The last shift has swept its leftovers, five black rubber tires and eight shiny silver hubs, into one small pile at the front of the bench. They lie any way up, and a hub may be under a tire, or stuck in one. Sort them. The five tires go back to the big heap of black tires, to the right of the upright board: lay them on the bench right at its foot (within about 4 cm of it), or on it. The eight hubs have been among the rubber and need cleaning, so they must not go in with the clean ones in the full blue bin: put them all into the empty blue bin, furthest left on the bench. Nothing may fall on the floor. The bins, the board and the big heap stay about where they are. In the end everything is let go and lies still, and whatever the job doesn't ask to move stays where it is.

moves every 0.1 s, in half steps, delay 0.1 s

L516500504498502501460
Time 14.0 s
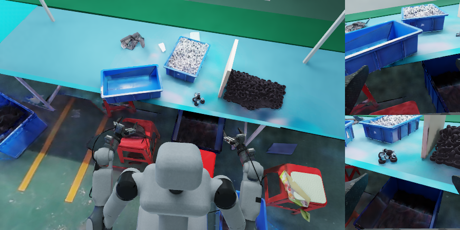C560 R595781389480526594598502520101e593788232 L434774402533525591594504465100e409789249

L529500509498502501460
L567498519495506503460e452486536
L595500528493508504464e429482560
L627498532491514506475
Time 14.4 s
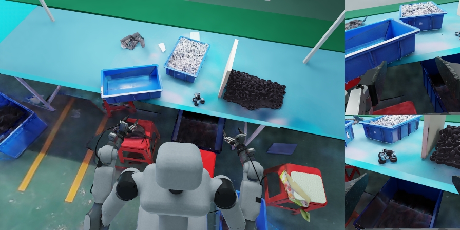C560 R595781389480526594598502520101e593788232 L443775406533528590593505464049e402787257

L640500535489514505487
L647492539491516505500e391448666
L647500537489516507500e400426690
L641504539490514509500
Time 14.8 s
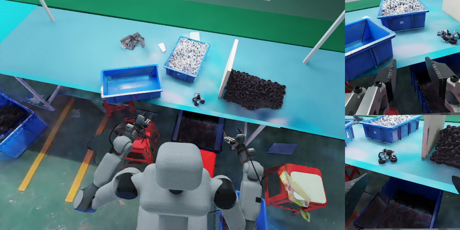C560 R595781389480526594598502520101e593788232 L470775414539537584590504456036e387781286

L641502539490516509500
L643498540490516509500e514446705
L636496544492514508500e538444695
L637504548492512508500
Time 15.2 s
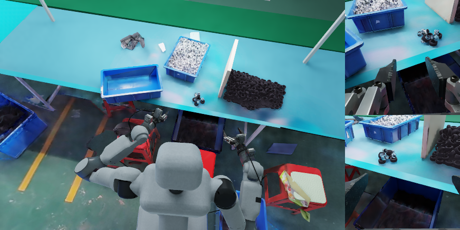C560 R595781389480526594598502520101e593788232 L497775421545545577585503448036e387772323

L632512554490512509500
L620536563488512507500e579464626
L605552575490512509500
L592576579488510509500
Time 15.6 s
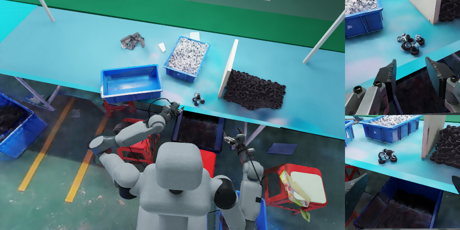C560 R595781389480526594598502520101e593788232 L523781433550553569580503440036e402767350

L581586580488510507500e574478567
L571588580488508507500e568470560
L565584582490506509500
L557570567491506506500
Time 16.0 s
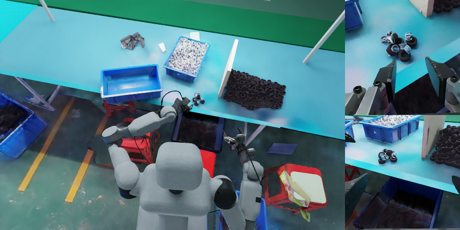C560 R595781389480526594598502520101e593788232 L540796447552560561575501434036e416763362

L544560555493504504500
L525540541495502503500e535460532
L519528526e522452529
L505510517
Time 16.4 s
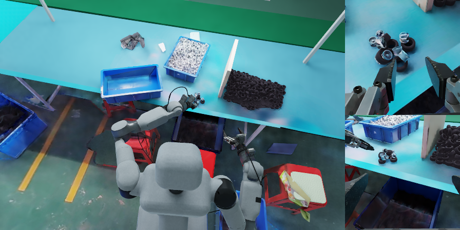C560 R595781389480526594598502520101e593788232 L547805455553563557574500432036e426759368

L502506506
hold
hold
hold
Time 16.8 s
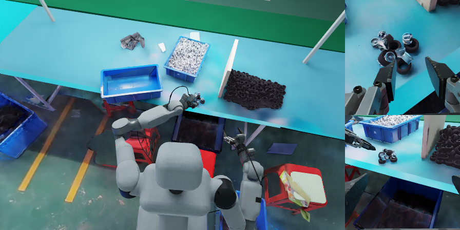C560 R595781389480526594598502520101e593788232 L547806456552564557573500432036e428756370

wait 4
L509506510
L520510520
L536520540e550472524
L547526558e572466528
L547530568
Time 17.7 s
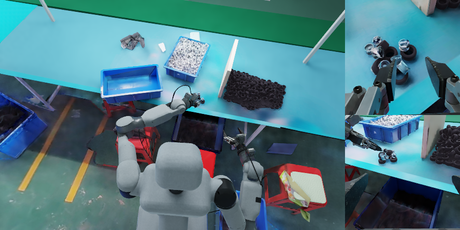C560 R595781389480526594598502520101e593788232 L555809462553563556573499431036e436754373

L544532571
L532534558
L520534544
L505536528e538494502
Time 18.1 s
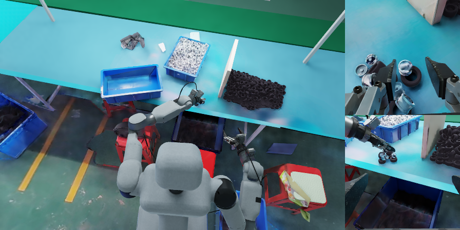C560 R595781389480526594598502520101e593788232 L564814472553563557573500432036e450752375

L501538512e523498500
L493534506
L497530503
L498520501
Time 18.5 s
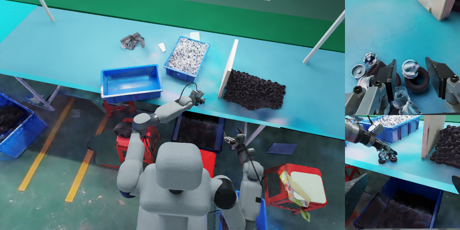C560 R595781389480526594598502520101e593788232 L564820474552563557573500432036e454752375

L498510499
hold
hold
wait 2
L498502501498502501464
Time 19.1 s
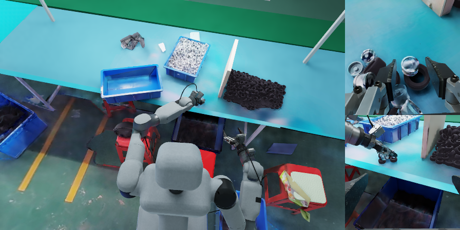C560 R595781389480526594598502520101e593788232 L564821474552564557573500432036e455753375

L498500501500502500464
L497500503501500502475
L500500500500500500480
L502500499500500500480
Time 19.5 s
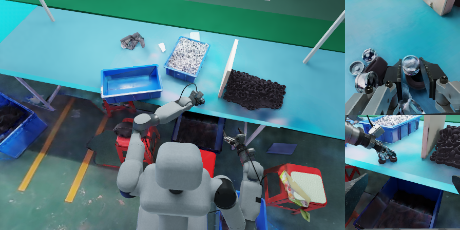C560 R595781389480526594598502520101e593788232 L563822474552564556573500432021e455753375

L502498499500500500480
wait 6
L500486500
L500470500
L499442502499496498490
L495426505499490498490
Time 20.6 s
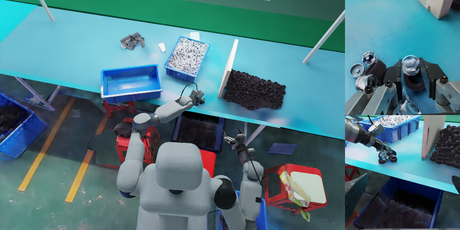C560 R595781389480526594598502520101e593788232 L563817474551565557574500433021e453751376

L466426513499486496490
L437440519499482496490
L405458532499480498490
L406464529499486496490e434476499
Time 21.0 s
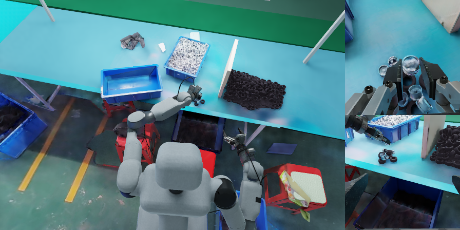C560 R595781389480526594598502520101e593788232 L552805478545564562582499442021e445747376

L393466533499484496490e428474494
L374466540501478498490
L374466538499478496490
L379464536499478496490
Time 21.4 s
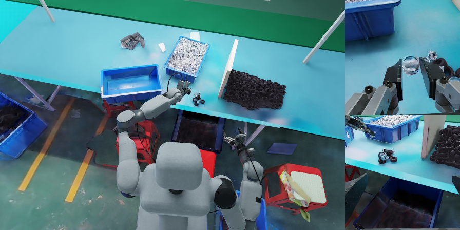C560 R595781389480526594598502520101e593788232 L529799484538564567589496454021e431744374

L374462540499476496490
L375464538499478496490
L372468539499478496490
L367472538499476496490
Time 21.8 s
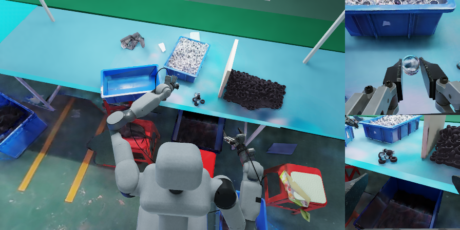C560 R595781389480526594598502520101e593788232 L504793492528564571595493469021e420742371

L366480534499476496490e452480482
L364484532499476496490e454480481
L359492530499476498490
L358498528499476498490
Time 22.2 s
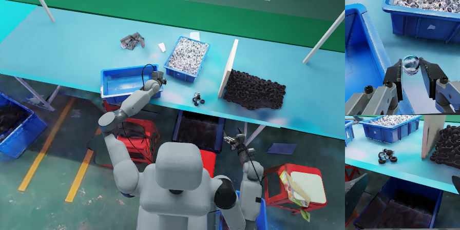C560 R595781389480526594598502520101e593788232 L478790498518564574598490484021e411739367

L362500525499476496490
L364502524497476497490
L372518526497476497490
L383532527499474496490
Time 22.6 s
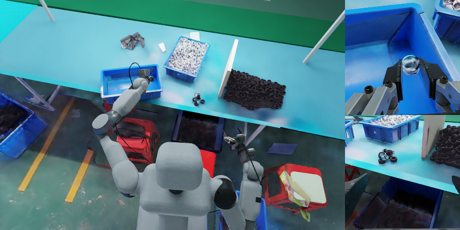C560 R595781389480526594598502520101e593788232 L452790503507565576599488500021e407739365

L416568527489484499490
L443596526478494502490
L468606527480498501490
L474604526484496502490
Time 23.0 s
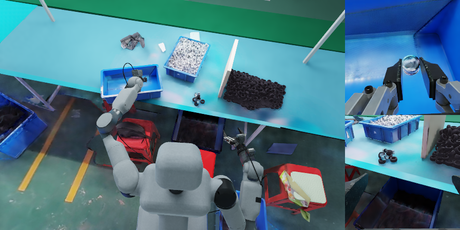C560 R595781389480526594598502520101e593788232 L442806509504572569599488507021e415741368

L477588516486496502490
L482568511488496501490
L480544510494496502490
L483536507
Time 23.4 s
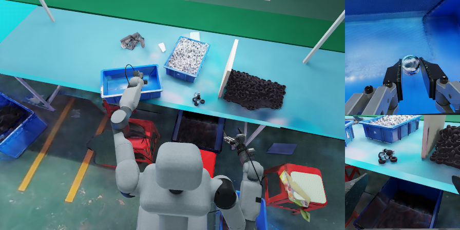C560 R595781389480526594598502520101e593788232 L441819512503577563599489509021e428744374

L486522502
L492510500
L494502500
hold
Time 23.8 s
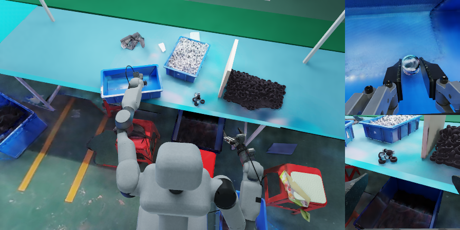C560 R595781389480526594598502520101e593788232 L440822512502578563599489510021e432745375

hold
L494500500
L496502499
hold
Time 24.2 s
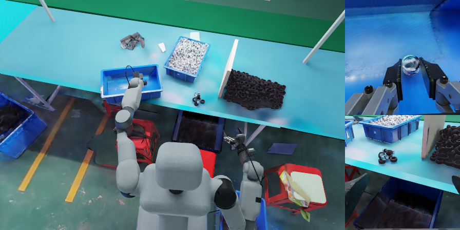C560 R595781389480526594598502520101e593788232 L440822512502577563599489510021e432745375

hold
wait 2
L500500500500500500514
L500500500500500500512
L500500500500500500510
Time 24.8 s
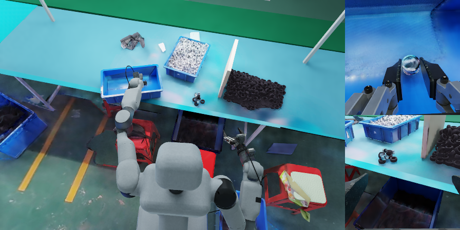C560 R595781389480526594598502520101e593788232 L440822512502578563599489510030e432745375

hold
hold
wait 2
L499484498502500499500
L500468494504500501500
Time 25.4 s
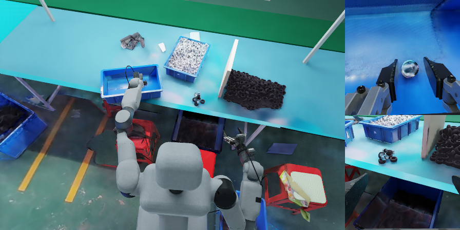C560 R595781389480526594598502520101e593788232 L439822511502577563599490510032e428744373

L505430488510502499500
L516402483516504498500
L527382476520504497500
L538378471520504497500
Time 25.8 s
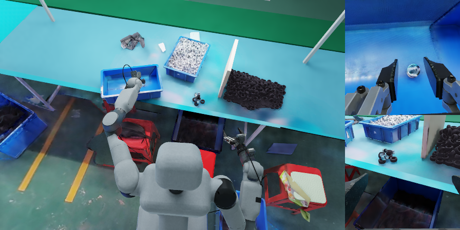C560 R595781389480526594598502520101e593788232 L437806508500571570599490510032e414742368

L571398464515514494500
L591418459511522495500
L610456454505526497500
L619478451501528496500
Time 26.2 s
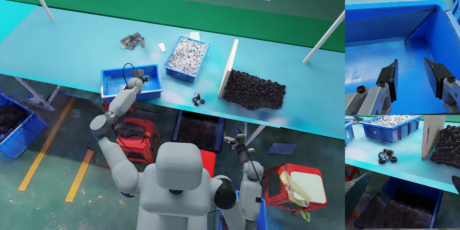C560 R595781389480526594598502520101e593788232 L452790500510565575599487498032e403739363

L631494448499532496500e498488501
L631498448499532496500e503488503
L629498449499530498500
L633498448499530496500
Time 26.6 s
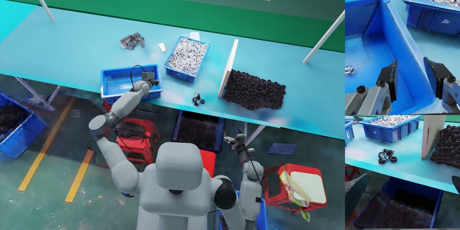C560 R595781389480526594598502520101e593788232 L477790490527565571596484478032e403738363

L634506445499532496500
L630514444499532496500
L625530442498532499500
L620542439498532499500
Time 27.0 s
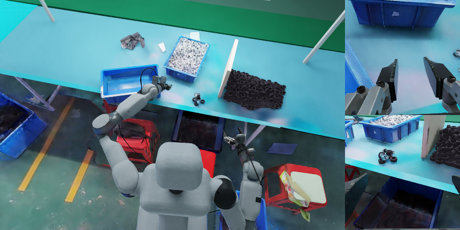C560 R595781389480526594598502520101e593788232 L502792480543565563589482457032e407739365

L613548441497530497500
L607552442499528496500e534506518
L589544453499524498500e531500516
L570538460498520501500
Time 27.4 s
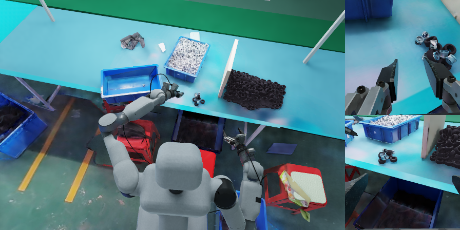C560 R595781389480526594598502520101e593788232 L524801468556564552578480441032e413741368

L546520479499512498500
L531516485499508498500
L512510493
L506504498e505488505
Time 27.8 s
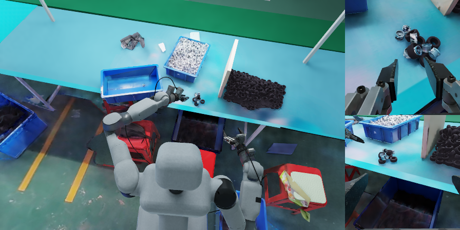C560 R595781389480526594598502520101e593788232 L530804465560564548574479436032e416741370

Le503488503
hold
L504498499
L504498499
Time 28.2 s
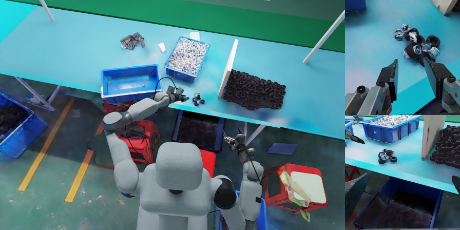C560 R595781389480526594598502520101e593788232 L530805465560564548574479436032e417740370

hold
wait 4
L510504508
L521508517
L544518534
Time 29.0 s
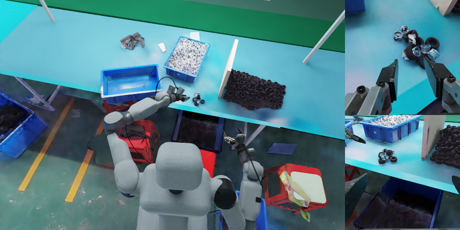C560 R595781389480526594598502520101e593788232 L533805466560564548573479436032e421741372

L556528547
L562534552
L556532555
L539532543
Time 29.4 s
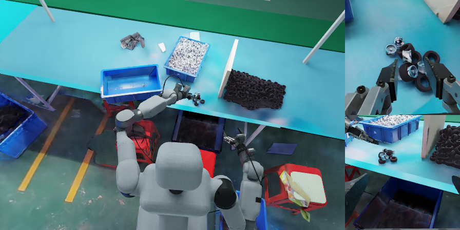C560 R595781389480526594598502520101e593788232 L546810475561564547573478435032e435743376

L527534530
L510538516
L505538505
L500534500
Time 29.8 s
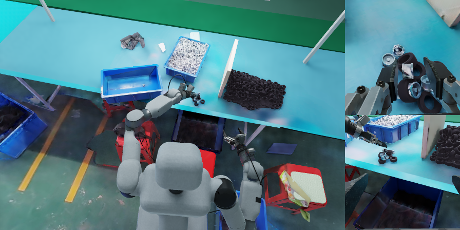C560 R595781389480526594598502520101e593788232 L551816479560564548574479436032e445746377

L501532498
L501518498
L499510498e502494501
hold
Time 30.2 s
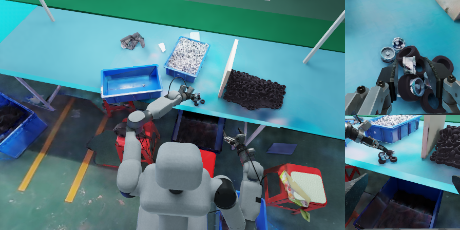C560 R595781389480526594598502520101e593788232 L551819478560564548574478436032e447747376

hold
hold
hold
L500500500500500500468
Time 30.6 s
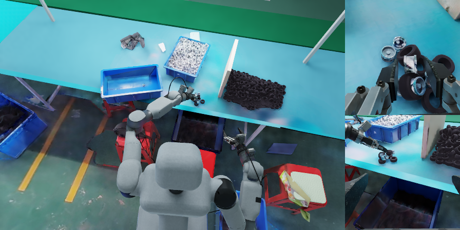C560 R595781389480526594598502520101e593788232 L551820478560564548574479436032e447747377

L500500500500500500468
L500500500500500500479
L500500500500500500487
L500500500500500500487
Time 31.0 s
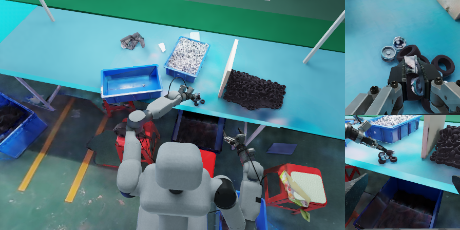C560 R595781389480526594598502520101e594788233 L551820478560564548574479436014e447746377

L500500500500500500487
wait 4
R493504512498500499460 L500484500
R486510524493502498460 L500470500
R466518552487502497460e566496553 L496446501501496502490
R451524573482504496477e589500584 L495430503501490502490
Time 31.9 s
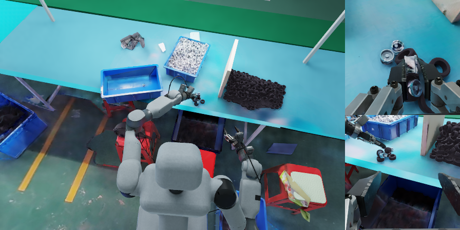C560 R594783394483532593599502517061e601787241 L550815478559565549575479437014e444744377

R434534592478502494489 L469428508502486499490
R427536605475502492500 L440438514502484499490
R426540609473502491500e650412696 L407456523501484502490
R431544607470504489500e605416714 L405458523501488502490
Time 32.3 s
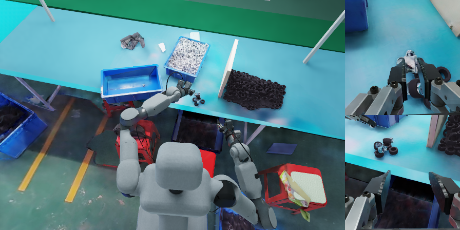C560 R580791414488549586599502513051e621781268 L539803482553565555581480445014e435739376

R436542608472504489500 L391460525501484502490
R434538615475504490500 L380460530501480502490
R435540621472506489500e483442716 L375460529501480502490
R434538623472506489500e459432710 L377460529501480502490
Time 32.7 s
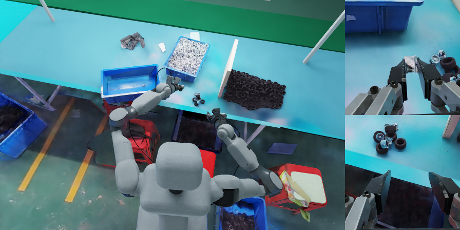C560 R567800434494566575600499509051e628770307 L516796487544565561588482456014e423735373

R441532621474508488500 L373464530501480502490
R448530615477508490500 L373468528502480501490
R461528593479506491500e432432626 L368478525502478501490
R475524577483506492500e440430599 L369486523501478502490
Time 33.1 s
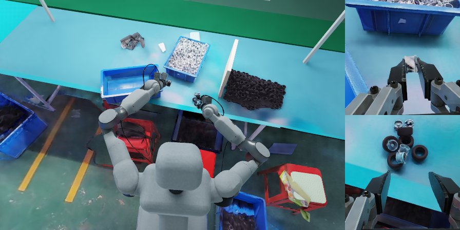C560 R554808454500578562600495506051e617759339 L490791493534565568594483469014e412733368

R490514556490506492500 L369492521501480502490
R493510537493504496500 L367494521501480502490
R498506517 L361498521501478504490
R502500508e501460512 L361498521501478504490
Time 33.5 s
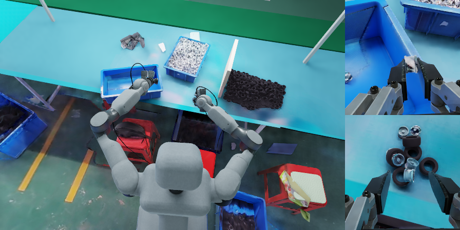C560 R552810463504582558600492504051e610751350 L464790497523566572597485483014e403732363

Re507452511 L364500520501478502490
R509496504 L367500521501478502490
R506500500 L380520522501478502490
R502502499e503468505 L388540524499478502490
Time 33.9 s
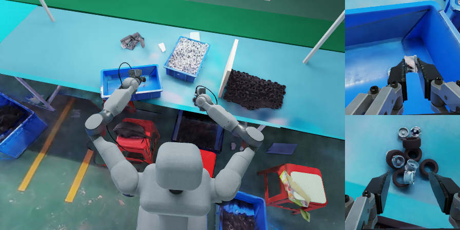C560 R552810463504582558600493504051e610745352 L440790502511565575599486497014e401732361

Re505452509 L423578523486488504490
R505494503 L450600524478496504490
R502498501 L475606523480498503490
L475604521486496504490
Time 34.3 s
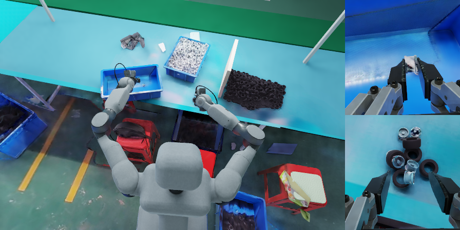C560 R552809463504582558600492504051e610740352 L431807507508573568599488502014e409736366

Re500452508 L479584514488496503490
Re500446508 L484566509488498503490
R509494504 L484542509492498502490
L483534505
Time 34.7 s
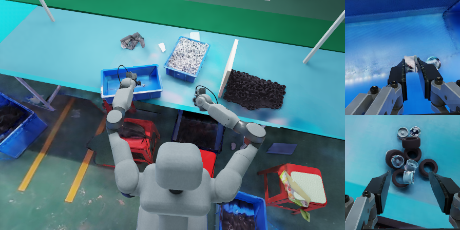C560 R552809463504582558600492504051e611736353 L430820510507577563599489503014e422741372

L484520500
Re499474504 L489510499
Re499476504 L496504499
L499504498
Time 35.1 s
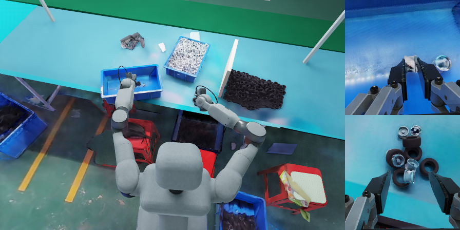C560 R552810463504582558600492504051e611734353 L428822510506578563599489504014e426743373

L497504497
L497504497
L495504497
L498502499
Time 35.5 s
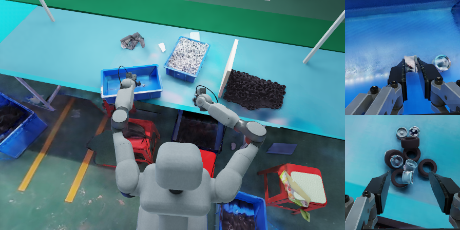C560 R552810463504582557600492504051e611733353 L428822510506578563599489504014e426743373

hold
hold
hold
R499504513 L500500500500500500514
R500506525 L500500500500500500512
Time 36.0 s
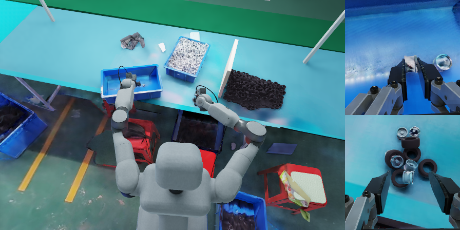C560 R552810464504582558600493504051e609733354 L428822510506578563599489504015e425743373

R506512552 L499486498502500499510
R511520572e449490534 L500474494504500499500
R514524577e442488538 L506438490510500497500
R522520575 L515416486514502498500
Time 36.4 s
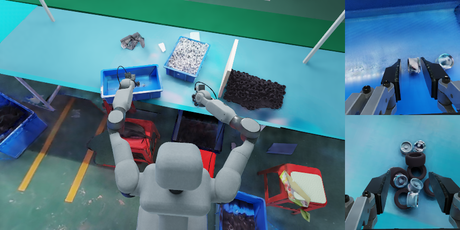C560 R551813476502582557600494505051e602733359 L426818508504576564599490506025e417740370

R521522554 L522394482518504497500
R517528533 L525388479517504495500
R514536513e478498510 L524400481515504496500
R509536504e484494509 L519414487512504497500
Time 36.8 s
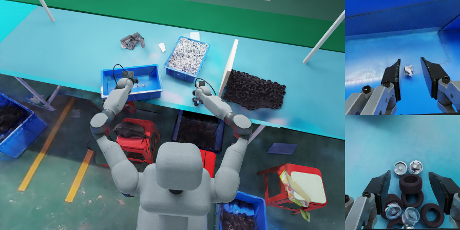C560 R552818483503582558600494504051e595733363 L427798504505568573599488504025e402734362

R511532501 L516444490508502498500e475470484
R508532500 L509460494506500498500e485474490
R504534499 L503484495
R504532499 L501494498
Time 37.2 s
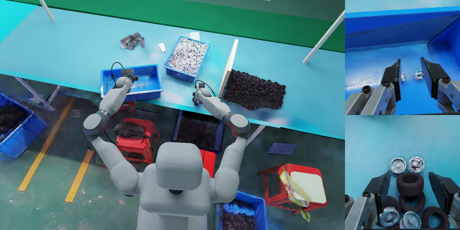C560 R554823484504582558600493504051e593734364 L429790503506566575599487503025e397730359

R504518499
R504508499e495492503
Re497490503
hold
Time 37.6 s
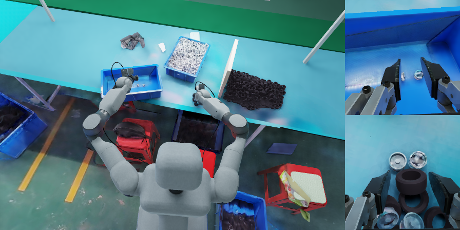C560 R554826484504582557600493504051e592734364 L429790502506566575599487503025e397729359

hold
hold
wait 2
R502500499500500500460
R502500499500500500460
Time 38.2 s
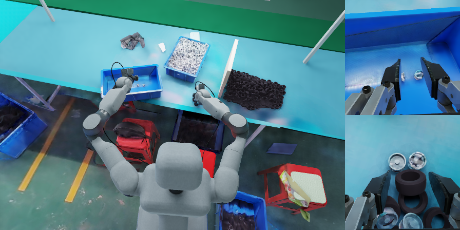C560 R554826484504582558600493504041e592734364 L429789503506566575599487503025e397729359

R500500500500500500460
R500500500500500500465
R500500500500500500465
R500500500500500500465
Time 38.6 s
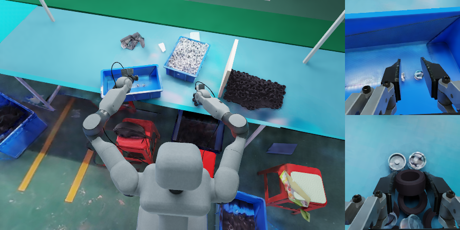C560 R554826484504582558600492504036e592733364 L429789503506566575599487503025e397729359

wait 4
R500486500 L515502494500502500506
R500472500 L530502488499502498506
R500446500502502499490 L566502470499504496500
R500428500504506501490 L594500458497504497500
R520432490511510501490 L628500445497506495500
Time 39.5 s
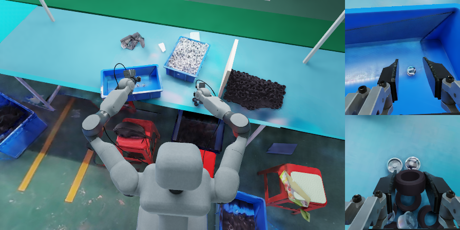C560 R555817484506581558600492501036e596730363 L438790497507566574599486503030e396730358

R544446480517514502490 L644498441496508493500
R569474465515512502490 L652500434496510493500
R572488458511508503490 L648498435496508493500
R591496455511508501490 L648498435496508493500e526530518
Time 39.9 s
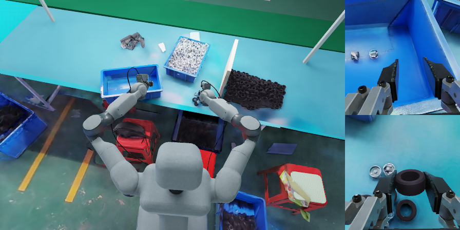C560 R568809479510574566599494491036e608727355 L464790485512568572598482500030e399732360

R601500452513510501490 L646498436498508494500e533538522
R610504448513512501490 L646502436498508492500
R612508447513514501490 L646506434496508493500
R611514458515514502490e561536426 L643516437496508493500
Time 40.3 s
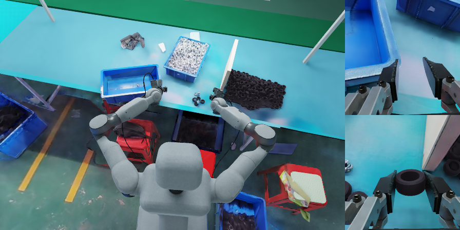C560 R591809470516567572598496482036e622729342 L492790473517569570598478497030e406737364

R607520467515514502490e550544433 L641526437496508493500e561554527
R593528483513512503490 L636540437494506493500e568566523
R579530500511510501490 L636546437495506491500
R564538508509510502490 L628546439496506493500
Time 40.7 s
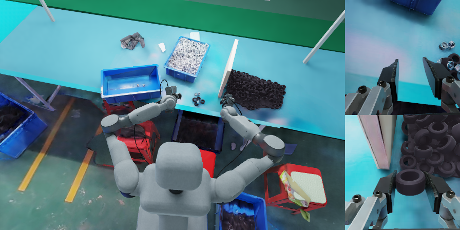C560 R610813467522559577596499474036e630735333 L518797461523570568596473494030e419746369

R560546507506510500490 L621548441495506495500
R535550505 L603542452497506497500e570550508
R512548507e489532507 L583536461497504497500e560550500
R502538508e491530506 L555526473
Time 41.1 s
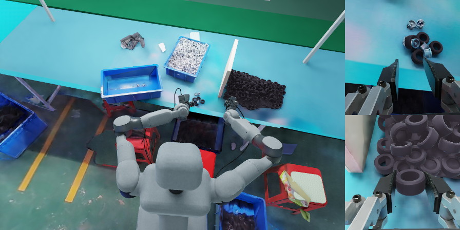C560 R617821469525557578595500470036e629739333 L539805451528570565595471492030e431753372

R503532505 L539514483
R503516503 L517506495
R501504502 L508504498
hold
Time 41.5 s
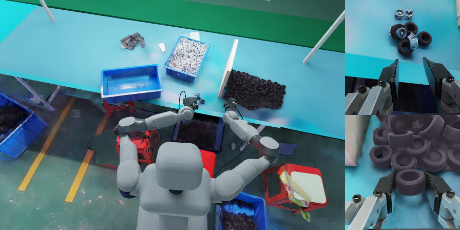C560 R618825469525557578595500469036e628742334 L544806449528571565595470492030e436756372

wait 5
R498500501500500500514 L508506514
R498502501500500500509 L514514529
R496490493500500500508 L525526553
R494476485 L530536573
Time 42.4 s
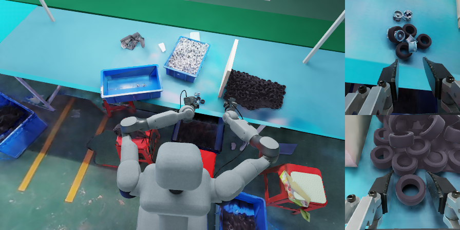C560 R617825469525557578595500469044e629741333 L547809454529570565595469491030e440756373

R489454474 L524538566
R483442467 L516536552
R483452474 L512536530
R485466481 L511536511
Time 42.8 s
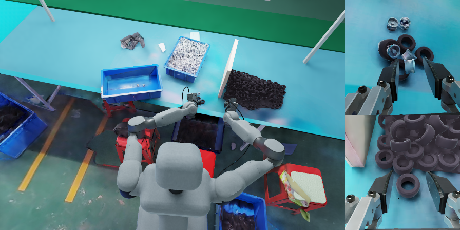C560 R616816464525557578595500469044e631738329 L552816465528570565595469492030e449757373

R491486490 L507536502
R497494497 L508530500
L506518498
L502506499
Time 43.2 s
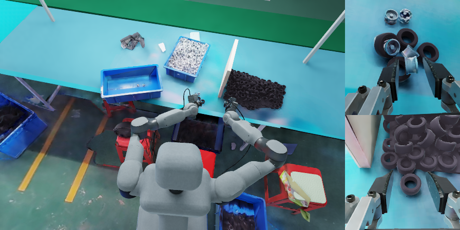C560 R615814462525557578595500470044e633737328 L553822465528571565595470492030e452759373

hold
hold
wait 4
L500500500500500500470
L500500500500500500470
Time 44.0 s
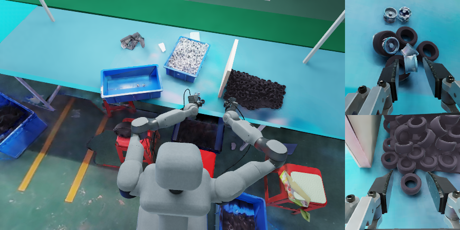C560 R615814462525557578595500469044e633737328 L554821465528571565595470492020e452759373

L500500500500500500480
L500500500500500500487
L500500500500500500487
L500500500500500500487
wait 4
R500500500500500500492 L501484502
R500500500500500500492 L501468502
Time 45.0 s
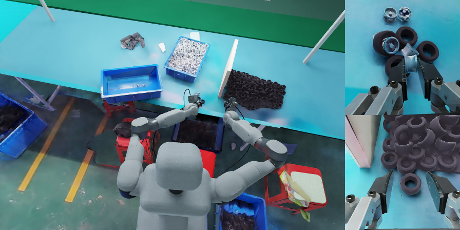C560 R615814462525557578595500469043e632737328 L553821465528571565595470492014e452758373

R488500501498500501494 L495440503500498500490
R476500502497502503500 L493420504501496502490
R440496508495506505500 L460422519503496503490
R416494512494508508500 L430438531503496503490
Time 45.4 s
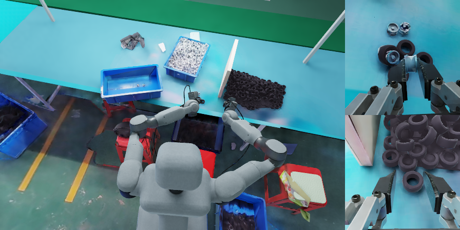C560 R611814462527560575594500466037e630737331 L551808466526571566596471493014e448754374

R384494517490508511500 L396456546503492505490
R378494516489512511500 L396456546503492503490e441492495
R368490519489512511500e432534572 L387456549501494504490e440494491
R371490520489512511500e423540568 L376456554502492506490
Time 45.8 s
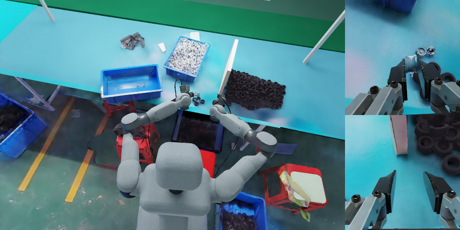C560 R587813465529568568591504458037e620740344 L529801476520571568597475498014e437750374

R374500515487514514500 L372456557503490505490
R374500515487514514500 L376452556503492505490
R384496517489514511500 L370460556503492505490
R395492518489514511500 L366466555503490505490e453492486
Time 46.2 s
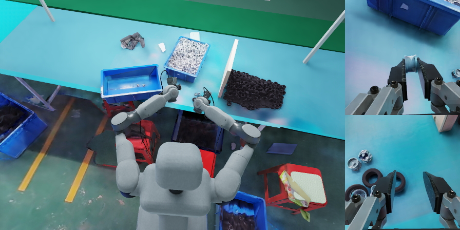C560 R562813466528577558586507449037e603744356 L503793487513570570598479502014e426746372

R415494516492514508500 L362480549503490505490e454498483
R431494514493512506500e428506532 L363488545501490504490
R456500508495508505500 L358498542502490506490
R471502506497504505500 L361494544504490507490
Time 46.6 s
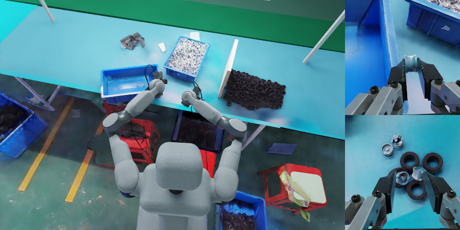C560 R547812469528581552582508443037e589744364 L476789496506569572598483508014e417744369

R490504503 L368514540502490508490
R494502500e493482506 L376530539502490508490
Re497478505 L408568537491494505490
R503498503 L434598532478496502490
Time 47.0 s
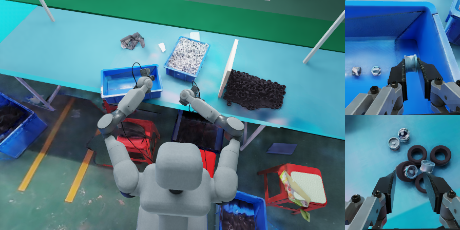C560 R545812469528582550581508442037e587743365 L453795505499569572598487513014e415743369

L468610527478498502490
L480606526484496500490
Re497482505 L486592518486496502490
Re497478505 L486574510488496501490
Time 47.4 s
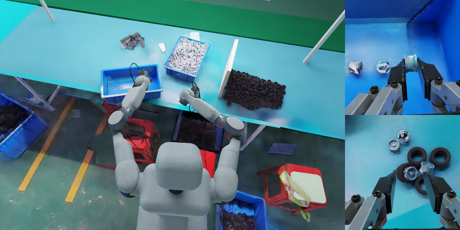C560 R545813469527582550581509442037e587742365 L450815510499578563598489515014e428745373

R503496503 L488548507492498500490
L487536506
L488518503
L494508500
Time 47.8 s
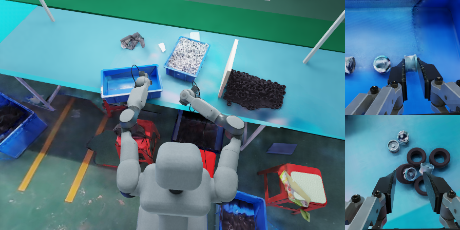C560 R546812469528581551581508442037e587740366 L449822511499580560598489516014e439745376

hold
L504502499
L504502499
hold
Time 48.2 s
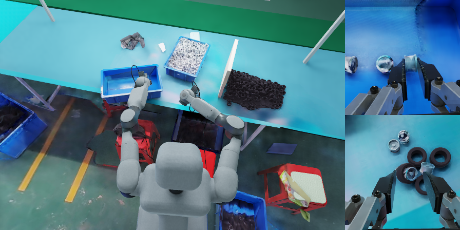C560 R546812469528582551581509442037e586740366 L448823511499580560598490516014e440745376

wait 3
R507502511500502500500 L500500500500500500514
R514504521501504502500 L500500500500500500512
R530510544501508504500 L501486498502500501510
R543514559503510505500 L500474494504500501500
R550518563504512507500 L505442488510500497500
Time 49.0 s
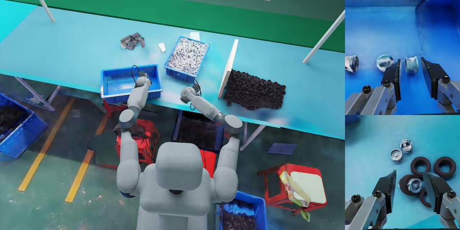C560 R549813477527581551578512439037e583740367 L448820510498579561598491516024e434745375

R552520563502514506500 L508418483514500498500
R540522547501512504500 L516394481516504498500
R528526534501508504500 L521386478516504498500e420468472
R517534518 L514396484516502498500e436466478
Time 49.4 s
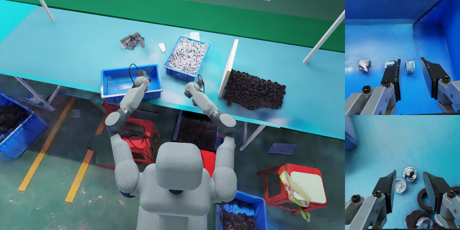C560 R556817488528581551574516434037e576742369 L448803506498573568598488516025e418743370

R511536510 L508414485513504501500
R503536503 L507448488509502502500
R500536500 L502460493506500500500
R500534500 L503480495
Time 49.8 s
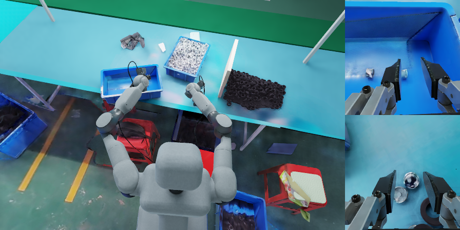C560 R557823490528581551573517434037e571745369 L450791504498568573598488514025e411739367

R500532500 L496488501
R503520497 L494496502e496482499
R503510497 L494496502e496484501
R504502499 L492494502
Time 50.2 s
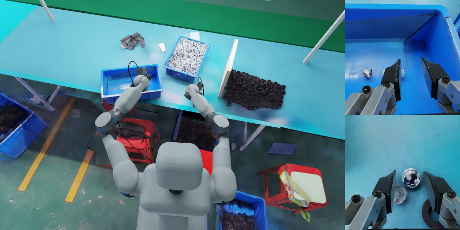C560 R556826490528582551573517434037e569746369 L450790504499568573598487514025e410738367

R504502499 L492496502
L496500499
L496500499
hold
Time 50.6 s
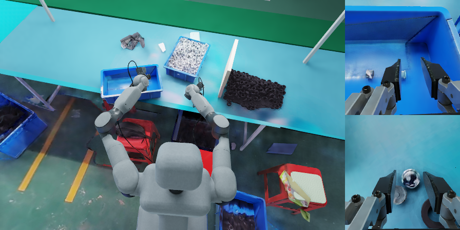C560 R556826490528582551573516434037e569746369 L449790504498568573598488514025e410737367

hold
hold
hold
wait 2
R500500500500500500463
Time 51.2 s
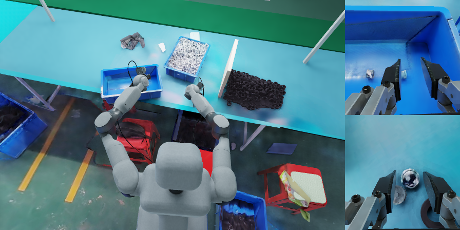C560 R557827490528582551573516434037e569746369 L449789504498568573598488514025e410737367

R500500500500500500463
R500500500500500500474
R499500498500500500480
R499500498500500500480
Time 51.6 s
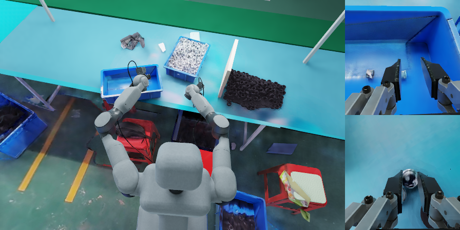C560 R557827489528582551573516434021e569746369 L449789504498568573598488514025e410737367

R500500500500500500480
hold
hold
hold
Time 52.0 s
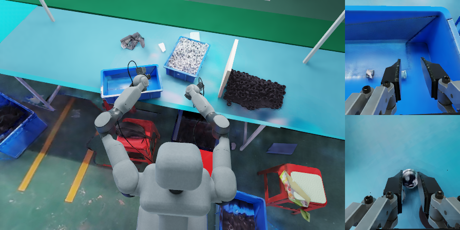C560 R557827489528582551573516434021e569746369 L449789504498568573598488514025e410737367

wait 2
R498486501
R498472501
R499444502500496500490
R501428502499492498490
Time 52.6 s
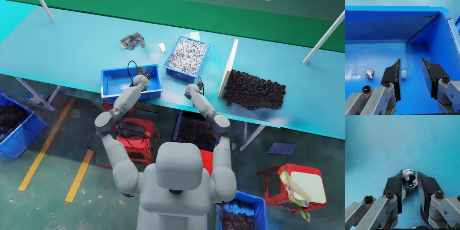C560 R556822489528582550574515434021e571744369 L449789504498568573598488514025e410737367

R482432501499482498490
R458448499499474496490
R436470492499476496490
R425482491499480496490e492504500
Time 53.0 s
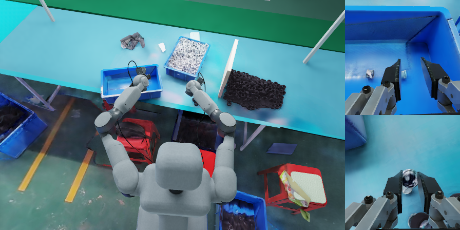C560 R550812489522582553582513445021e575740369 L449789504498568573598488514025e410737367

R420498488499480496490e484514502
R416512487498480499490
R441538489498484499490
R461556494499488498490
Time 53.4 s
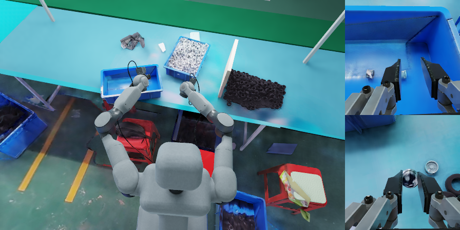C560 R535814487517582555589511456021e572742369 L449789504498568573598488514025e410737367

R490562494
R501554498
R504536501
R504530499
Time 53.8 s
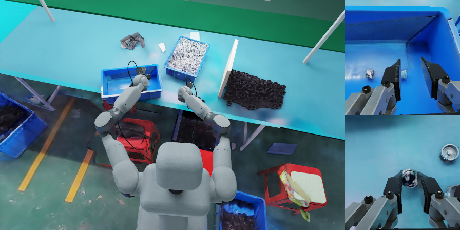C560 R534824486516582555590510458021e570746369 L449789504498568573598488514025e410737367

R502516501
R502506501
hold
hold
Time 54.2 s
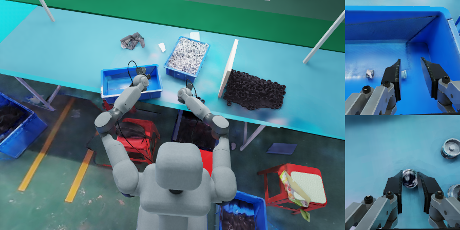C560 R534827486516582555590510458021e569747369 L449789504498568573598488514025e409737367

hold
R500498500500500500514 L513500494500502500512
R500498500500500500512 L527500486501506502512
R500486500500500500510 L561502471501512502508
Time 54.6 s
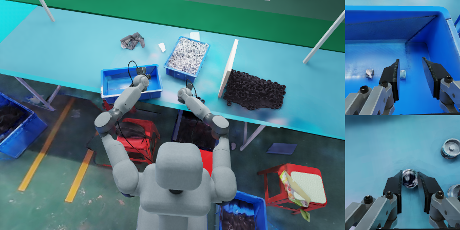C560 R534827486516582555590510458029e569747369 L452789503499568573598488512034e409737367

R500470500 L582504459499514504500
R508442498 L608504446499520504500
R515424494 L625502440499524504500
R540434479 L632504436499524504500
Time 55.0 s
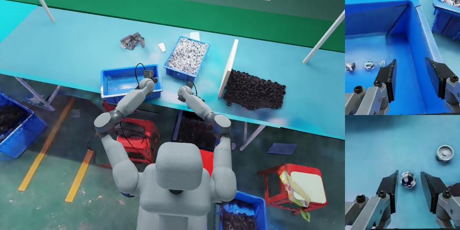C560 R536817485517582555590510458031e575744368 L469789494505568573600491501036e409738367

R558456462499496498500 L632504436500524506500
R585480446497494497500e610510462 L631512434500526506500
R590486441498492499500e613518451 L627520435499526504500
R598494432498494499500 L620542439498524507500
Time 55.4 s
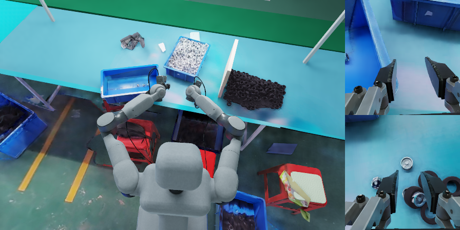C560 R553811476517582555591508460031e593742362 L494791481515568571599495485036e413739369

R603494429497494497500 L614558440498524507500
R603490427497492497500 L605572445497524505500
R607492428497494497500 L596578449499522504500
R607492428496494499500e589504416 L580568458499518504500
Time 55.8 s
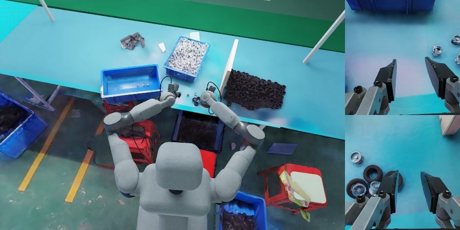C560 R576809463518582554593504463031e615742348 L515802471523569568595499470036e420743371

R605494428495492497500e582506412 L566558462497516505500
R602492433498494499500 L541536476499510502500
R596492435499496498500 L529526484
R581492447499496496500 L515514494e508484506
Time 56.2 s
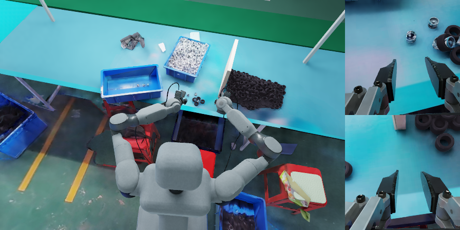C560 R597808449517583553594502466031e629741332 L524811466527570566593500463036e424745372

R565496456 L508506498e506478507
R540496471
R530498480498498499500
R510500491
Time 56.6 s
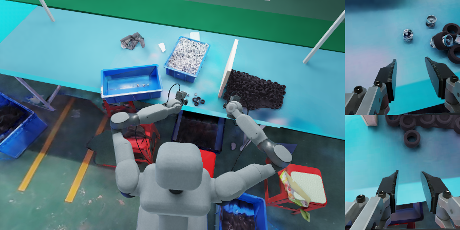C560 R607807443517584552595500468031e635739323 L525811466526571566593500462036e425743373

R505498497
hold
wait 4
L505506511
L511510524
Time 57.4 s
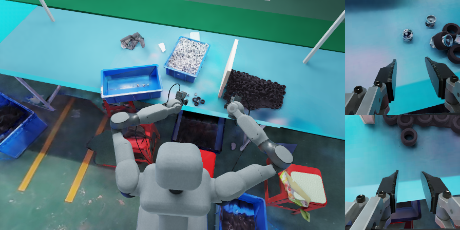C560 R608807443517584552595500468031e635738322 L526812466527571566593500462036e428744373

L519518549
L524526568
L525530576
L519532580
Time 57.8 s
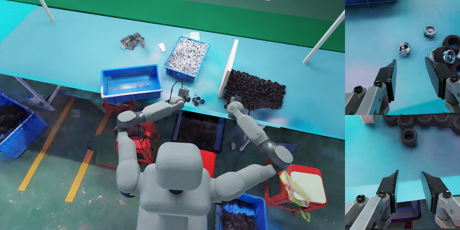C560 R608807443517584552595500468031e635738322 L532815477528570565592499461036e437745376

L511532563
L503534549
L497536528
L495536512
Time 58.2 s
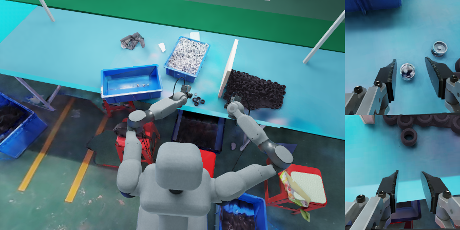C560 R608807443517584552595500468031e635738322 L535821487527570566592500462036e449747377

L495534503
L496530501
L498518499
L498508499
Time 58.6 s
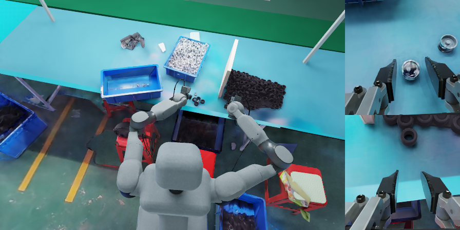C560 R608807443517584552595500468031e635738322 L535826487527571566593500462036e451749376

hold
hold
L500500500500502500464
L500500500500502500464
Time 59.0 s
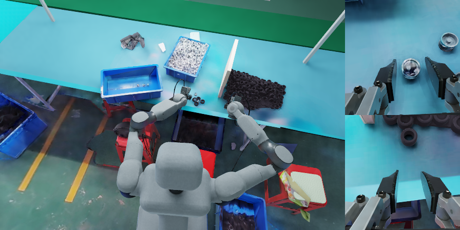C560 R608807443517584552595500468031e635738322 L535826487527570565592500462025e451749376

L496502501501500502476
L496500501501500502481
L498500501500500500481
L500500500500500500481
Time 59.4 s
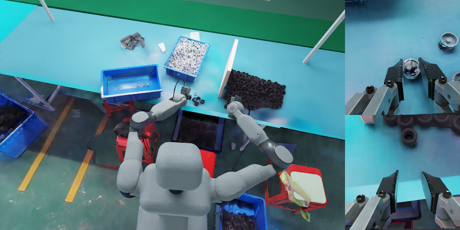C560 R608807443517584552595500468031e636738322 L535826487527570566592500462020e451749376

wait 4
R490502503502492499518 L500484500
R481502505502484499518 L500468500
R463508508503470497514 L501438502502496499490
R447510512505458495500 L501418502501492498490
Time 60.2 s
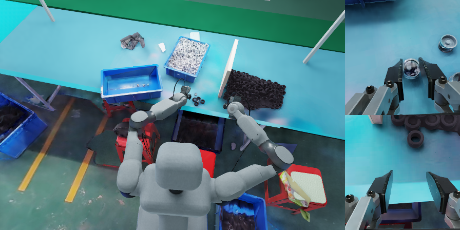C560 R604806445511582556598500481048e636738321 L533822487525571566593501463020e449746377

R431514512505446495500e502482499 L473410507501490498490
R424512516505440495500e500476508 L437412513504486499490
R429510519506440492500 L404422520504486499490
R428510524506440492500 L401430518501488498490
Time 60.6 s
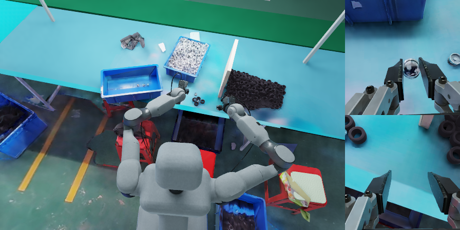C560 R589808449490579561597495523049e636735322 L522806490520570569596501472020e440740377

R425512520506438492500 L390432521501486498490
R428508524509438494500 L384430523504484499490
R432508524507442494500e473472553 L375440521504484499490
R434510524506444492500e465472561 L372452518504484499490
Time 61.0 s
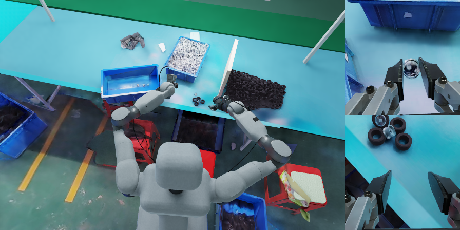C560 R572810452466577554577489563049e632733329 L498794494512569572598501482020e425736374

R448506524506454492500 L367470515504482499490
R460506521505462495500 L367480513502482499490
R475504515505474497500 L364490512501484498490
R485502512503484497500 L360492513504484499490
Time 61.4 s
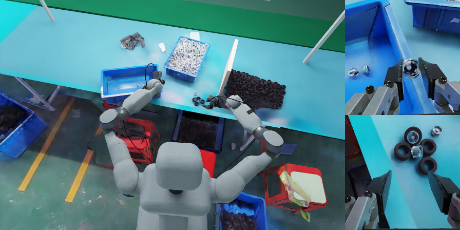C560 R562811456455577546554483582049e626730338 L470790497503568573600501494020e412734369

R493502506502494499500 L360496513504482499490
R495500505 L364500512502484499490
L365500513502484499490
L359500513502482499490
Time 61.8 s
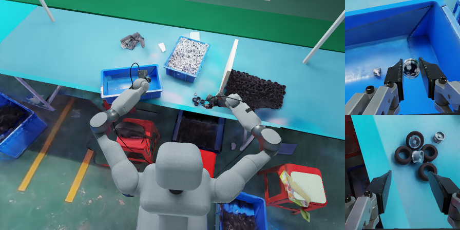C560 R561811456454577545552482584049e625729340 L442789499495566575600501506020e403733363

L369516514502482499490
L378532516502482499490
L412572519491488498490
L440598522481494497490
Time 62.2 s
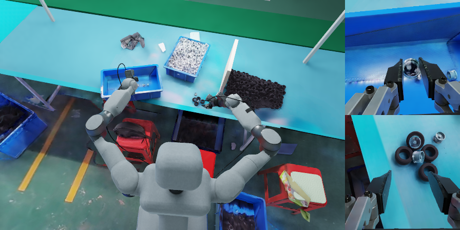C560 R561811456454576545552482584049e625730340 L420796503488567573599500516020e402735362

L471610524481498497490
L481606524485496498490
L486590516485496500490
L487568512487498499490
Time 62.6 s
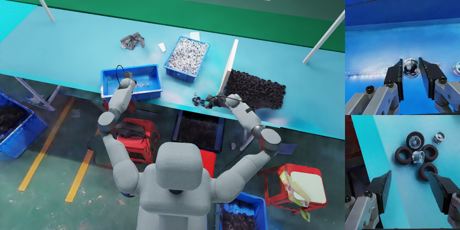C560 R561811457454576545552482584049e625730340 L418816507490576564599500516020e414740369

L484542510
L483534507
L490520503
L498506501
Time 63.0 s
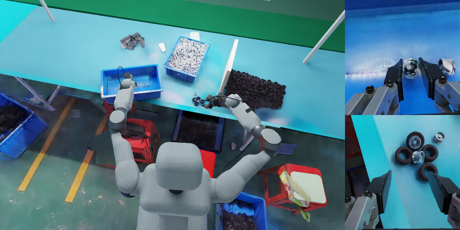C560 R561811457454576545552482584049e625730340 L416823508489578562599500517020e424743372

hold
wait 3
R501504512495500497500 L501498502500500500514
R502510522491500496500 L501500502500500500512
R504518547483500492500 L501486498502500501510
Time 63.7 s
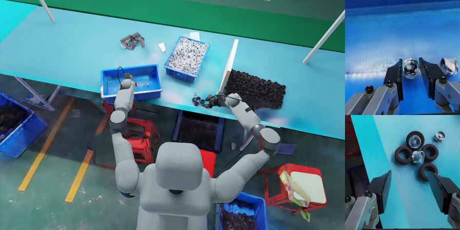C560 R560812458454578542551485584049e620730344 L415823509489578562598500517028e422743372

R511524563478500489500 L505474495504500501500
R513524565482502488500 L508442490508502500500
R522524552487504489500 L512418484513502501500
R523532531492504494500 L516394481516502500500
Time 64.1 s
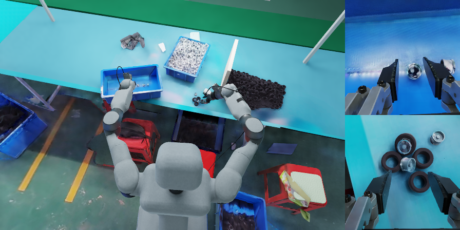C560 R560817468458586531550493587049e606731357 L414813506486574566598502519030e413740368

R516534521 L523388479516504500500
R513536509 L523400484515504500500
R505536503 L517418485513504501500
R502532501 L511446489508502500500
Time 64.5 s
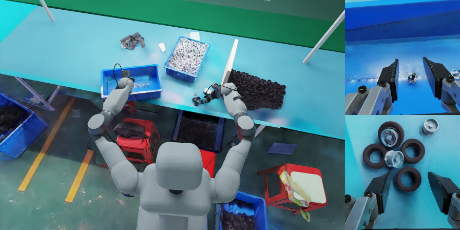C560 R562823471459586531551493586049e599734361 L416794502487567573598501517030e400734361

R502530501 L507464494e485474492
R502516501 L506482498e496480499
R502506499 L498492501
hold
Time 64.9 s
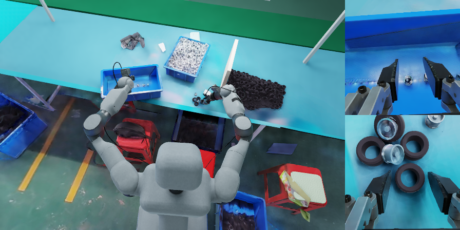C560 R562827471460586530551494586049e598737361 L417789502487566574599500517030e398731359

hold
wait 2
R498500501500498500460
R500500500500498500460
R502500499499500498460
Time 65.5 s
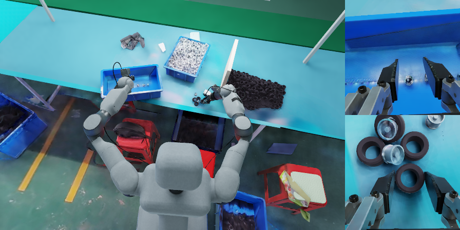C560 R562827471459586530550494586036e597737361 L417789502487566574598500517030e398731359

R502502499499500498465
R499502498500500500465
R500502500500500500465
R500500500
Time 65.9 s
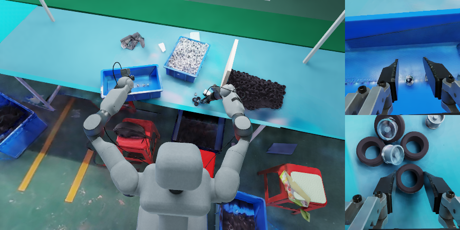C560 R562827471460586530550493586036e598736361 L417789502487566574598500517030e397731359

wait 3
R499486498 L515500494501502502500
R499472498 L530500488501506504500
R501446502501508502490 L564500475503512505500
R501432504502518501490 L586500465503516505500
R506436500505532503490 L616502454502520508500
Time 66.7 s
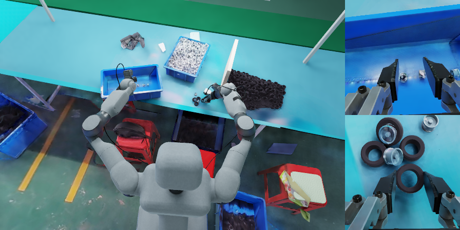C560 R564819471462587533556493582036e603733358 L426789497490564576599503511030e396731358

R509448494503540505490 L628500451504522507500
R528468482502538506490 L637500447504526507500
R543476482503536505490 L632502444505524509500
R563486479503534505490 L632502446505524509500
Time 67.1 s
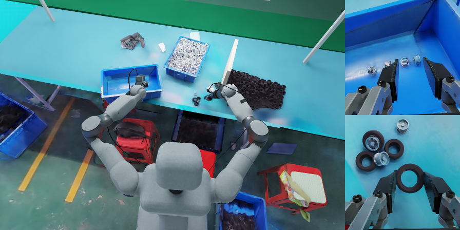C560 R572812470472585545578493562036e615730349 L450789488497561579599510496030e396731358

R566494476503530505490 L640502444502524508500
R576496475503536503490e545484451 L636500445502524508500e524518519
R584498473503544503490e541478452 L636498445505524509500e528520519
R592498473503546503490 L636502445504524507500
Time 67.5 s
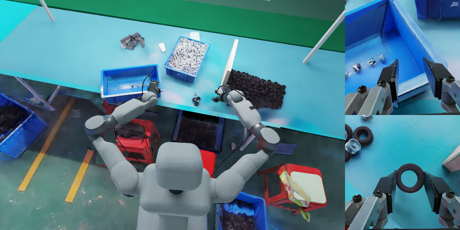C560 R588811465484583553593494537036e625731339 L475790477505560580597517481030e400733361

R597498474503546503490 L638504444504526507500
R598502478503546505490 L631516446505524509500
R595506483505548505490 L628526445503524510500
R586510489505548505490e510500483 L628536445503524510500
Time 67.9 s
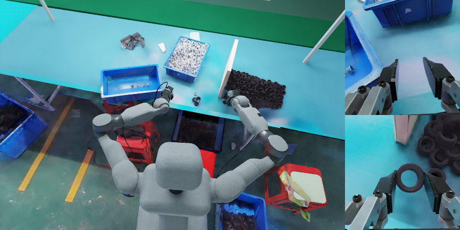C560 R609812461502581559600496502036e631731332 L502792467516558580591523465030e409735366

R571512495503546505490e501496498 L624540446503522510500
R565512503502538501490 L624546444502522508500
R560514509502530501490 L622544447504524507500e566530524
R550526509501526502490 L614542453505522509500
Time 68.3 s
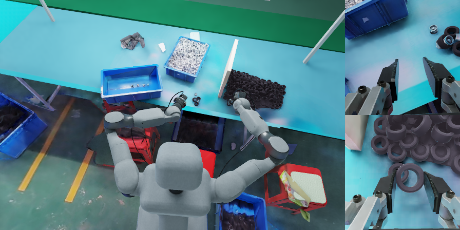C560 R622815461516580558597499475036e631733331 L526799457525556579583530452030e421739372

R544532511502526501490 L611544452503520510500
R522538511502514501490 L595536460502518508500
R510542506 L574530468502514506500
R508536506 L547520481501508504500
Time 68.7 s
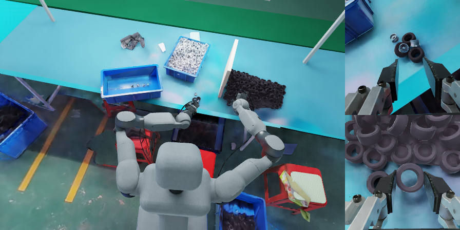C560 R628822463521579557594500465036e629736334 L545807449531557576574535443030e433742375

R505530505 L535514484501506502500
R503516503 L515506494
R502506501 L506502498
hold
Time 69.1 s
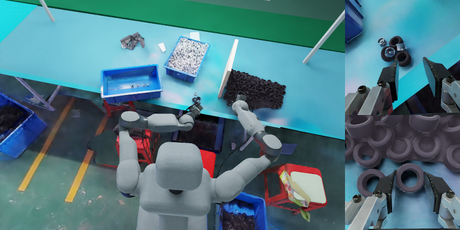C560 R628826463521580557593500464036e628737335 L549808447533557575572536441030e437743376

Re497492505
Re497492505 L503498497
L503498497
hold
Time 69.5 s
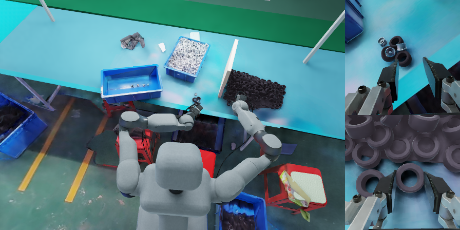C560 R628826463522580557593500464036e628737335 L549808447533557575572536441030e437743376

hold
hold
hold
hold
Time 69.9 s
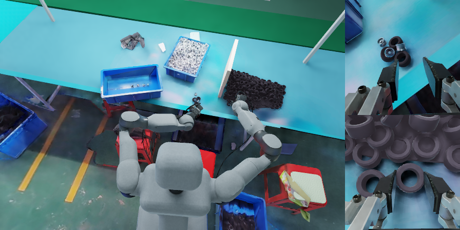C560 R628826463521580557593500464036e628737335 L549808447533557575572536441030e437743376

hold
R498498501500500500514 L506504513
R498498501500500500509 L511510526
R496488493500500500508 L518518553
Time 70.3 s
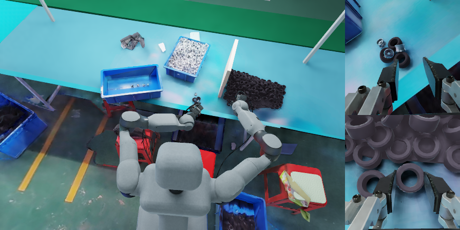C560 R628826463521579557593500464043e628736335 L551809449533557575572536441030e439743376

R494476485 L522528573
R489456474 L522532583
R485444467 L521532586
R483452474 L510532568
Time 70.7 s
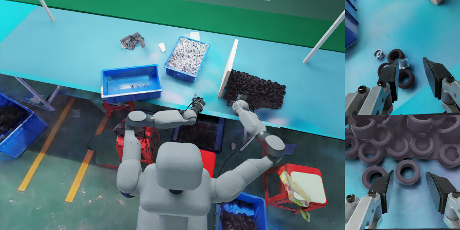C560 R627819459522580556593500464044e630734332 L558814463534557575572536440030e448745377

R485468481 L500532554
R491486490 L492534533
R499494496 L489534520
L489532511
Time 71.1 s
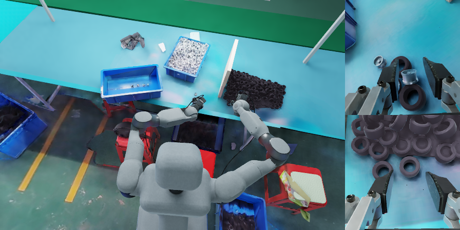C560 R625815457521579557593500464044e632732329 L558820470533557575572536441030e454747377

Re499486502 L488530509
Re499486502 L493518504e498520494
L494508502e497516497
hold
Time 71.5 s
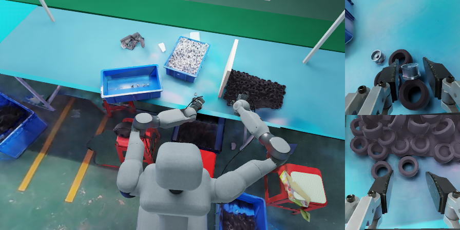C560 R625814457521579557593500464044e632730329 L557823471533557575572537441030e454749376

hold
hold
hold
hold
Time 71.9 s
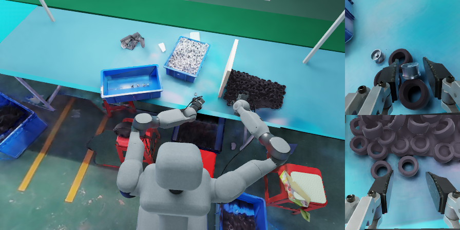C560 R626815456522580557593500464044e632730329 L556823471533557575572536441030e454750376

hold
hold
hold
L500500500500500500470
L500500500500500500470
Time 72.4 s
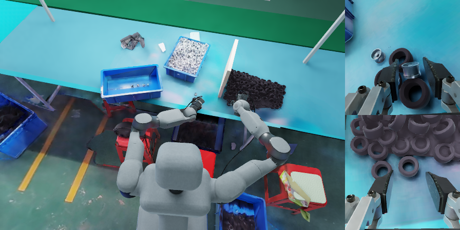C560 R625815457521580557593500464044e632730329 L556823471533557575572536441021e454750376

L500500500500500500480
L500500500500500500482
L500500500500500500482
L500500500500500500482
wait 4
R500500500500500500506 L500486500
R500500500500500500506 L500470500
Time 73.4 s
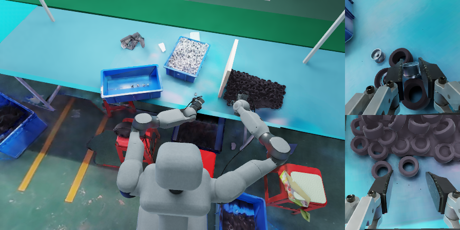C560 R625815457521580557593500464045e632730329 L556823471533557575572536441019e453749376

R484500500498504501505 L501442502499496498490
R468500502499506502500 L499426504499492496490
R426496510497508505500 L468426513500486494490
R405496509495514505500 L435436520500482492490
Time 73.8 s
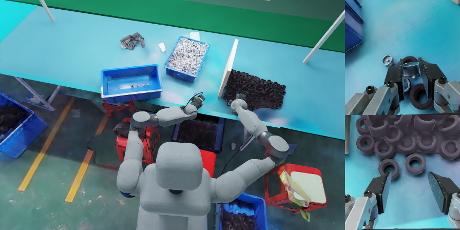C560 R620814457523581554591501459049e629731334 L554811471530557576576534445019e449746377

R371496512494516508500 L407452525498484492490
R362498512494520508500 L407456525498486494490
R359498513494520508500 L394456528500484494490
R360498513494520508500e422534571 L388454530500482492490
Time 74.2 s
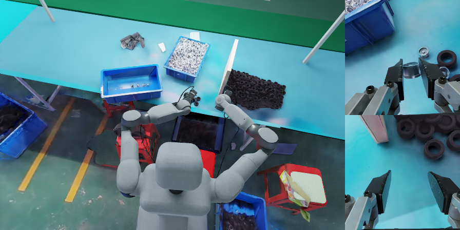C560 R592814459526584547585504447049e618733346 L534803477523557579583530454019e436743376

R367496513494522508500e413536569 L376454533497480490490
R362500512492522510500 L378452533497478490490
R369498512492520508500 L376454533500478492490
R377496514494520508500 L380458530500480492490
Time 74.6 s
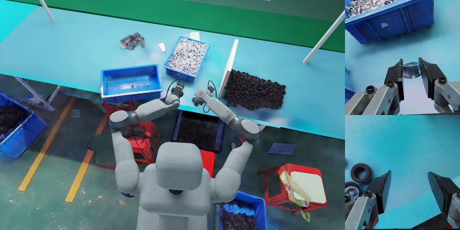C560 R563813461527588539576506435049e599737360 L509795483515557581591523466019e422740372

R400498512496518507500 L373468530498480492490
R418498510495516505500 L371472530498478492490
R452500507497512503500 L371482528499478490490
R466500505499508502500 L368490527499478490490
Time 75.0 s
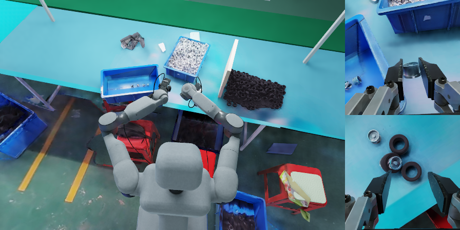C560 R544812463527590534569507428049e583737367 L484790489507558581596517480019e410738367

R492500502498506501500 L364498524498478492490
L366498524498478492490
R506500500 L366498526497478490490
R504500501 L364498526497478490490
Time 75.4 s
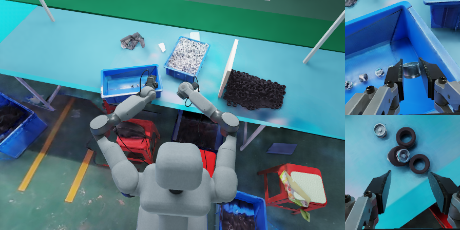C560 R543812463527590533567507426049e579737368 L457790493499559581599511494019e402737361

L362498527498478492490
L362500525498478492490
L364502524498478492490
L364500526498478492490
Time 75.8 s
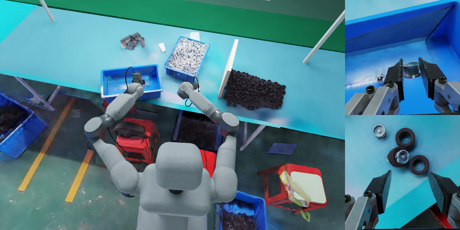C560 R543812463527590533567506426049e579737368 L431790498490561579600505508019e397737358

L377516527497478490490
Re501490502 L385530527497476490490e512518507
Re501490502 L418568528488484493490e536522526
L451596528478496496490
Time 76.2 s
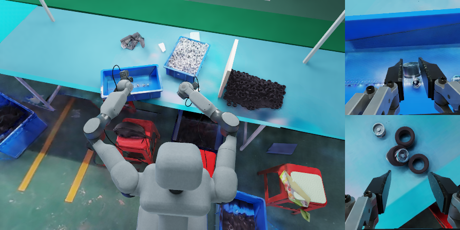C560 R543812463527591532567506426049e579737368 L410796504485565574598500520019e400739360

L472602526481498497490
L473600522485496498490
L483584515487496499490
L484564510490496501490
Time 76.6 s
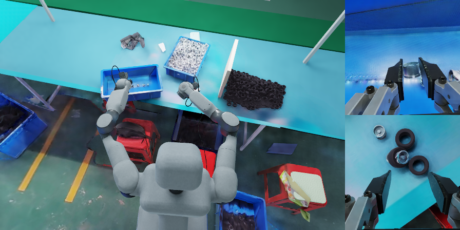C560 R544812463528590532567506426049e579736369 L408815508487574566598499520019e413743368

L486540508494496502490
L485532504
L488518501
L492506500
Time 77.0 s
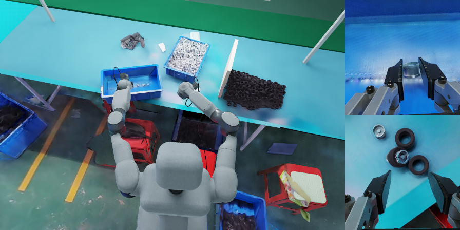C560 R543812463528591532567506426049e579736369 L407822509486575564598500521019e423745372

hold
hold
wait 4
R511504511 L500500500500500500514
R521508523 L500500500500500500512
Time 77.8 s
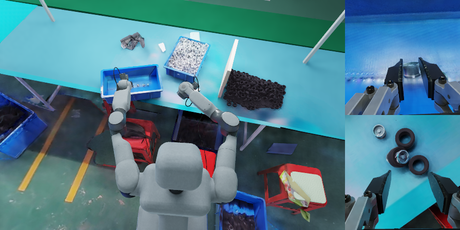C560 R544812464527590533567507426049e578736369 L406822509485575564598501521020e422745371

R544514540 L501488498502500499510
R558520555 L501474496504500501500
R557526549 L503444489508502500500
R547530537 L510420483513502501500
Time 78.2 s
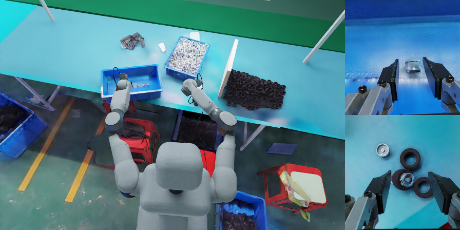C560 R552815474527590533567507426049e575738369 L405817508484573566598501522030e415743368

R526536518e477528500 L514398482515502502500
R515538508e483530498 L523392479515504502500
R500542500 L522404482515504500500
R498538501 L514420484512502499500
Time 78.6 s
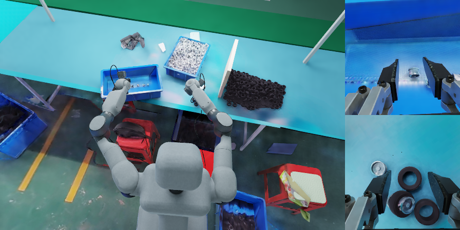C560 R555821477527590533567507426049e571741370 L406797504483566573598501522030e401739361

R502536499 L511448489508502500500
R503534497 L509462494506502500500
R503520497 L503482495e490482494
R501508498 L498492499e496484499
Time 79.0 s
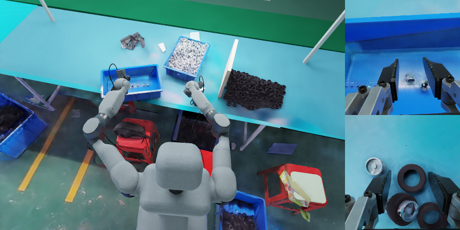C560 R555827477527591533566507426049e569744369 L408790503484563576598500521030e396737357

L496498499
hold
hold
hold
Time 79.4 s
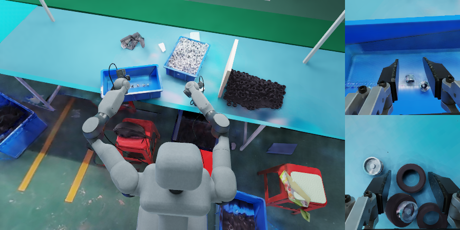C560 R555827477527590533567507426049e568744369 L408789503483563576598500521030e396735357

R502502499500500500460
R500502500500500500460
R500502500500500500460
R500500500500500500465
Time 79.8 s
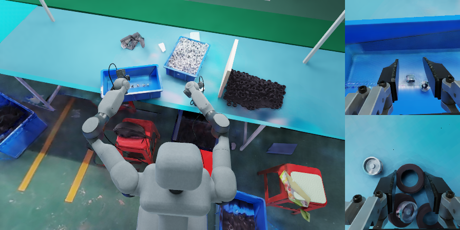C560 R555827477528590533567506426035e568744369 L407789503483563576598500521030e396735357

R500500500500500500465
R500500500500500500465
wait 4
R500486500
R500470500
R501442502502498499490
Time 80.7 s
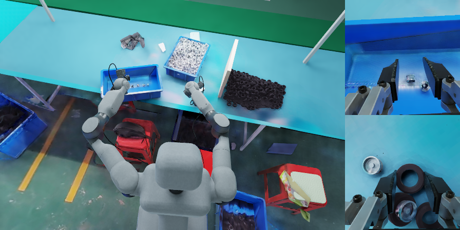C560 R555825477528591532567506426035e570743369 L407789503483563576598500521030e396735357

R501422502
R531430492504492499490
R559446480504488499490
R591474467504490499490
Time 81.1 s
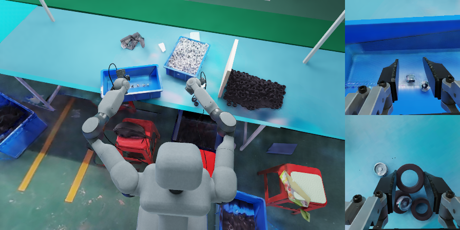C560 R562813475527590535570507429035e581738367 L407789503483563576598500521030e396735357

R586484465504492499490
R596494458501490498490
R612498453501488498490
R623500450503488497490e612510422
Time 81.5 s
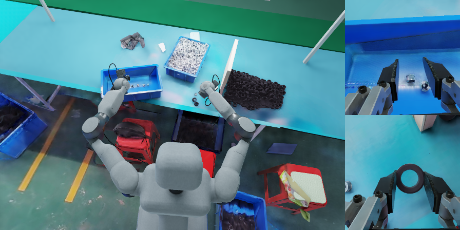C560 R583811467526589538575507434035e604737357 L407789503483563576598500521030e396735357

R623502448503488497490e604514416
R615504449504488501490
R619500451504490499490
R626504460501490498490
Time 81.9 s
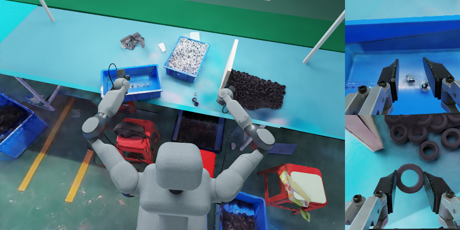C560 R609811458524587543580508440035e622738341 L407789503483563576598500521030e396735357

R620510470501490498490
R609518483504492499490e532508450
R598522494502494499490e518510468
R573534503500496500490
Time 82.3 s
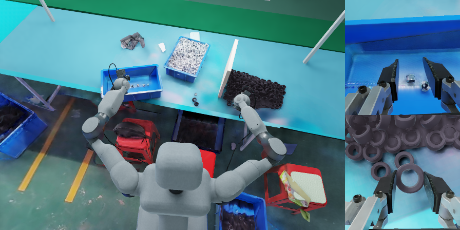C560 R630814454521586547584508447035e630738331 L407789503483563576598500521030e396735357

R565538510501498498490
R541548506
R518548504
R502538506
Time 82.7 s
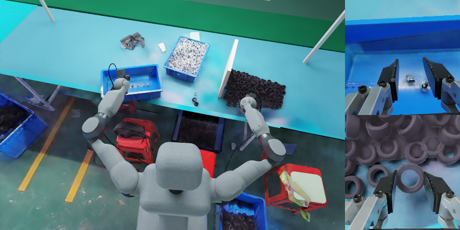C560 R638822456521585547585508448035e630740331 L407789503483563576598500521030e396735357

R505530505
R505516503e496492507
R504506501e499490504
R503496503
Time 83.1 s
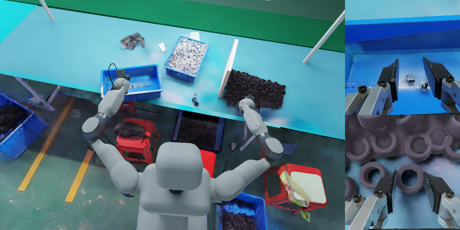C560 R638826456521586547585507448035e629741332 L407789503483563576598500521030e396735357

R501496504
R501496502
R501496502
hold
hold
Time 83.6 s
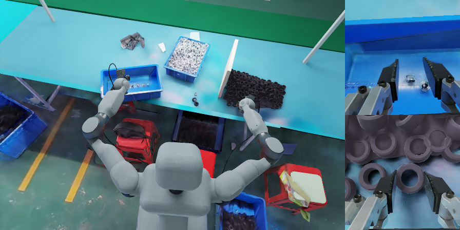C560 R638826457522586547585507448035e629740332 L407789503483563576598500521030e396735357

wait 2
R500500500500500500514
R500500500500500500509
R500500500500500500508
hold
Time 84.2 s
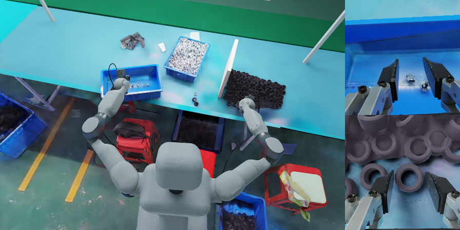C560 R638826457522585547585507448043e629740332 L407789503483563576598500521030e396735357

hold
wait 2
R498486494
R495472491
R479450485
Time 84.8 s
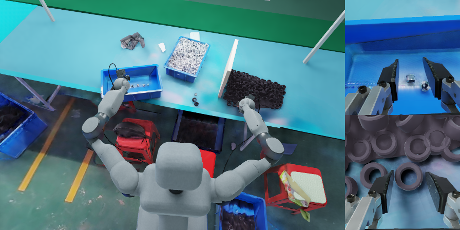C560 R638823456522585547585507448043e630739331 L407789503483563576598500521030e396735357

R461434479500496500500
R428446486500490500500
R405468494500486500500
R380490501498484499500
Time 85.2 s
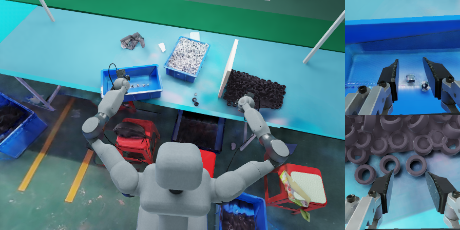C560 R627814453520586548587507451043e632737329 L407789503483563576598500521030e396735357

R373494505499484498500
R361498508499482498500
R362500504498482499500
R358500505498480499500
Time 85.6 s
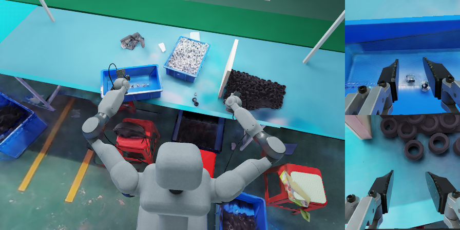C560 R602813454516586549592505461043e628737335 L407789503483563576598500521030e396735357

R360500504497480497500
R362500504497482497500
R358500505499482498500
R369500504499484498500
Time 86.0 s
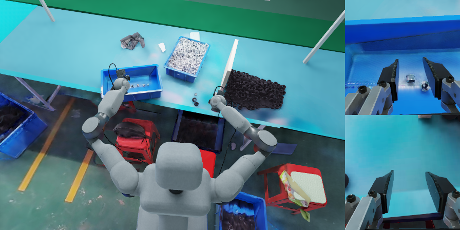C560 R574812455512586550596503473043e619738345 L407789503483563576598500521030e396735357

R376502502497484497500
R397500503498486499500
R418500503499490498500e461512531
R451502503499494498500e472508520
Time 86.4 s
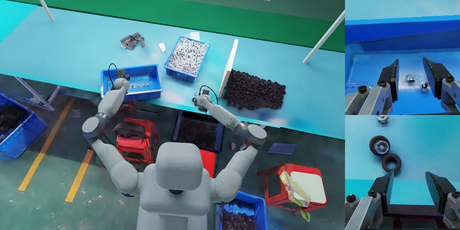C560 R553812456509586550598501482043e611739352 L407789503483563576598500521030e396735357

R461504502
R486504502
R496502499
hold
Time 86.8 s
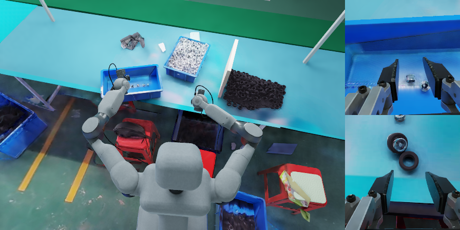C560 R548812456507586550599501484043e607740355 L407789503483563576598500521030e396735357

hold
R504508515499498498506
R506514529499498498506
R508524539
R509534541
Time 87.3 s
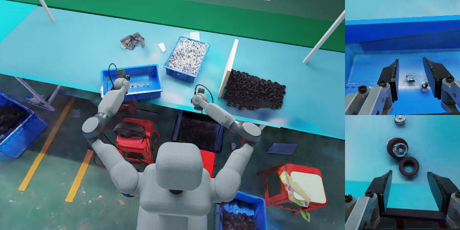C560 R549814461507586551599501485048e605741356 L407789503483563576598500521030e396735357

R509542525
R507542511
R503542503e491500505
R500540500e491500505
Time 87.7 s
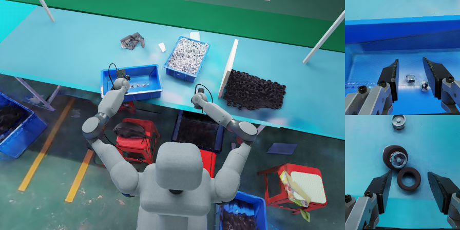C560 R550822465507586550599501484049e602742358 L407789503483563576598500521030e396735357

R502534499
R500530500
R499522498
R499512498
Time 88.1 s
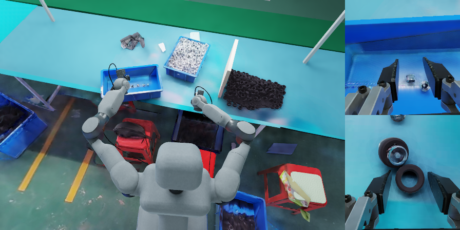C560 R550827464508586550599500484049e601743358 L407789503483563576598500521030e396735357

hold
hold
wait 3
R500500500500500500460
R500500500500500500460
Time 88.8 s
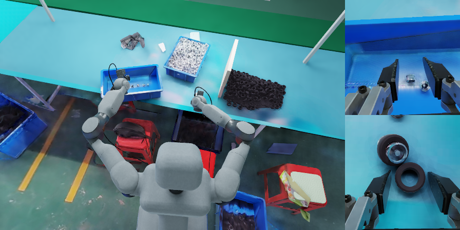C560 R550827465508586550599500484039e601743358 L407789503483563576598500521030e396735357

R500500500500500500461
R500500500500500500465
R500500500500500500465
R500500500500500500465
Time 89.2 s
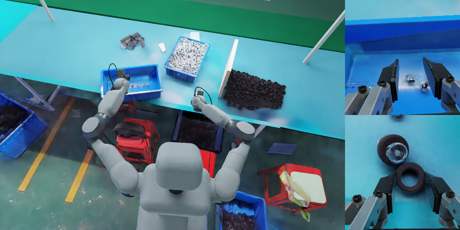C560 R550827465508586550599500484036e601743358 L407789503483563576598500521030e395735357

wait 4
R500486500 L515500496500502500507
R500470500 L531500492500506500507
R498440501501502502490 L568500484501512498505
R502422501 L591502478501516498500
R532428496504504499490 L623502471501520496500
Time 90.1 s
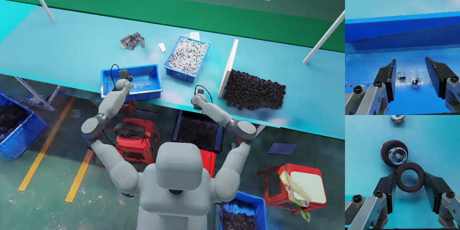C560 R550819464508587549599501483036e604740357 L418790500489562577599500514036e394735356

R565444489506508498490 L637500470501522496500
R590470480504508499490 L643498468501524496500
R593482477502506499490 L645500467501524496500
R607492473504504499490 L646500467503524495500
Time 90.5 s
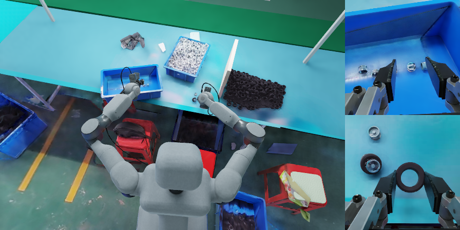C560 R566812461511585551598500478036e613737350 L444789494503562578600497499036e395736356

R621496472504506499490 L646500465501524496500
R632500467503508497490 L642500464501524498500
R629502465503506497490 L642498466501524498500e528520519
R631504463502506499490 L642502466501524496500e532524520
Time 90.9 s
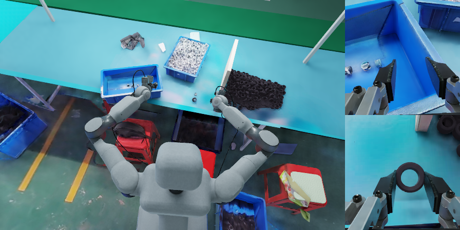C560 R591811456514583554597500474036e626735338 L472789487517561577598495483036e399738360

R633504464502508499490 L643504464500524494500
R634502466504508499490 L640514465501524496500
R632504467502508499490 L638524467503524495500
R633508473501508498490 L632548467501524496500
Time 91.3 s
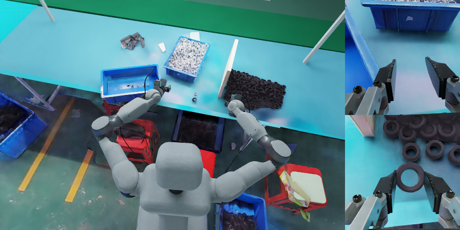C560 R617811450517582555595501469036e634734324 L500791480532559574594492467036e407742364

R632512481503508497490 L626564466499524498500
R615520490502508499490 L614570469499522498500
R600524496500508500490 L608570471501520496500e554546515
R578532504501506498490 L589562476499516498500e548544510
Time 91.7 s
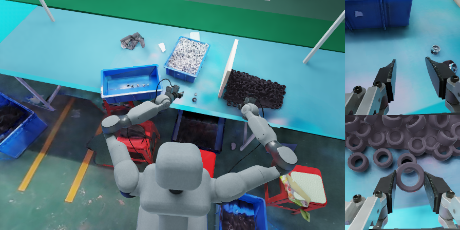C560 R639814449520580557594501465036e638734318 L524803474545557569587490452036e416747368

R568542507501506498490 L575552480499514498500
R537548507 L551528490499508498500
R516544506 L529524494499504498500
R503538505 L514514498
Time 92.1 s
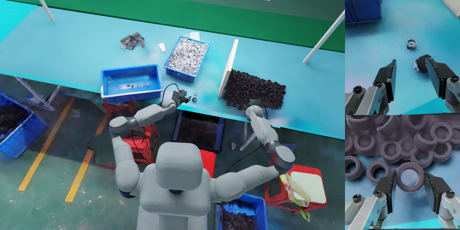C560 R647822450522579557593501463036e637736320 L535810471550557565583489446036e423753370

R505532503 L506508498
R506518500
R504506499
hold
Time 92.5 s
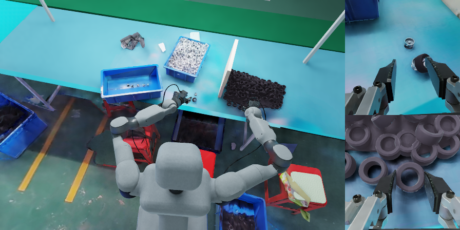C560 R648826451522580556593500463036e636737321 L535811471550557565583489446036e424753370

hold
hold
hold
hold
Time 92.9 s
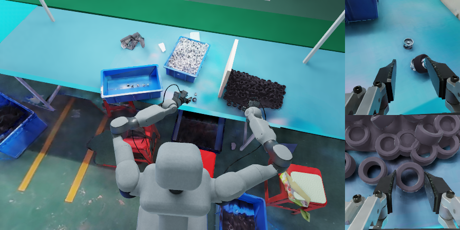C560 R648826451522580556593500463036e636737321 L536811471550557565583489445036e425753370

R500500500500500500514 L507504511
R500500500500500500509 L514506521
R496488493500500500508 L530510542
R494476485 L539512562
R489456474 L543514569
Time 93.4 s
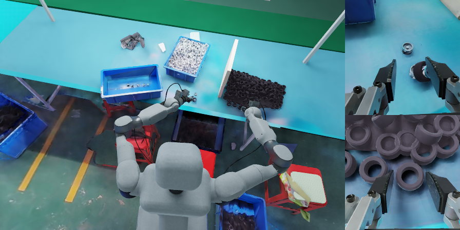C560 R648824449523579556593500463044e637736319 L542813478551557564582488445036e433754372

R483444467 L538516571
R481452476 L526520557
R483466484 L516522543
R491484490 L503528526
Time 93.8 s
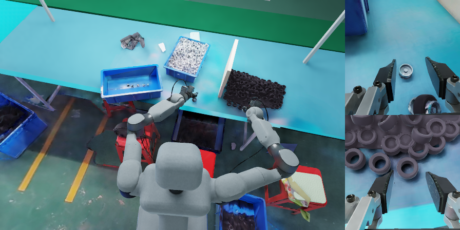C560 R645815444523579556593500463044e639733314 L550816488551557565583489445036e448754375

R499492496e502484499 L501532512
Re499484504 L499534502
L502534499
L501530498
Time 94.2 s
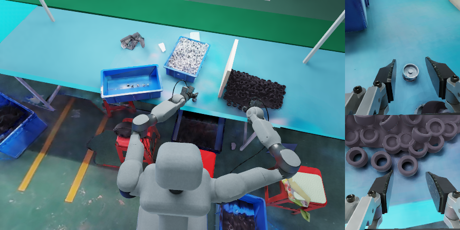C560 R645814444523579556593500463044e640732313 L550822489550557565583489445036e454756374

L501528498
L500514500
L500504500
hold
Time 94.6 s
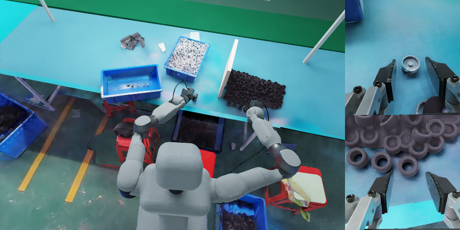C560 R645814444522580556593500463044e640731313 L550826489550557565583489446036e455757374

hold
hold
L500498500500500500464
L500498500500500500464
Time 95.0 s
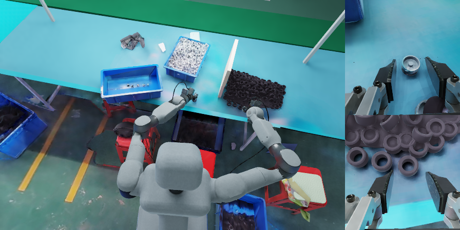C560 R645814444522580556593500463044e640731313 L550826489550557565583489446026e455757374

L500498500500502500475
L498500501500500500479
L497502503500500500479
L496502501500500500479
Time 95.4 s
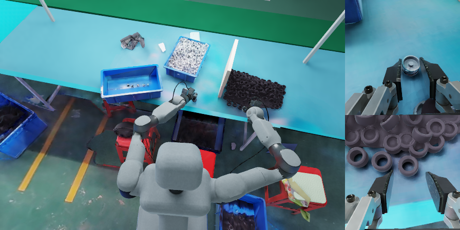C560 R645814444522580556593500463044e640731313 L551826489551557565583489445022e455757374

hold
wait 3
R484500502500496500506 L500486500
R468500504501492502506 L500470500
R437498511502482501500 L501442502500496500490
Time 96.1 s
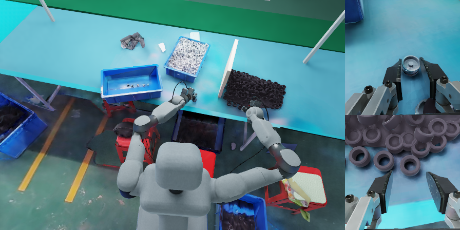C560 R642814444520579557594501465048e639731314 L550824489550557565583489445022e454756374

R415498515502476501500 L502422501500492500490
R387498518503470503500 L476414504500488500490
R373496520505464505500 L446420506500486500490
R368496519505462505500 L412434511500486500490
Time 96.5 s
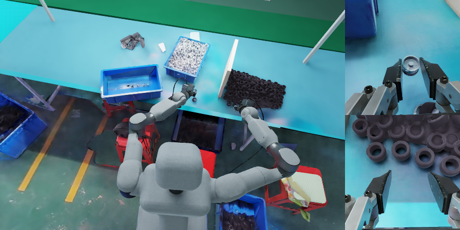C560 R621813448506578563599504485049e639732316 L543810490543559569588490453022e446752375

R372498518505464503500 L406442511500488500490
R370498518505464503500 L393446512501486502490
R370498518503466505500 L388442514501482502490e427490484
R375498519505466505500 L383442513499482502490e429490482
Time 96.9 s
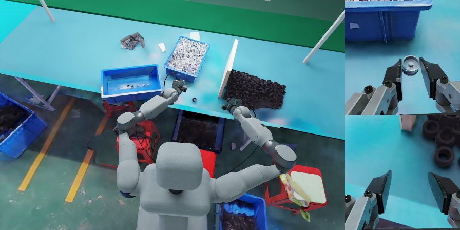C560 R595813452487575565599508511049e636732322 L520801493533560573593492464022e431748373

R375496521505464503500 L385442512500482500490
R383498519505466503500 L377450512500482500490
R387498520505468503500e471514547 L375458511500482500490
R410500518505476503500 L372470509501480502490
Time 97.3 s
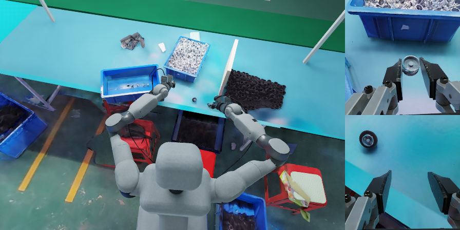C560 R569811457468572562593509536049e631733330 L495792495523561576597493476022e418746369

R425502514502480501500 L372478509499480502490
R453502510502486501500 L371486506499482502490
R469500508500492500500 L365488507501482502490
R493502506 L365494507501482502490
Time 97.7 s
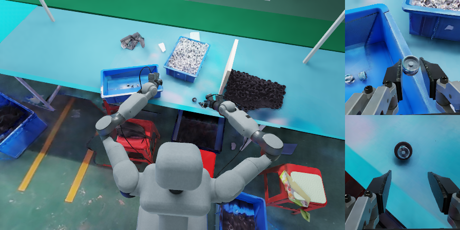C560 R557811459461570559588510546049e628734336 L468790497511561578599495490022e407744364

L367498507499480502490
R506502500e499482504 L367498505499480502490
R506502500e499478504 L365498505499480502490
R504500501 L361498506499480502490
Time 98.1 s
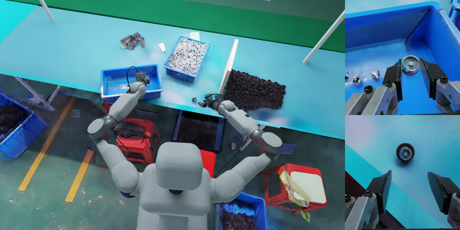C560 R556811459461571559588510547049e627733337 L442790498499562578600497503022e399743358

L361498506499480502490
L365498507501480502490
L370496508501480502490
Re497480505 L381514511498482501490e493490498
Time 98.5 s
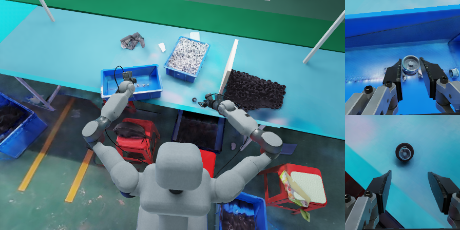C560 R556812459461571559588510547049e627732337 L415790499487562577599500517022e395742355

Re497478505 L388530514498480501490
L418568518489488499490
L454596523481496497490
L475606521481498497490
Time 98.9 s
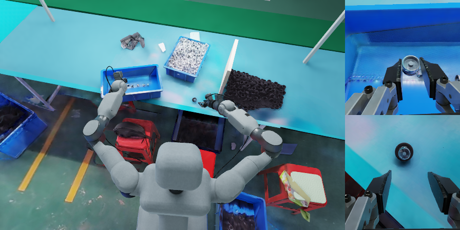C560 R557811459461571559588510547049e626730338 L400802503483568571597500524022e399742358

L480600520484496496490
L485582514487498497490
Re497482505 L488562509489498499490
Re497482505 L485540506494496500490
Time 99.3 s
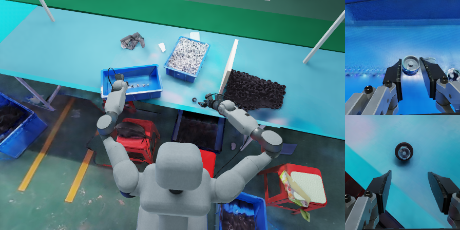C560 R556811459461571559588510547049e626729338 L399818506484574565597500524022e412745367

L489530505
L492518502
L496508501
hold
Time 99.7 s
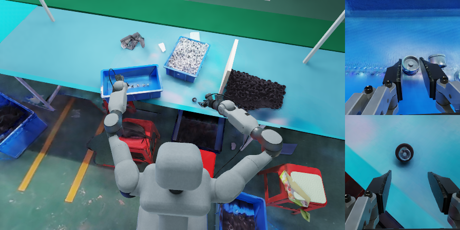C560 R556811459461571559588510547049e626728338 L397822507483575564597500526022e418746369

L504498501
L504498501
hold
hold
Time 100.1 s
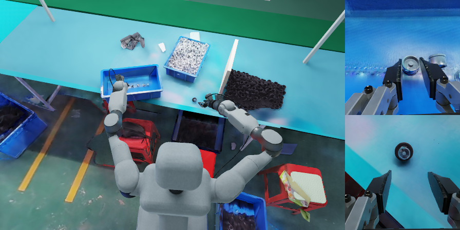C560 R557811459461571559588510547049e625728339 L397822507483575564597501525022e418746369

hold
R491504513 L500500500500500500514
R482508526 L500500500500500500512
R467516548 L499486498502500499510
R457522565 L501472496504500501500
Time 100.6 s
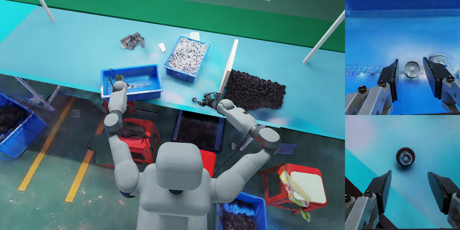C560 R553813464461571559588510547049e621729343 L397822506483575564597500526032e415746368

R461524562 L503442489509502502500
R472528551 L513420486511504503500
R490532532 L516398483515504502500
R494534516 L524388483517504502500
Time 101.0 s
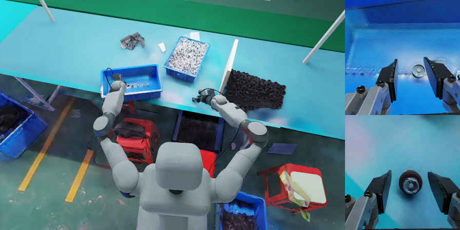C560 R545817474460571559588510547049e612732352 L396808503481570569596501526032e403743361

R501538504 L521402484515502502500
R500540500 L519418487513502503500
R501538496 L516446490507504502500e474474482
R499532496 L509462494504502501500e482472488
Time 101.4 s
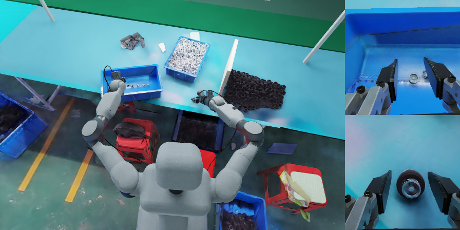C560 R545824475461570559588510547049e610735354 L398792500481564575597500526032e394739355

R501520498 L501482496
R501510498 L501496498
R502504499
hold
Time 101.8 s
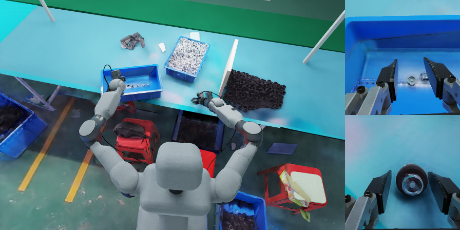C560 R545826474461571559588510547049e609737354 L398789500480563575597500525032e392737354

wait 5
R500500500500500500460
R500500500500500500460
R500500500500500500460
R500500500500500500465
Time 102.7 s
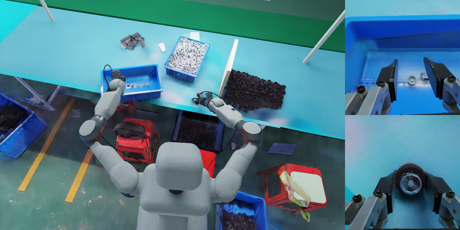C560 R545826474461571559588510547036e609737354 L398789500480563575597500525032e392737354

R500500500500500500465
R500500500500500500465
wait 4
R507498496
R514496490
R521492486
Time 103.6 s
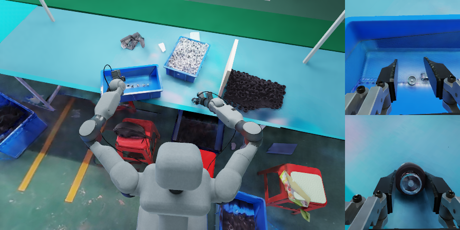C560 R546826473461571559588510547036e610736353 L398789500480563575597500525032e392737354

R523490486
R520484489
R520482489
R518476491
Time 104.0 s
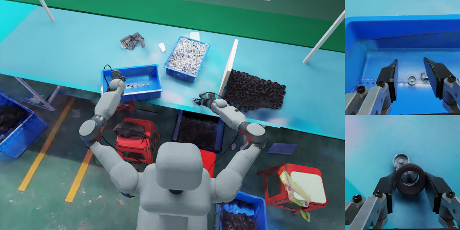C560 R550824471461571559588510547036e614735350 L398789500480563575597500525032e392737354

R518474491
R513474494
R511476495
R505486497
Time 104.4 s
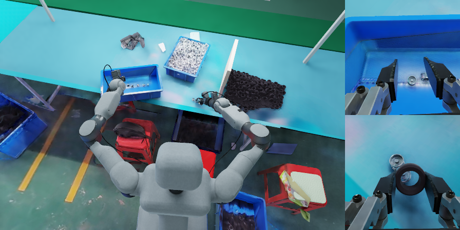C560 R553820470461571559588510547036e616733349 L398789500480563575597500525032e392737354

R504494499
hold
hold
R501484498500502500490 L515500496500502500500
R501470498498506501490 L530500490500506500500
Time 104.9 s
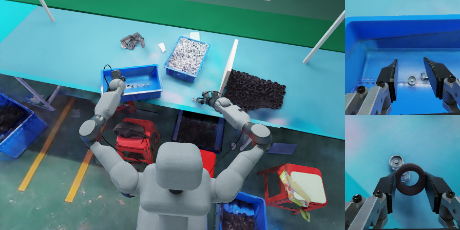C560 R553819470461571559588510546036e618731347 L399789500480563575597500525032e392737354

R525462493496518499490 L567500480500510500500
R548462487495528497490 L592502471498514501500
R570476477496524499490 L627502466498518499500
R577486469496518501490 L637500461498520499500
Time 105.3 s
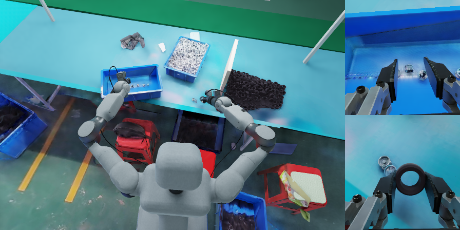C560 R562812467471573562594510532036e622729342 L415790494486564576598501517032e391737353

R603496466495524497490 L644500457498522499500
R610496464495526497490 L642498458498522501500
R612496462493528498490 L646498459498522501500
R620498460493532498490 L648500456496522499500
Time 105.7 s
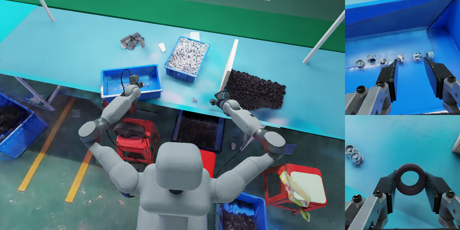C560 R585813460485576563599509513036e630728333 L442789486496565576600501503032e393738354

R620496462493532498490 L645502455496522499500
R620496462493532498490 L642498458498520501500
R623494463493532498490 L644498457498520501500
R622496461493530498490e522508453 L646500457498522499500
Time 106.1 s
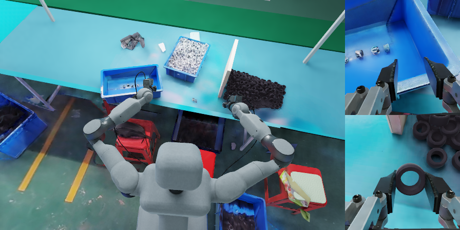C560 R610813452501580561599507489036e636727323 L470790478507567574599502490032e398739359

R625496462495530497490e519510456 L641504456498522499500
R628500461496530499490 L638508457498520501500
R626506468493532498490 L638524457496520501500
R626508477493532498490 L636538457496522501500
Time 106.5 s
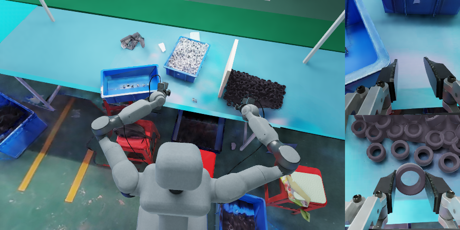C560 R635813445515582555595504468036e638728317 L498791469517568571597501476032e408741365

R604512493495528497490 L627554458496520501500
R593516500495526497490 L624562461496520499500
R571526510496520499490 L620564462496520499500
R565534512496518499490 L610564464496518501500
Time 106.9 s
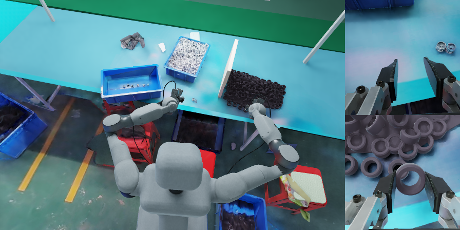C560 R653816445525583549588502452036e637729319 L523801461527569567592501462032e420745370

R541544508498512499490 L594554471498514501500e559508519
R518546506 L578546475498512501500e550504516
R505542503 L548530487498508501500
R505534503 L535518491
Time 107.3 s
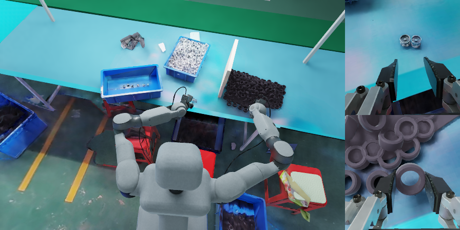C560 R658824446528584547585501448036e635731324 L539810456533570563589500453032e429747373

R505518503 L514510498
R504508499 L508506498e505492503
Le501490502
hold
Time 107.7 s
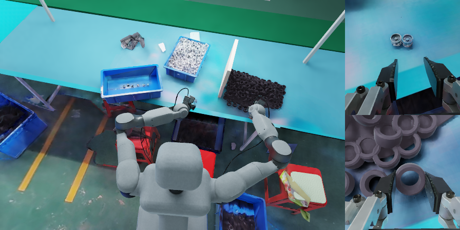C560 R658826447528584547585500448036e634733325 L540812455533571563589500454032e431747374

hold
hold
R500500500500500500514 L508508508502498499500
R500500500500500500509 L515518517504496499500
R496488493500500500508 L524540529506492498500
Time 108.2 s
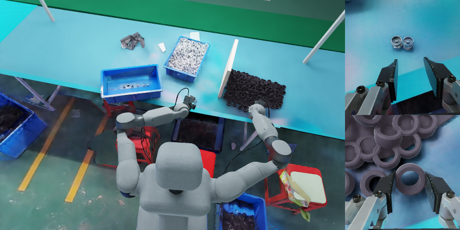C560 R658826447528584547585500448043e635732324 L542812457533569564589500455032e435748374

R494476485 L527554540507486496500
R487456476 L524552537505488497500
R482442470 L517542533504490499500
R480450479 L508528531502494499500
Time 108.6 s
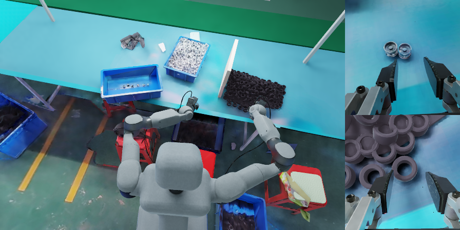C560 R657819442529584546585500447044e637730320 L548821465529565570592500462032e444753375

R482464486 L511524526
R488482493 L506520529
R495492497 L508518529
Re499484502 L505518526
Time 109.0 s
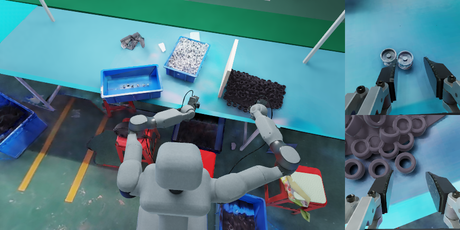C560 R655815440529583547585500448044e639728316 L550824470529565570593499462032e450755374

Re499482504 L504518524e526516495
R501496502 L500512515e515514496
R497496503 L499506504
hold
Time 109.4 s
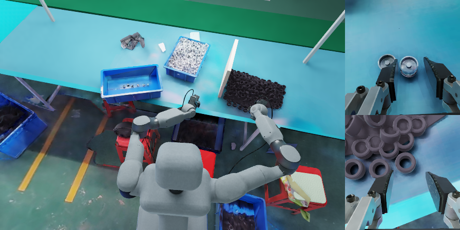C560 R655814440528583547585501447044e639727317 L551826473528565570593500462032e453756374

hold
hold
hold
hold
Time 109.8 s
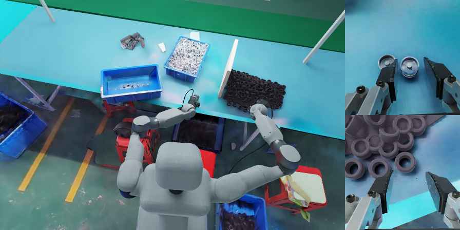C560 R655815440529584547585500447044e638726317 L551826473528565570593500463032e453756374

hold
L500500500500500500468
L500500500500500500468
L500500500500500500478
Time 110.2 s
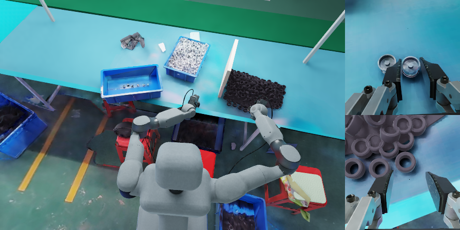C560 R655815440528584547585500448044e638726317 L551826473528565570593500462020e453756374

L500500500500500500481
L500500500500500500481
L500500500500500500481
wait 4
L500484500
L500468500
L497438503501496502490
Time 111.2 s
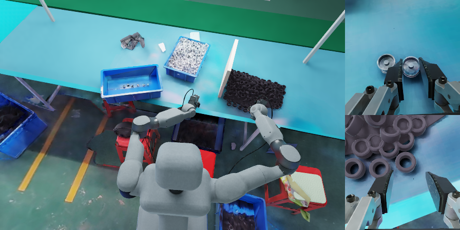C560 R655815440528584547585500448044e638726317 L551824472529566570593500462020e452755374

L491422505501490502490
L461418510502488501490
L426430516502488501490
L394440522501486502490
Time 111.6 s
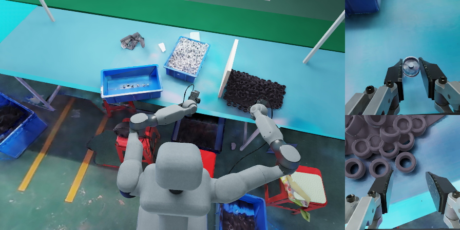C560 R655815440528584547585500448044e638726317 L543811474522566572595502470020e447750375

L392442521501486502490e428488494
L386440522502486501490e427488491
L378440522502484501490
L372442524501482504490
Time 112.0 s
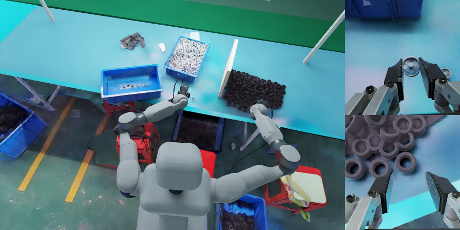C560 R655815440528584547585500448044e638726317 L519801478513567574598503480020e433747374

L374440523501482504490
L369450523501482502490
L363460522501482502490
L360474519501482504490
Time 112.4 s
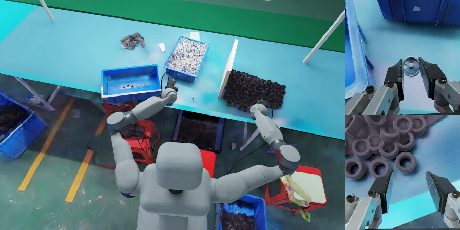C560 R655815440528584547585500448044e638726317 L493792483502567574600505493020e419743371

L360482519501482504490
L360492517501482504490
L357494516501482504490
L357496516501482504490
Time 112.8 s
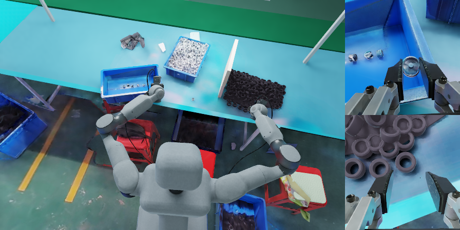C560 R655815440528584547585500448044e638726317 L465790486491567574600508505020e408741365

L358496517501482504490
L354496518501480504490
L353496517501480502490
L353496517501480502490
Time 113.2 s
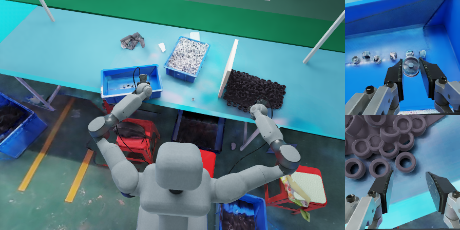C560 R655815440528584547585500448044e638726317 L438790489481566572598510518020e400739360

L351496517501480504490
L353496517499482504490
L355498514499482504490
L362514516501480504490
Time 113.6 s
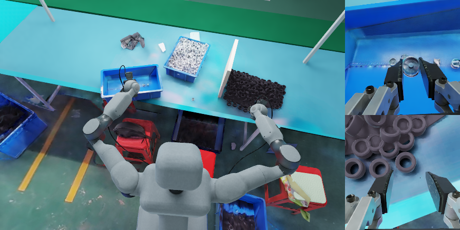C560 R655815440528584547585500448044e638726317 L410789493471566569595512529020e397738357

L372532518499480504490
L408572520489486499490
L442598522481494493490
L466610521481498493490
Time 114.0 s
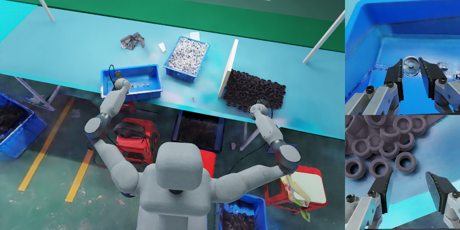C560 R655815440528584547585500448044e638726317 L393802498467571563593511535020e401740360

L472606518486496495490
L480588511489496497490
L483568507489496497490
L481542505494496500490
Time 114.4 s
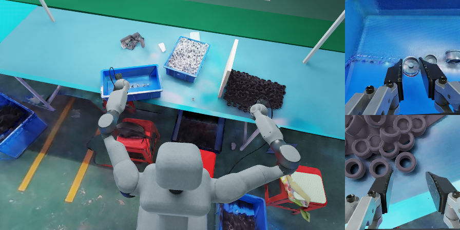C560 R655815440528584547585500448044e638726317 L392819501471577556593510535020e414744368

L482530503
L485516500
L491506498
L496498501
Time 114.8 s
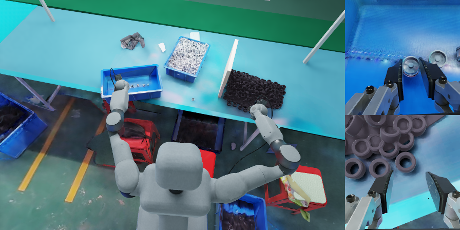C560 R655815440528584547585500448044e638726317 L390823502469578555593511536020e420745371

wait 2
L498498501500500500514
L498498501500500500512
L498498501500500500510
hold
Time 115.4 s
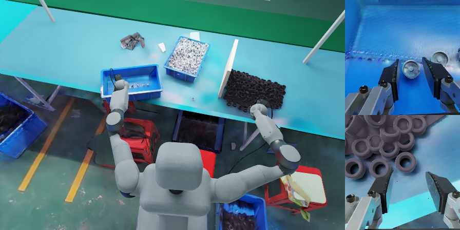C560 R655815440528584547585500448044e638726317 L390823502469578555593511536030e420745371

hold
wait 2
L501486498502500501500
L500472494505500503500
L503436489509502504500
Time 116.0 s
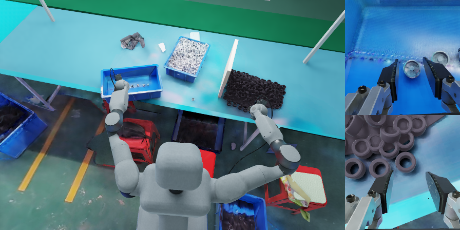C560 R655815440528584547585500448044e638726317 L389821501468576556592512537030e415744368

L510408485512502505500
L521386484516502506500
L532382481518504506500
L558398476513510503500
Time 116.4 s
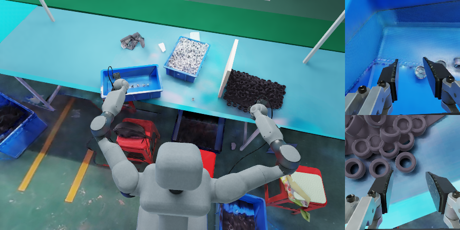C560 R655815440528584547585500448044e638726317 L389801496463569562591514538030e401740360

L580414472511514501500
L611450472506518498500
L623476473501520498500e485486490
L635494472499522496500e495490497
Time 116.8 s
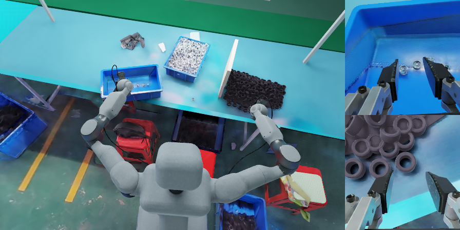C560 R655815440528584547585500448044e638726317 L408790491471567568595512529030e394737355

L635496470499522498500
L634498468499522496500
L641500469499522496500
L641500469499522496500
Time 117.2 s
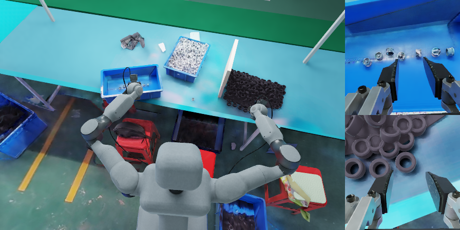C560 R655815440528584547585500448044e638726317 L434790485482568571598511515030e395736356

L641500469499524496500
L639500469499522496500
L639500469497522497500
L641500469499522496500
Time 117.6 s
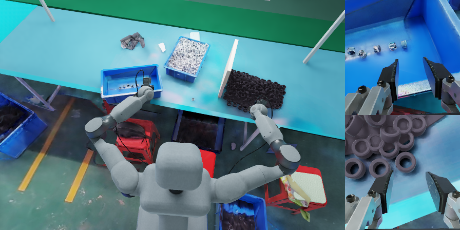C560 R655815440528584547585500448044e638726317 L462790479495569572600508499030e400737360

L635498470499520496500
L636500468499522496500
L636504468497522497500e545492529
L632518467497522497500e547496529
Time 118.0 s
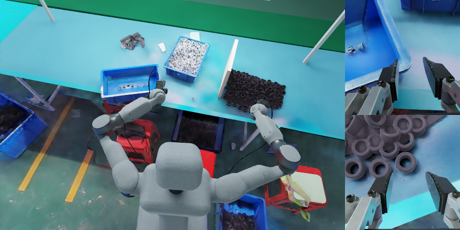C560 R655815440528584547585500448044e638726317 L489790473508570571599506484030e409738366

L630528467499522496500
L622548467499520496500
L617564465497520497500
L609570465497520497500
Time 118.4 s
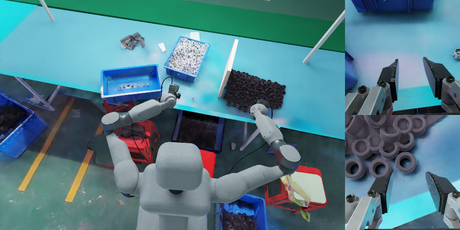C560 R655815440528584547585500448044e638726317 L515798466520570569595503469030e419741371

L603568468497520497500
L584558473498516499500
L569548479498512499500
L544532488498506499500e529498509
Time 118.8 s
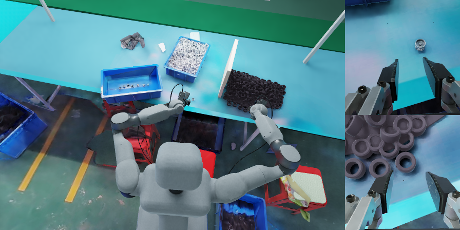C560 R655815440528584547585500448044e638726317 L533808461530570565590501457030e427745373

L528524490498504499500e520492507
L510508499
hold
hold
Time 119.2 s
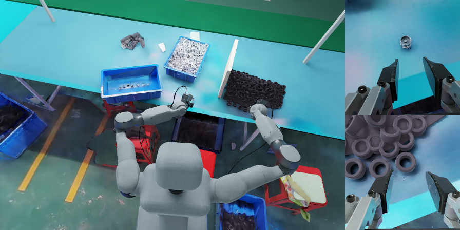C560 R655815440528584547585500448044e638726317 L537811460531571563589500455030e431745374

hold
hold
L506506515500500500505
L514512527500500500505
L523526554
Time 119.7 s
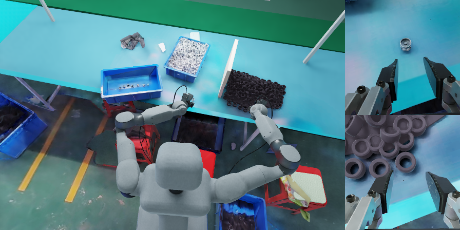C560 R655815440528584547585500448044e638726317 L539812462532570563589500455034e434745375

L528538573
L521542571
L510542561
L504540536
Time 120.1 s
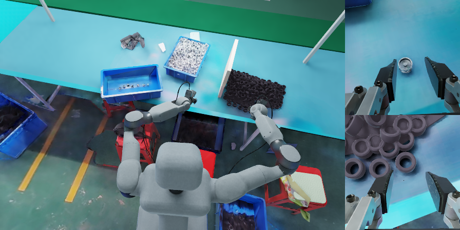C560 R655815440528584547585500448044e638726317 L545818475533570563589500454035e445747376

L496540518
L495538505
L498534501
L499520498
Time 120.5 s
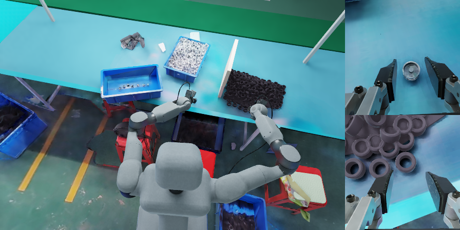C560 R655815440528584547585500448044e638726317 L545825477532571563589500455035e450749376

L499510498
hold
hold
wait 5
L500500500500498500465
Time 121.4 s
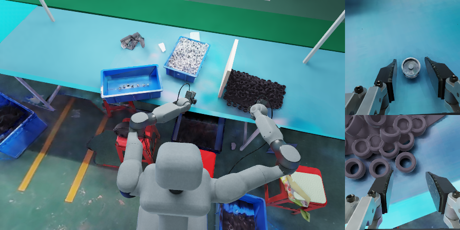C560 R655815440528584547585500448044e638726317 L545826477531571563589500455035e450750376

L500500500500498500465
L500500500500500500476
L498498501500500500482
L498498501500500500482
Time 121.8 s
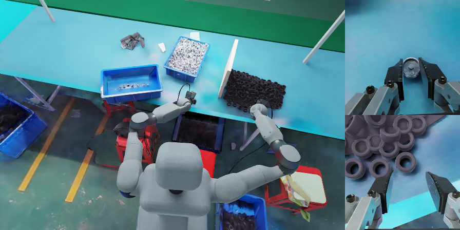C560 R655815440528584547585500448044e638726317 L545827477531571563590500456019e450749376

L499500502500500500482
L498500501
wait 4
L500484500
L500470500
L501442504502496499490
L499426502504492499490
L470420510503490497490
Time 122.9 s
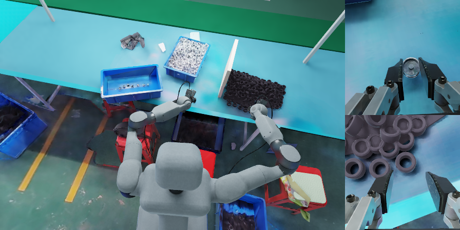C560 R655815440528584547585500448044e638726317 L543818477529570565591501459019e447746377

L437428519503488497490
L407438531504486499490
L406442529504488499490
L398442529504488499490
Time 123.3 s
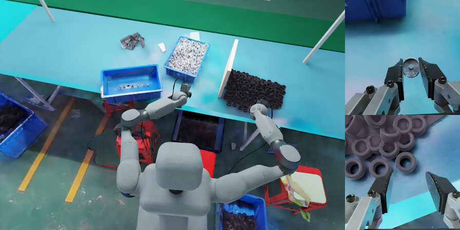C560 R655815440528584547585500448044e638726317 L527805482523569569594501467019e437741376

L389438534504486499490
L383440535504484499490
L381442536506482498490
L378456533504482499490
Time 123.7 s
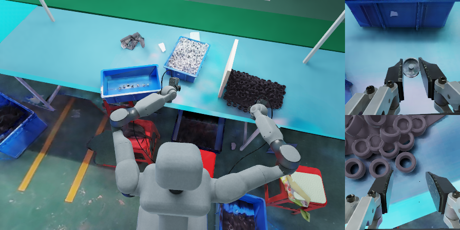C560 R655815440528584547585500448044e638726317 L503794489515567573598502478019e424737373

L376466531504484499490
L371478530504484499490
L369488529504484499490
L368494527506482498490
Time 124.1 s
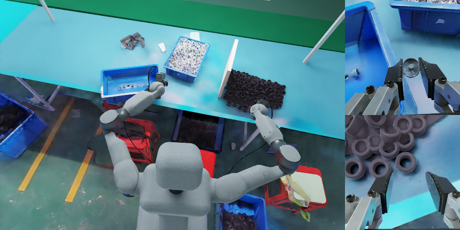C560 R655815440528584547585500448044e638726317 L478790495507565576599502489019e413735369

L365496528506482498490
L365502528504482499490
L363502529504482499490
L365504528504484499490
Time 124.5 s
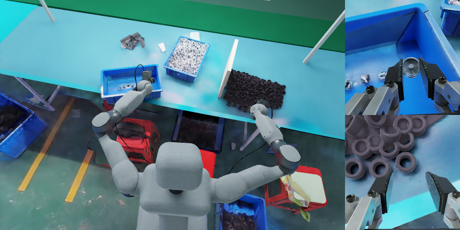C560 R655815440528584547585500448044e638726317 L451789501498562578600501501019e405735364

L364504526504484499490
L375524527502482499490
L388542530500482500490e506528500
L425580528489490499490e534532520
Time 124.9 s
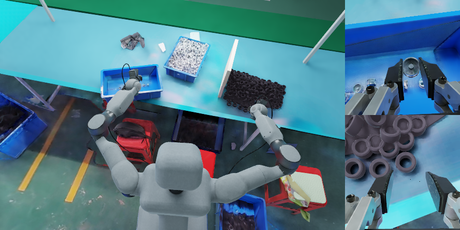C560 R655815440528584547585500448044e638726317 L426792507489560579599501513019e404737363

L458604528480496495490
L478606525482498496490
L479604522485496500490
L483588515485496500490
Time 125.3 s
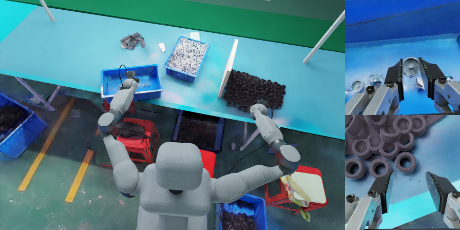C560 R655815440528584547585500448044e638726317 L422812512491569571599500513019e416742369

L489566511487496499490
L484542509
L483532505
L488520501
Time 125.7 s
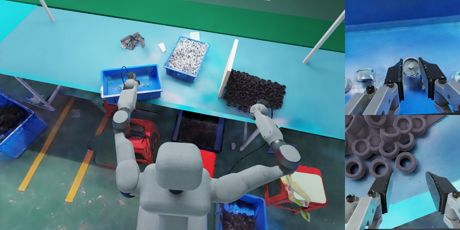C560 R655815440528584547585500448044e638726317 L421822514490573567599500514019e429745374

L494506502
hold
Le491500498
L504500501e491500498
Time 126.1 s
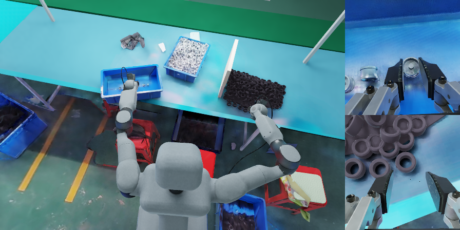C560 R655815440528584547585500448044e638726317 L420823514489573567599501515019e432746374

L506502500e491500496
L504502499e491500496
Le491500498
hold
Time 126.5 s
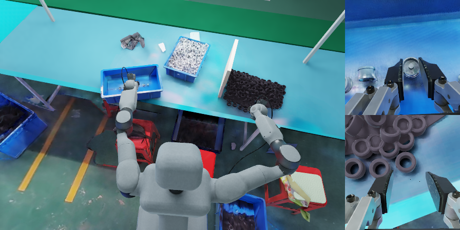C560 R655815440528584547585500448044e638726317 L421823514490573567599500515019e432746374

hold
hold
hold
hold
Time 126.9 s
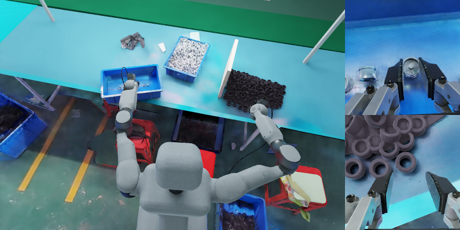C560 R655815440528584547585500448044e638726317 L420823514490573567599500515019e432746374

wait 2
L500500500500500500514
L500500500500500500512
L500500500500500500510
hold
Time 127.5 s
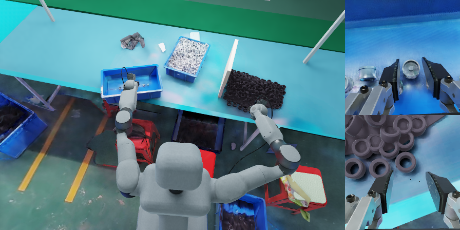C560 R655815440528584547585500448044e638726317 L420823514490573567599500515030e431746374

hold
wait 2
L501486498502500501500
L501472496504500501500
L508440490510502499500
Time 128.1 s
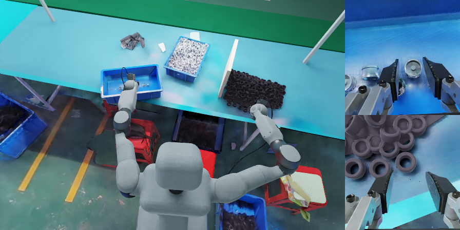C560 R655815440528584547585500448044e638726317 L419821513488572568599501516030e425745372

L517414487513504501500
L522394482515506500500
L528384480516506500500
L522398482515504500500
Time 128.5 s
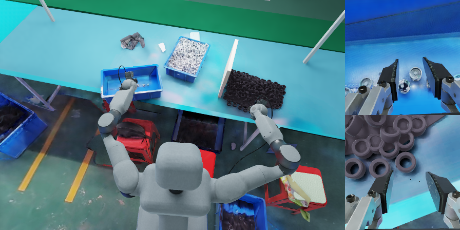C560 R655815440528584547585500448044e638726317 L419803509487565575599501516030e409740366

L519416485513502501500
L518444489508502500500
L511462493506502500500
L506482498
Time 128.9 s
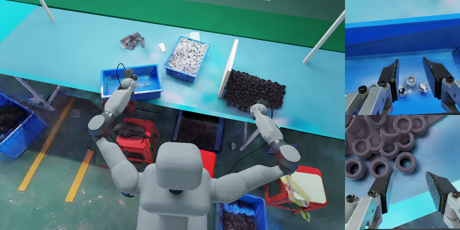C560 R655815440528584547585500448044e638726317 L421790507488560579599500515030e401737361

L504494499
L502498501
hold
hold
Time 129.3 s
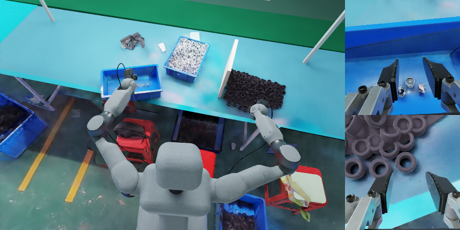C560 R655815440528584547585500448044e638726317 L421790507488560579599500515030e400737361

hold
hold
hold
hold
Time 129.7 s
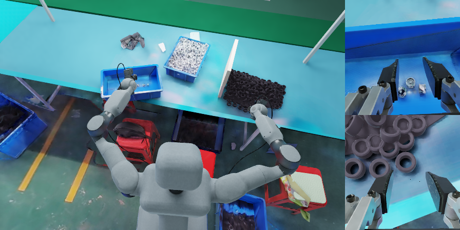C560 R655815440528584547585500448044e638726317 L421790507488560579599500515030e400737361

hold
hold
hold
hold
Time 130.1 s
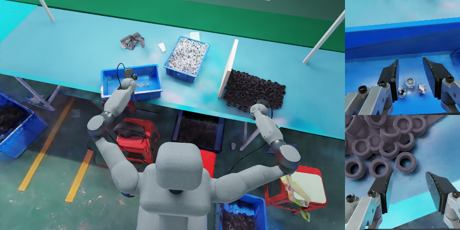C560 R655815440528584547585500448044e638726317 L421790507488560579599500515030e401737361

hold
hold
hold
hold
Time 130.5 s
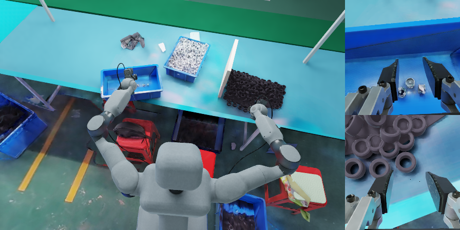C560 R655815440528584547585500448044e638726317 L421789507488560579599500515030e401737361

done
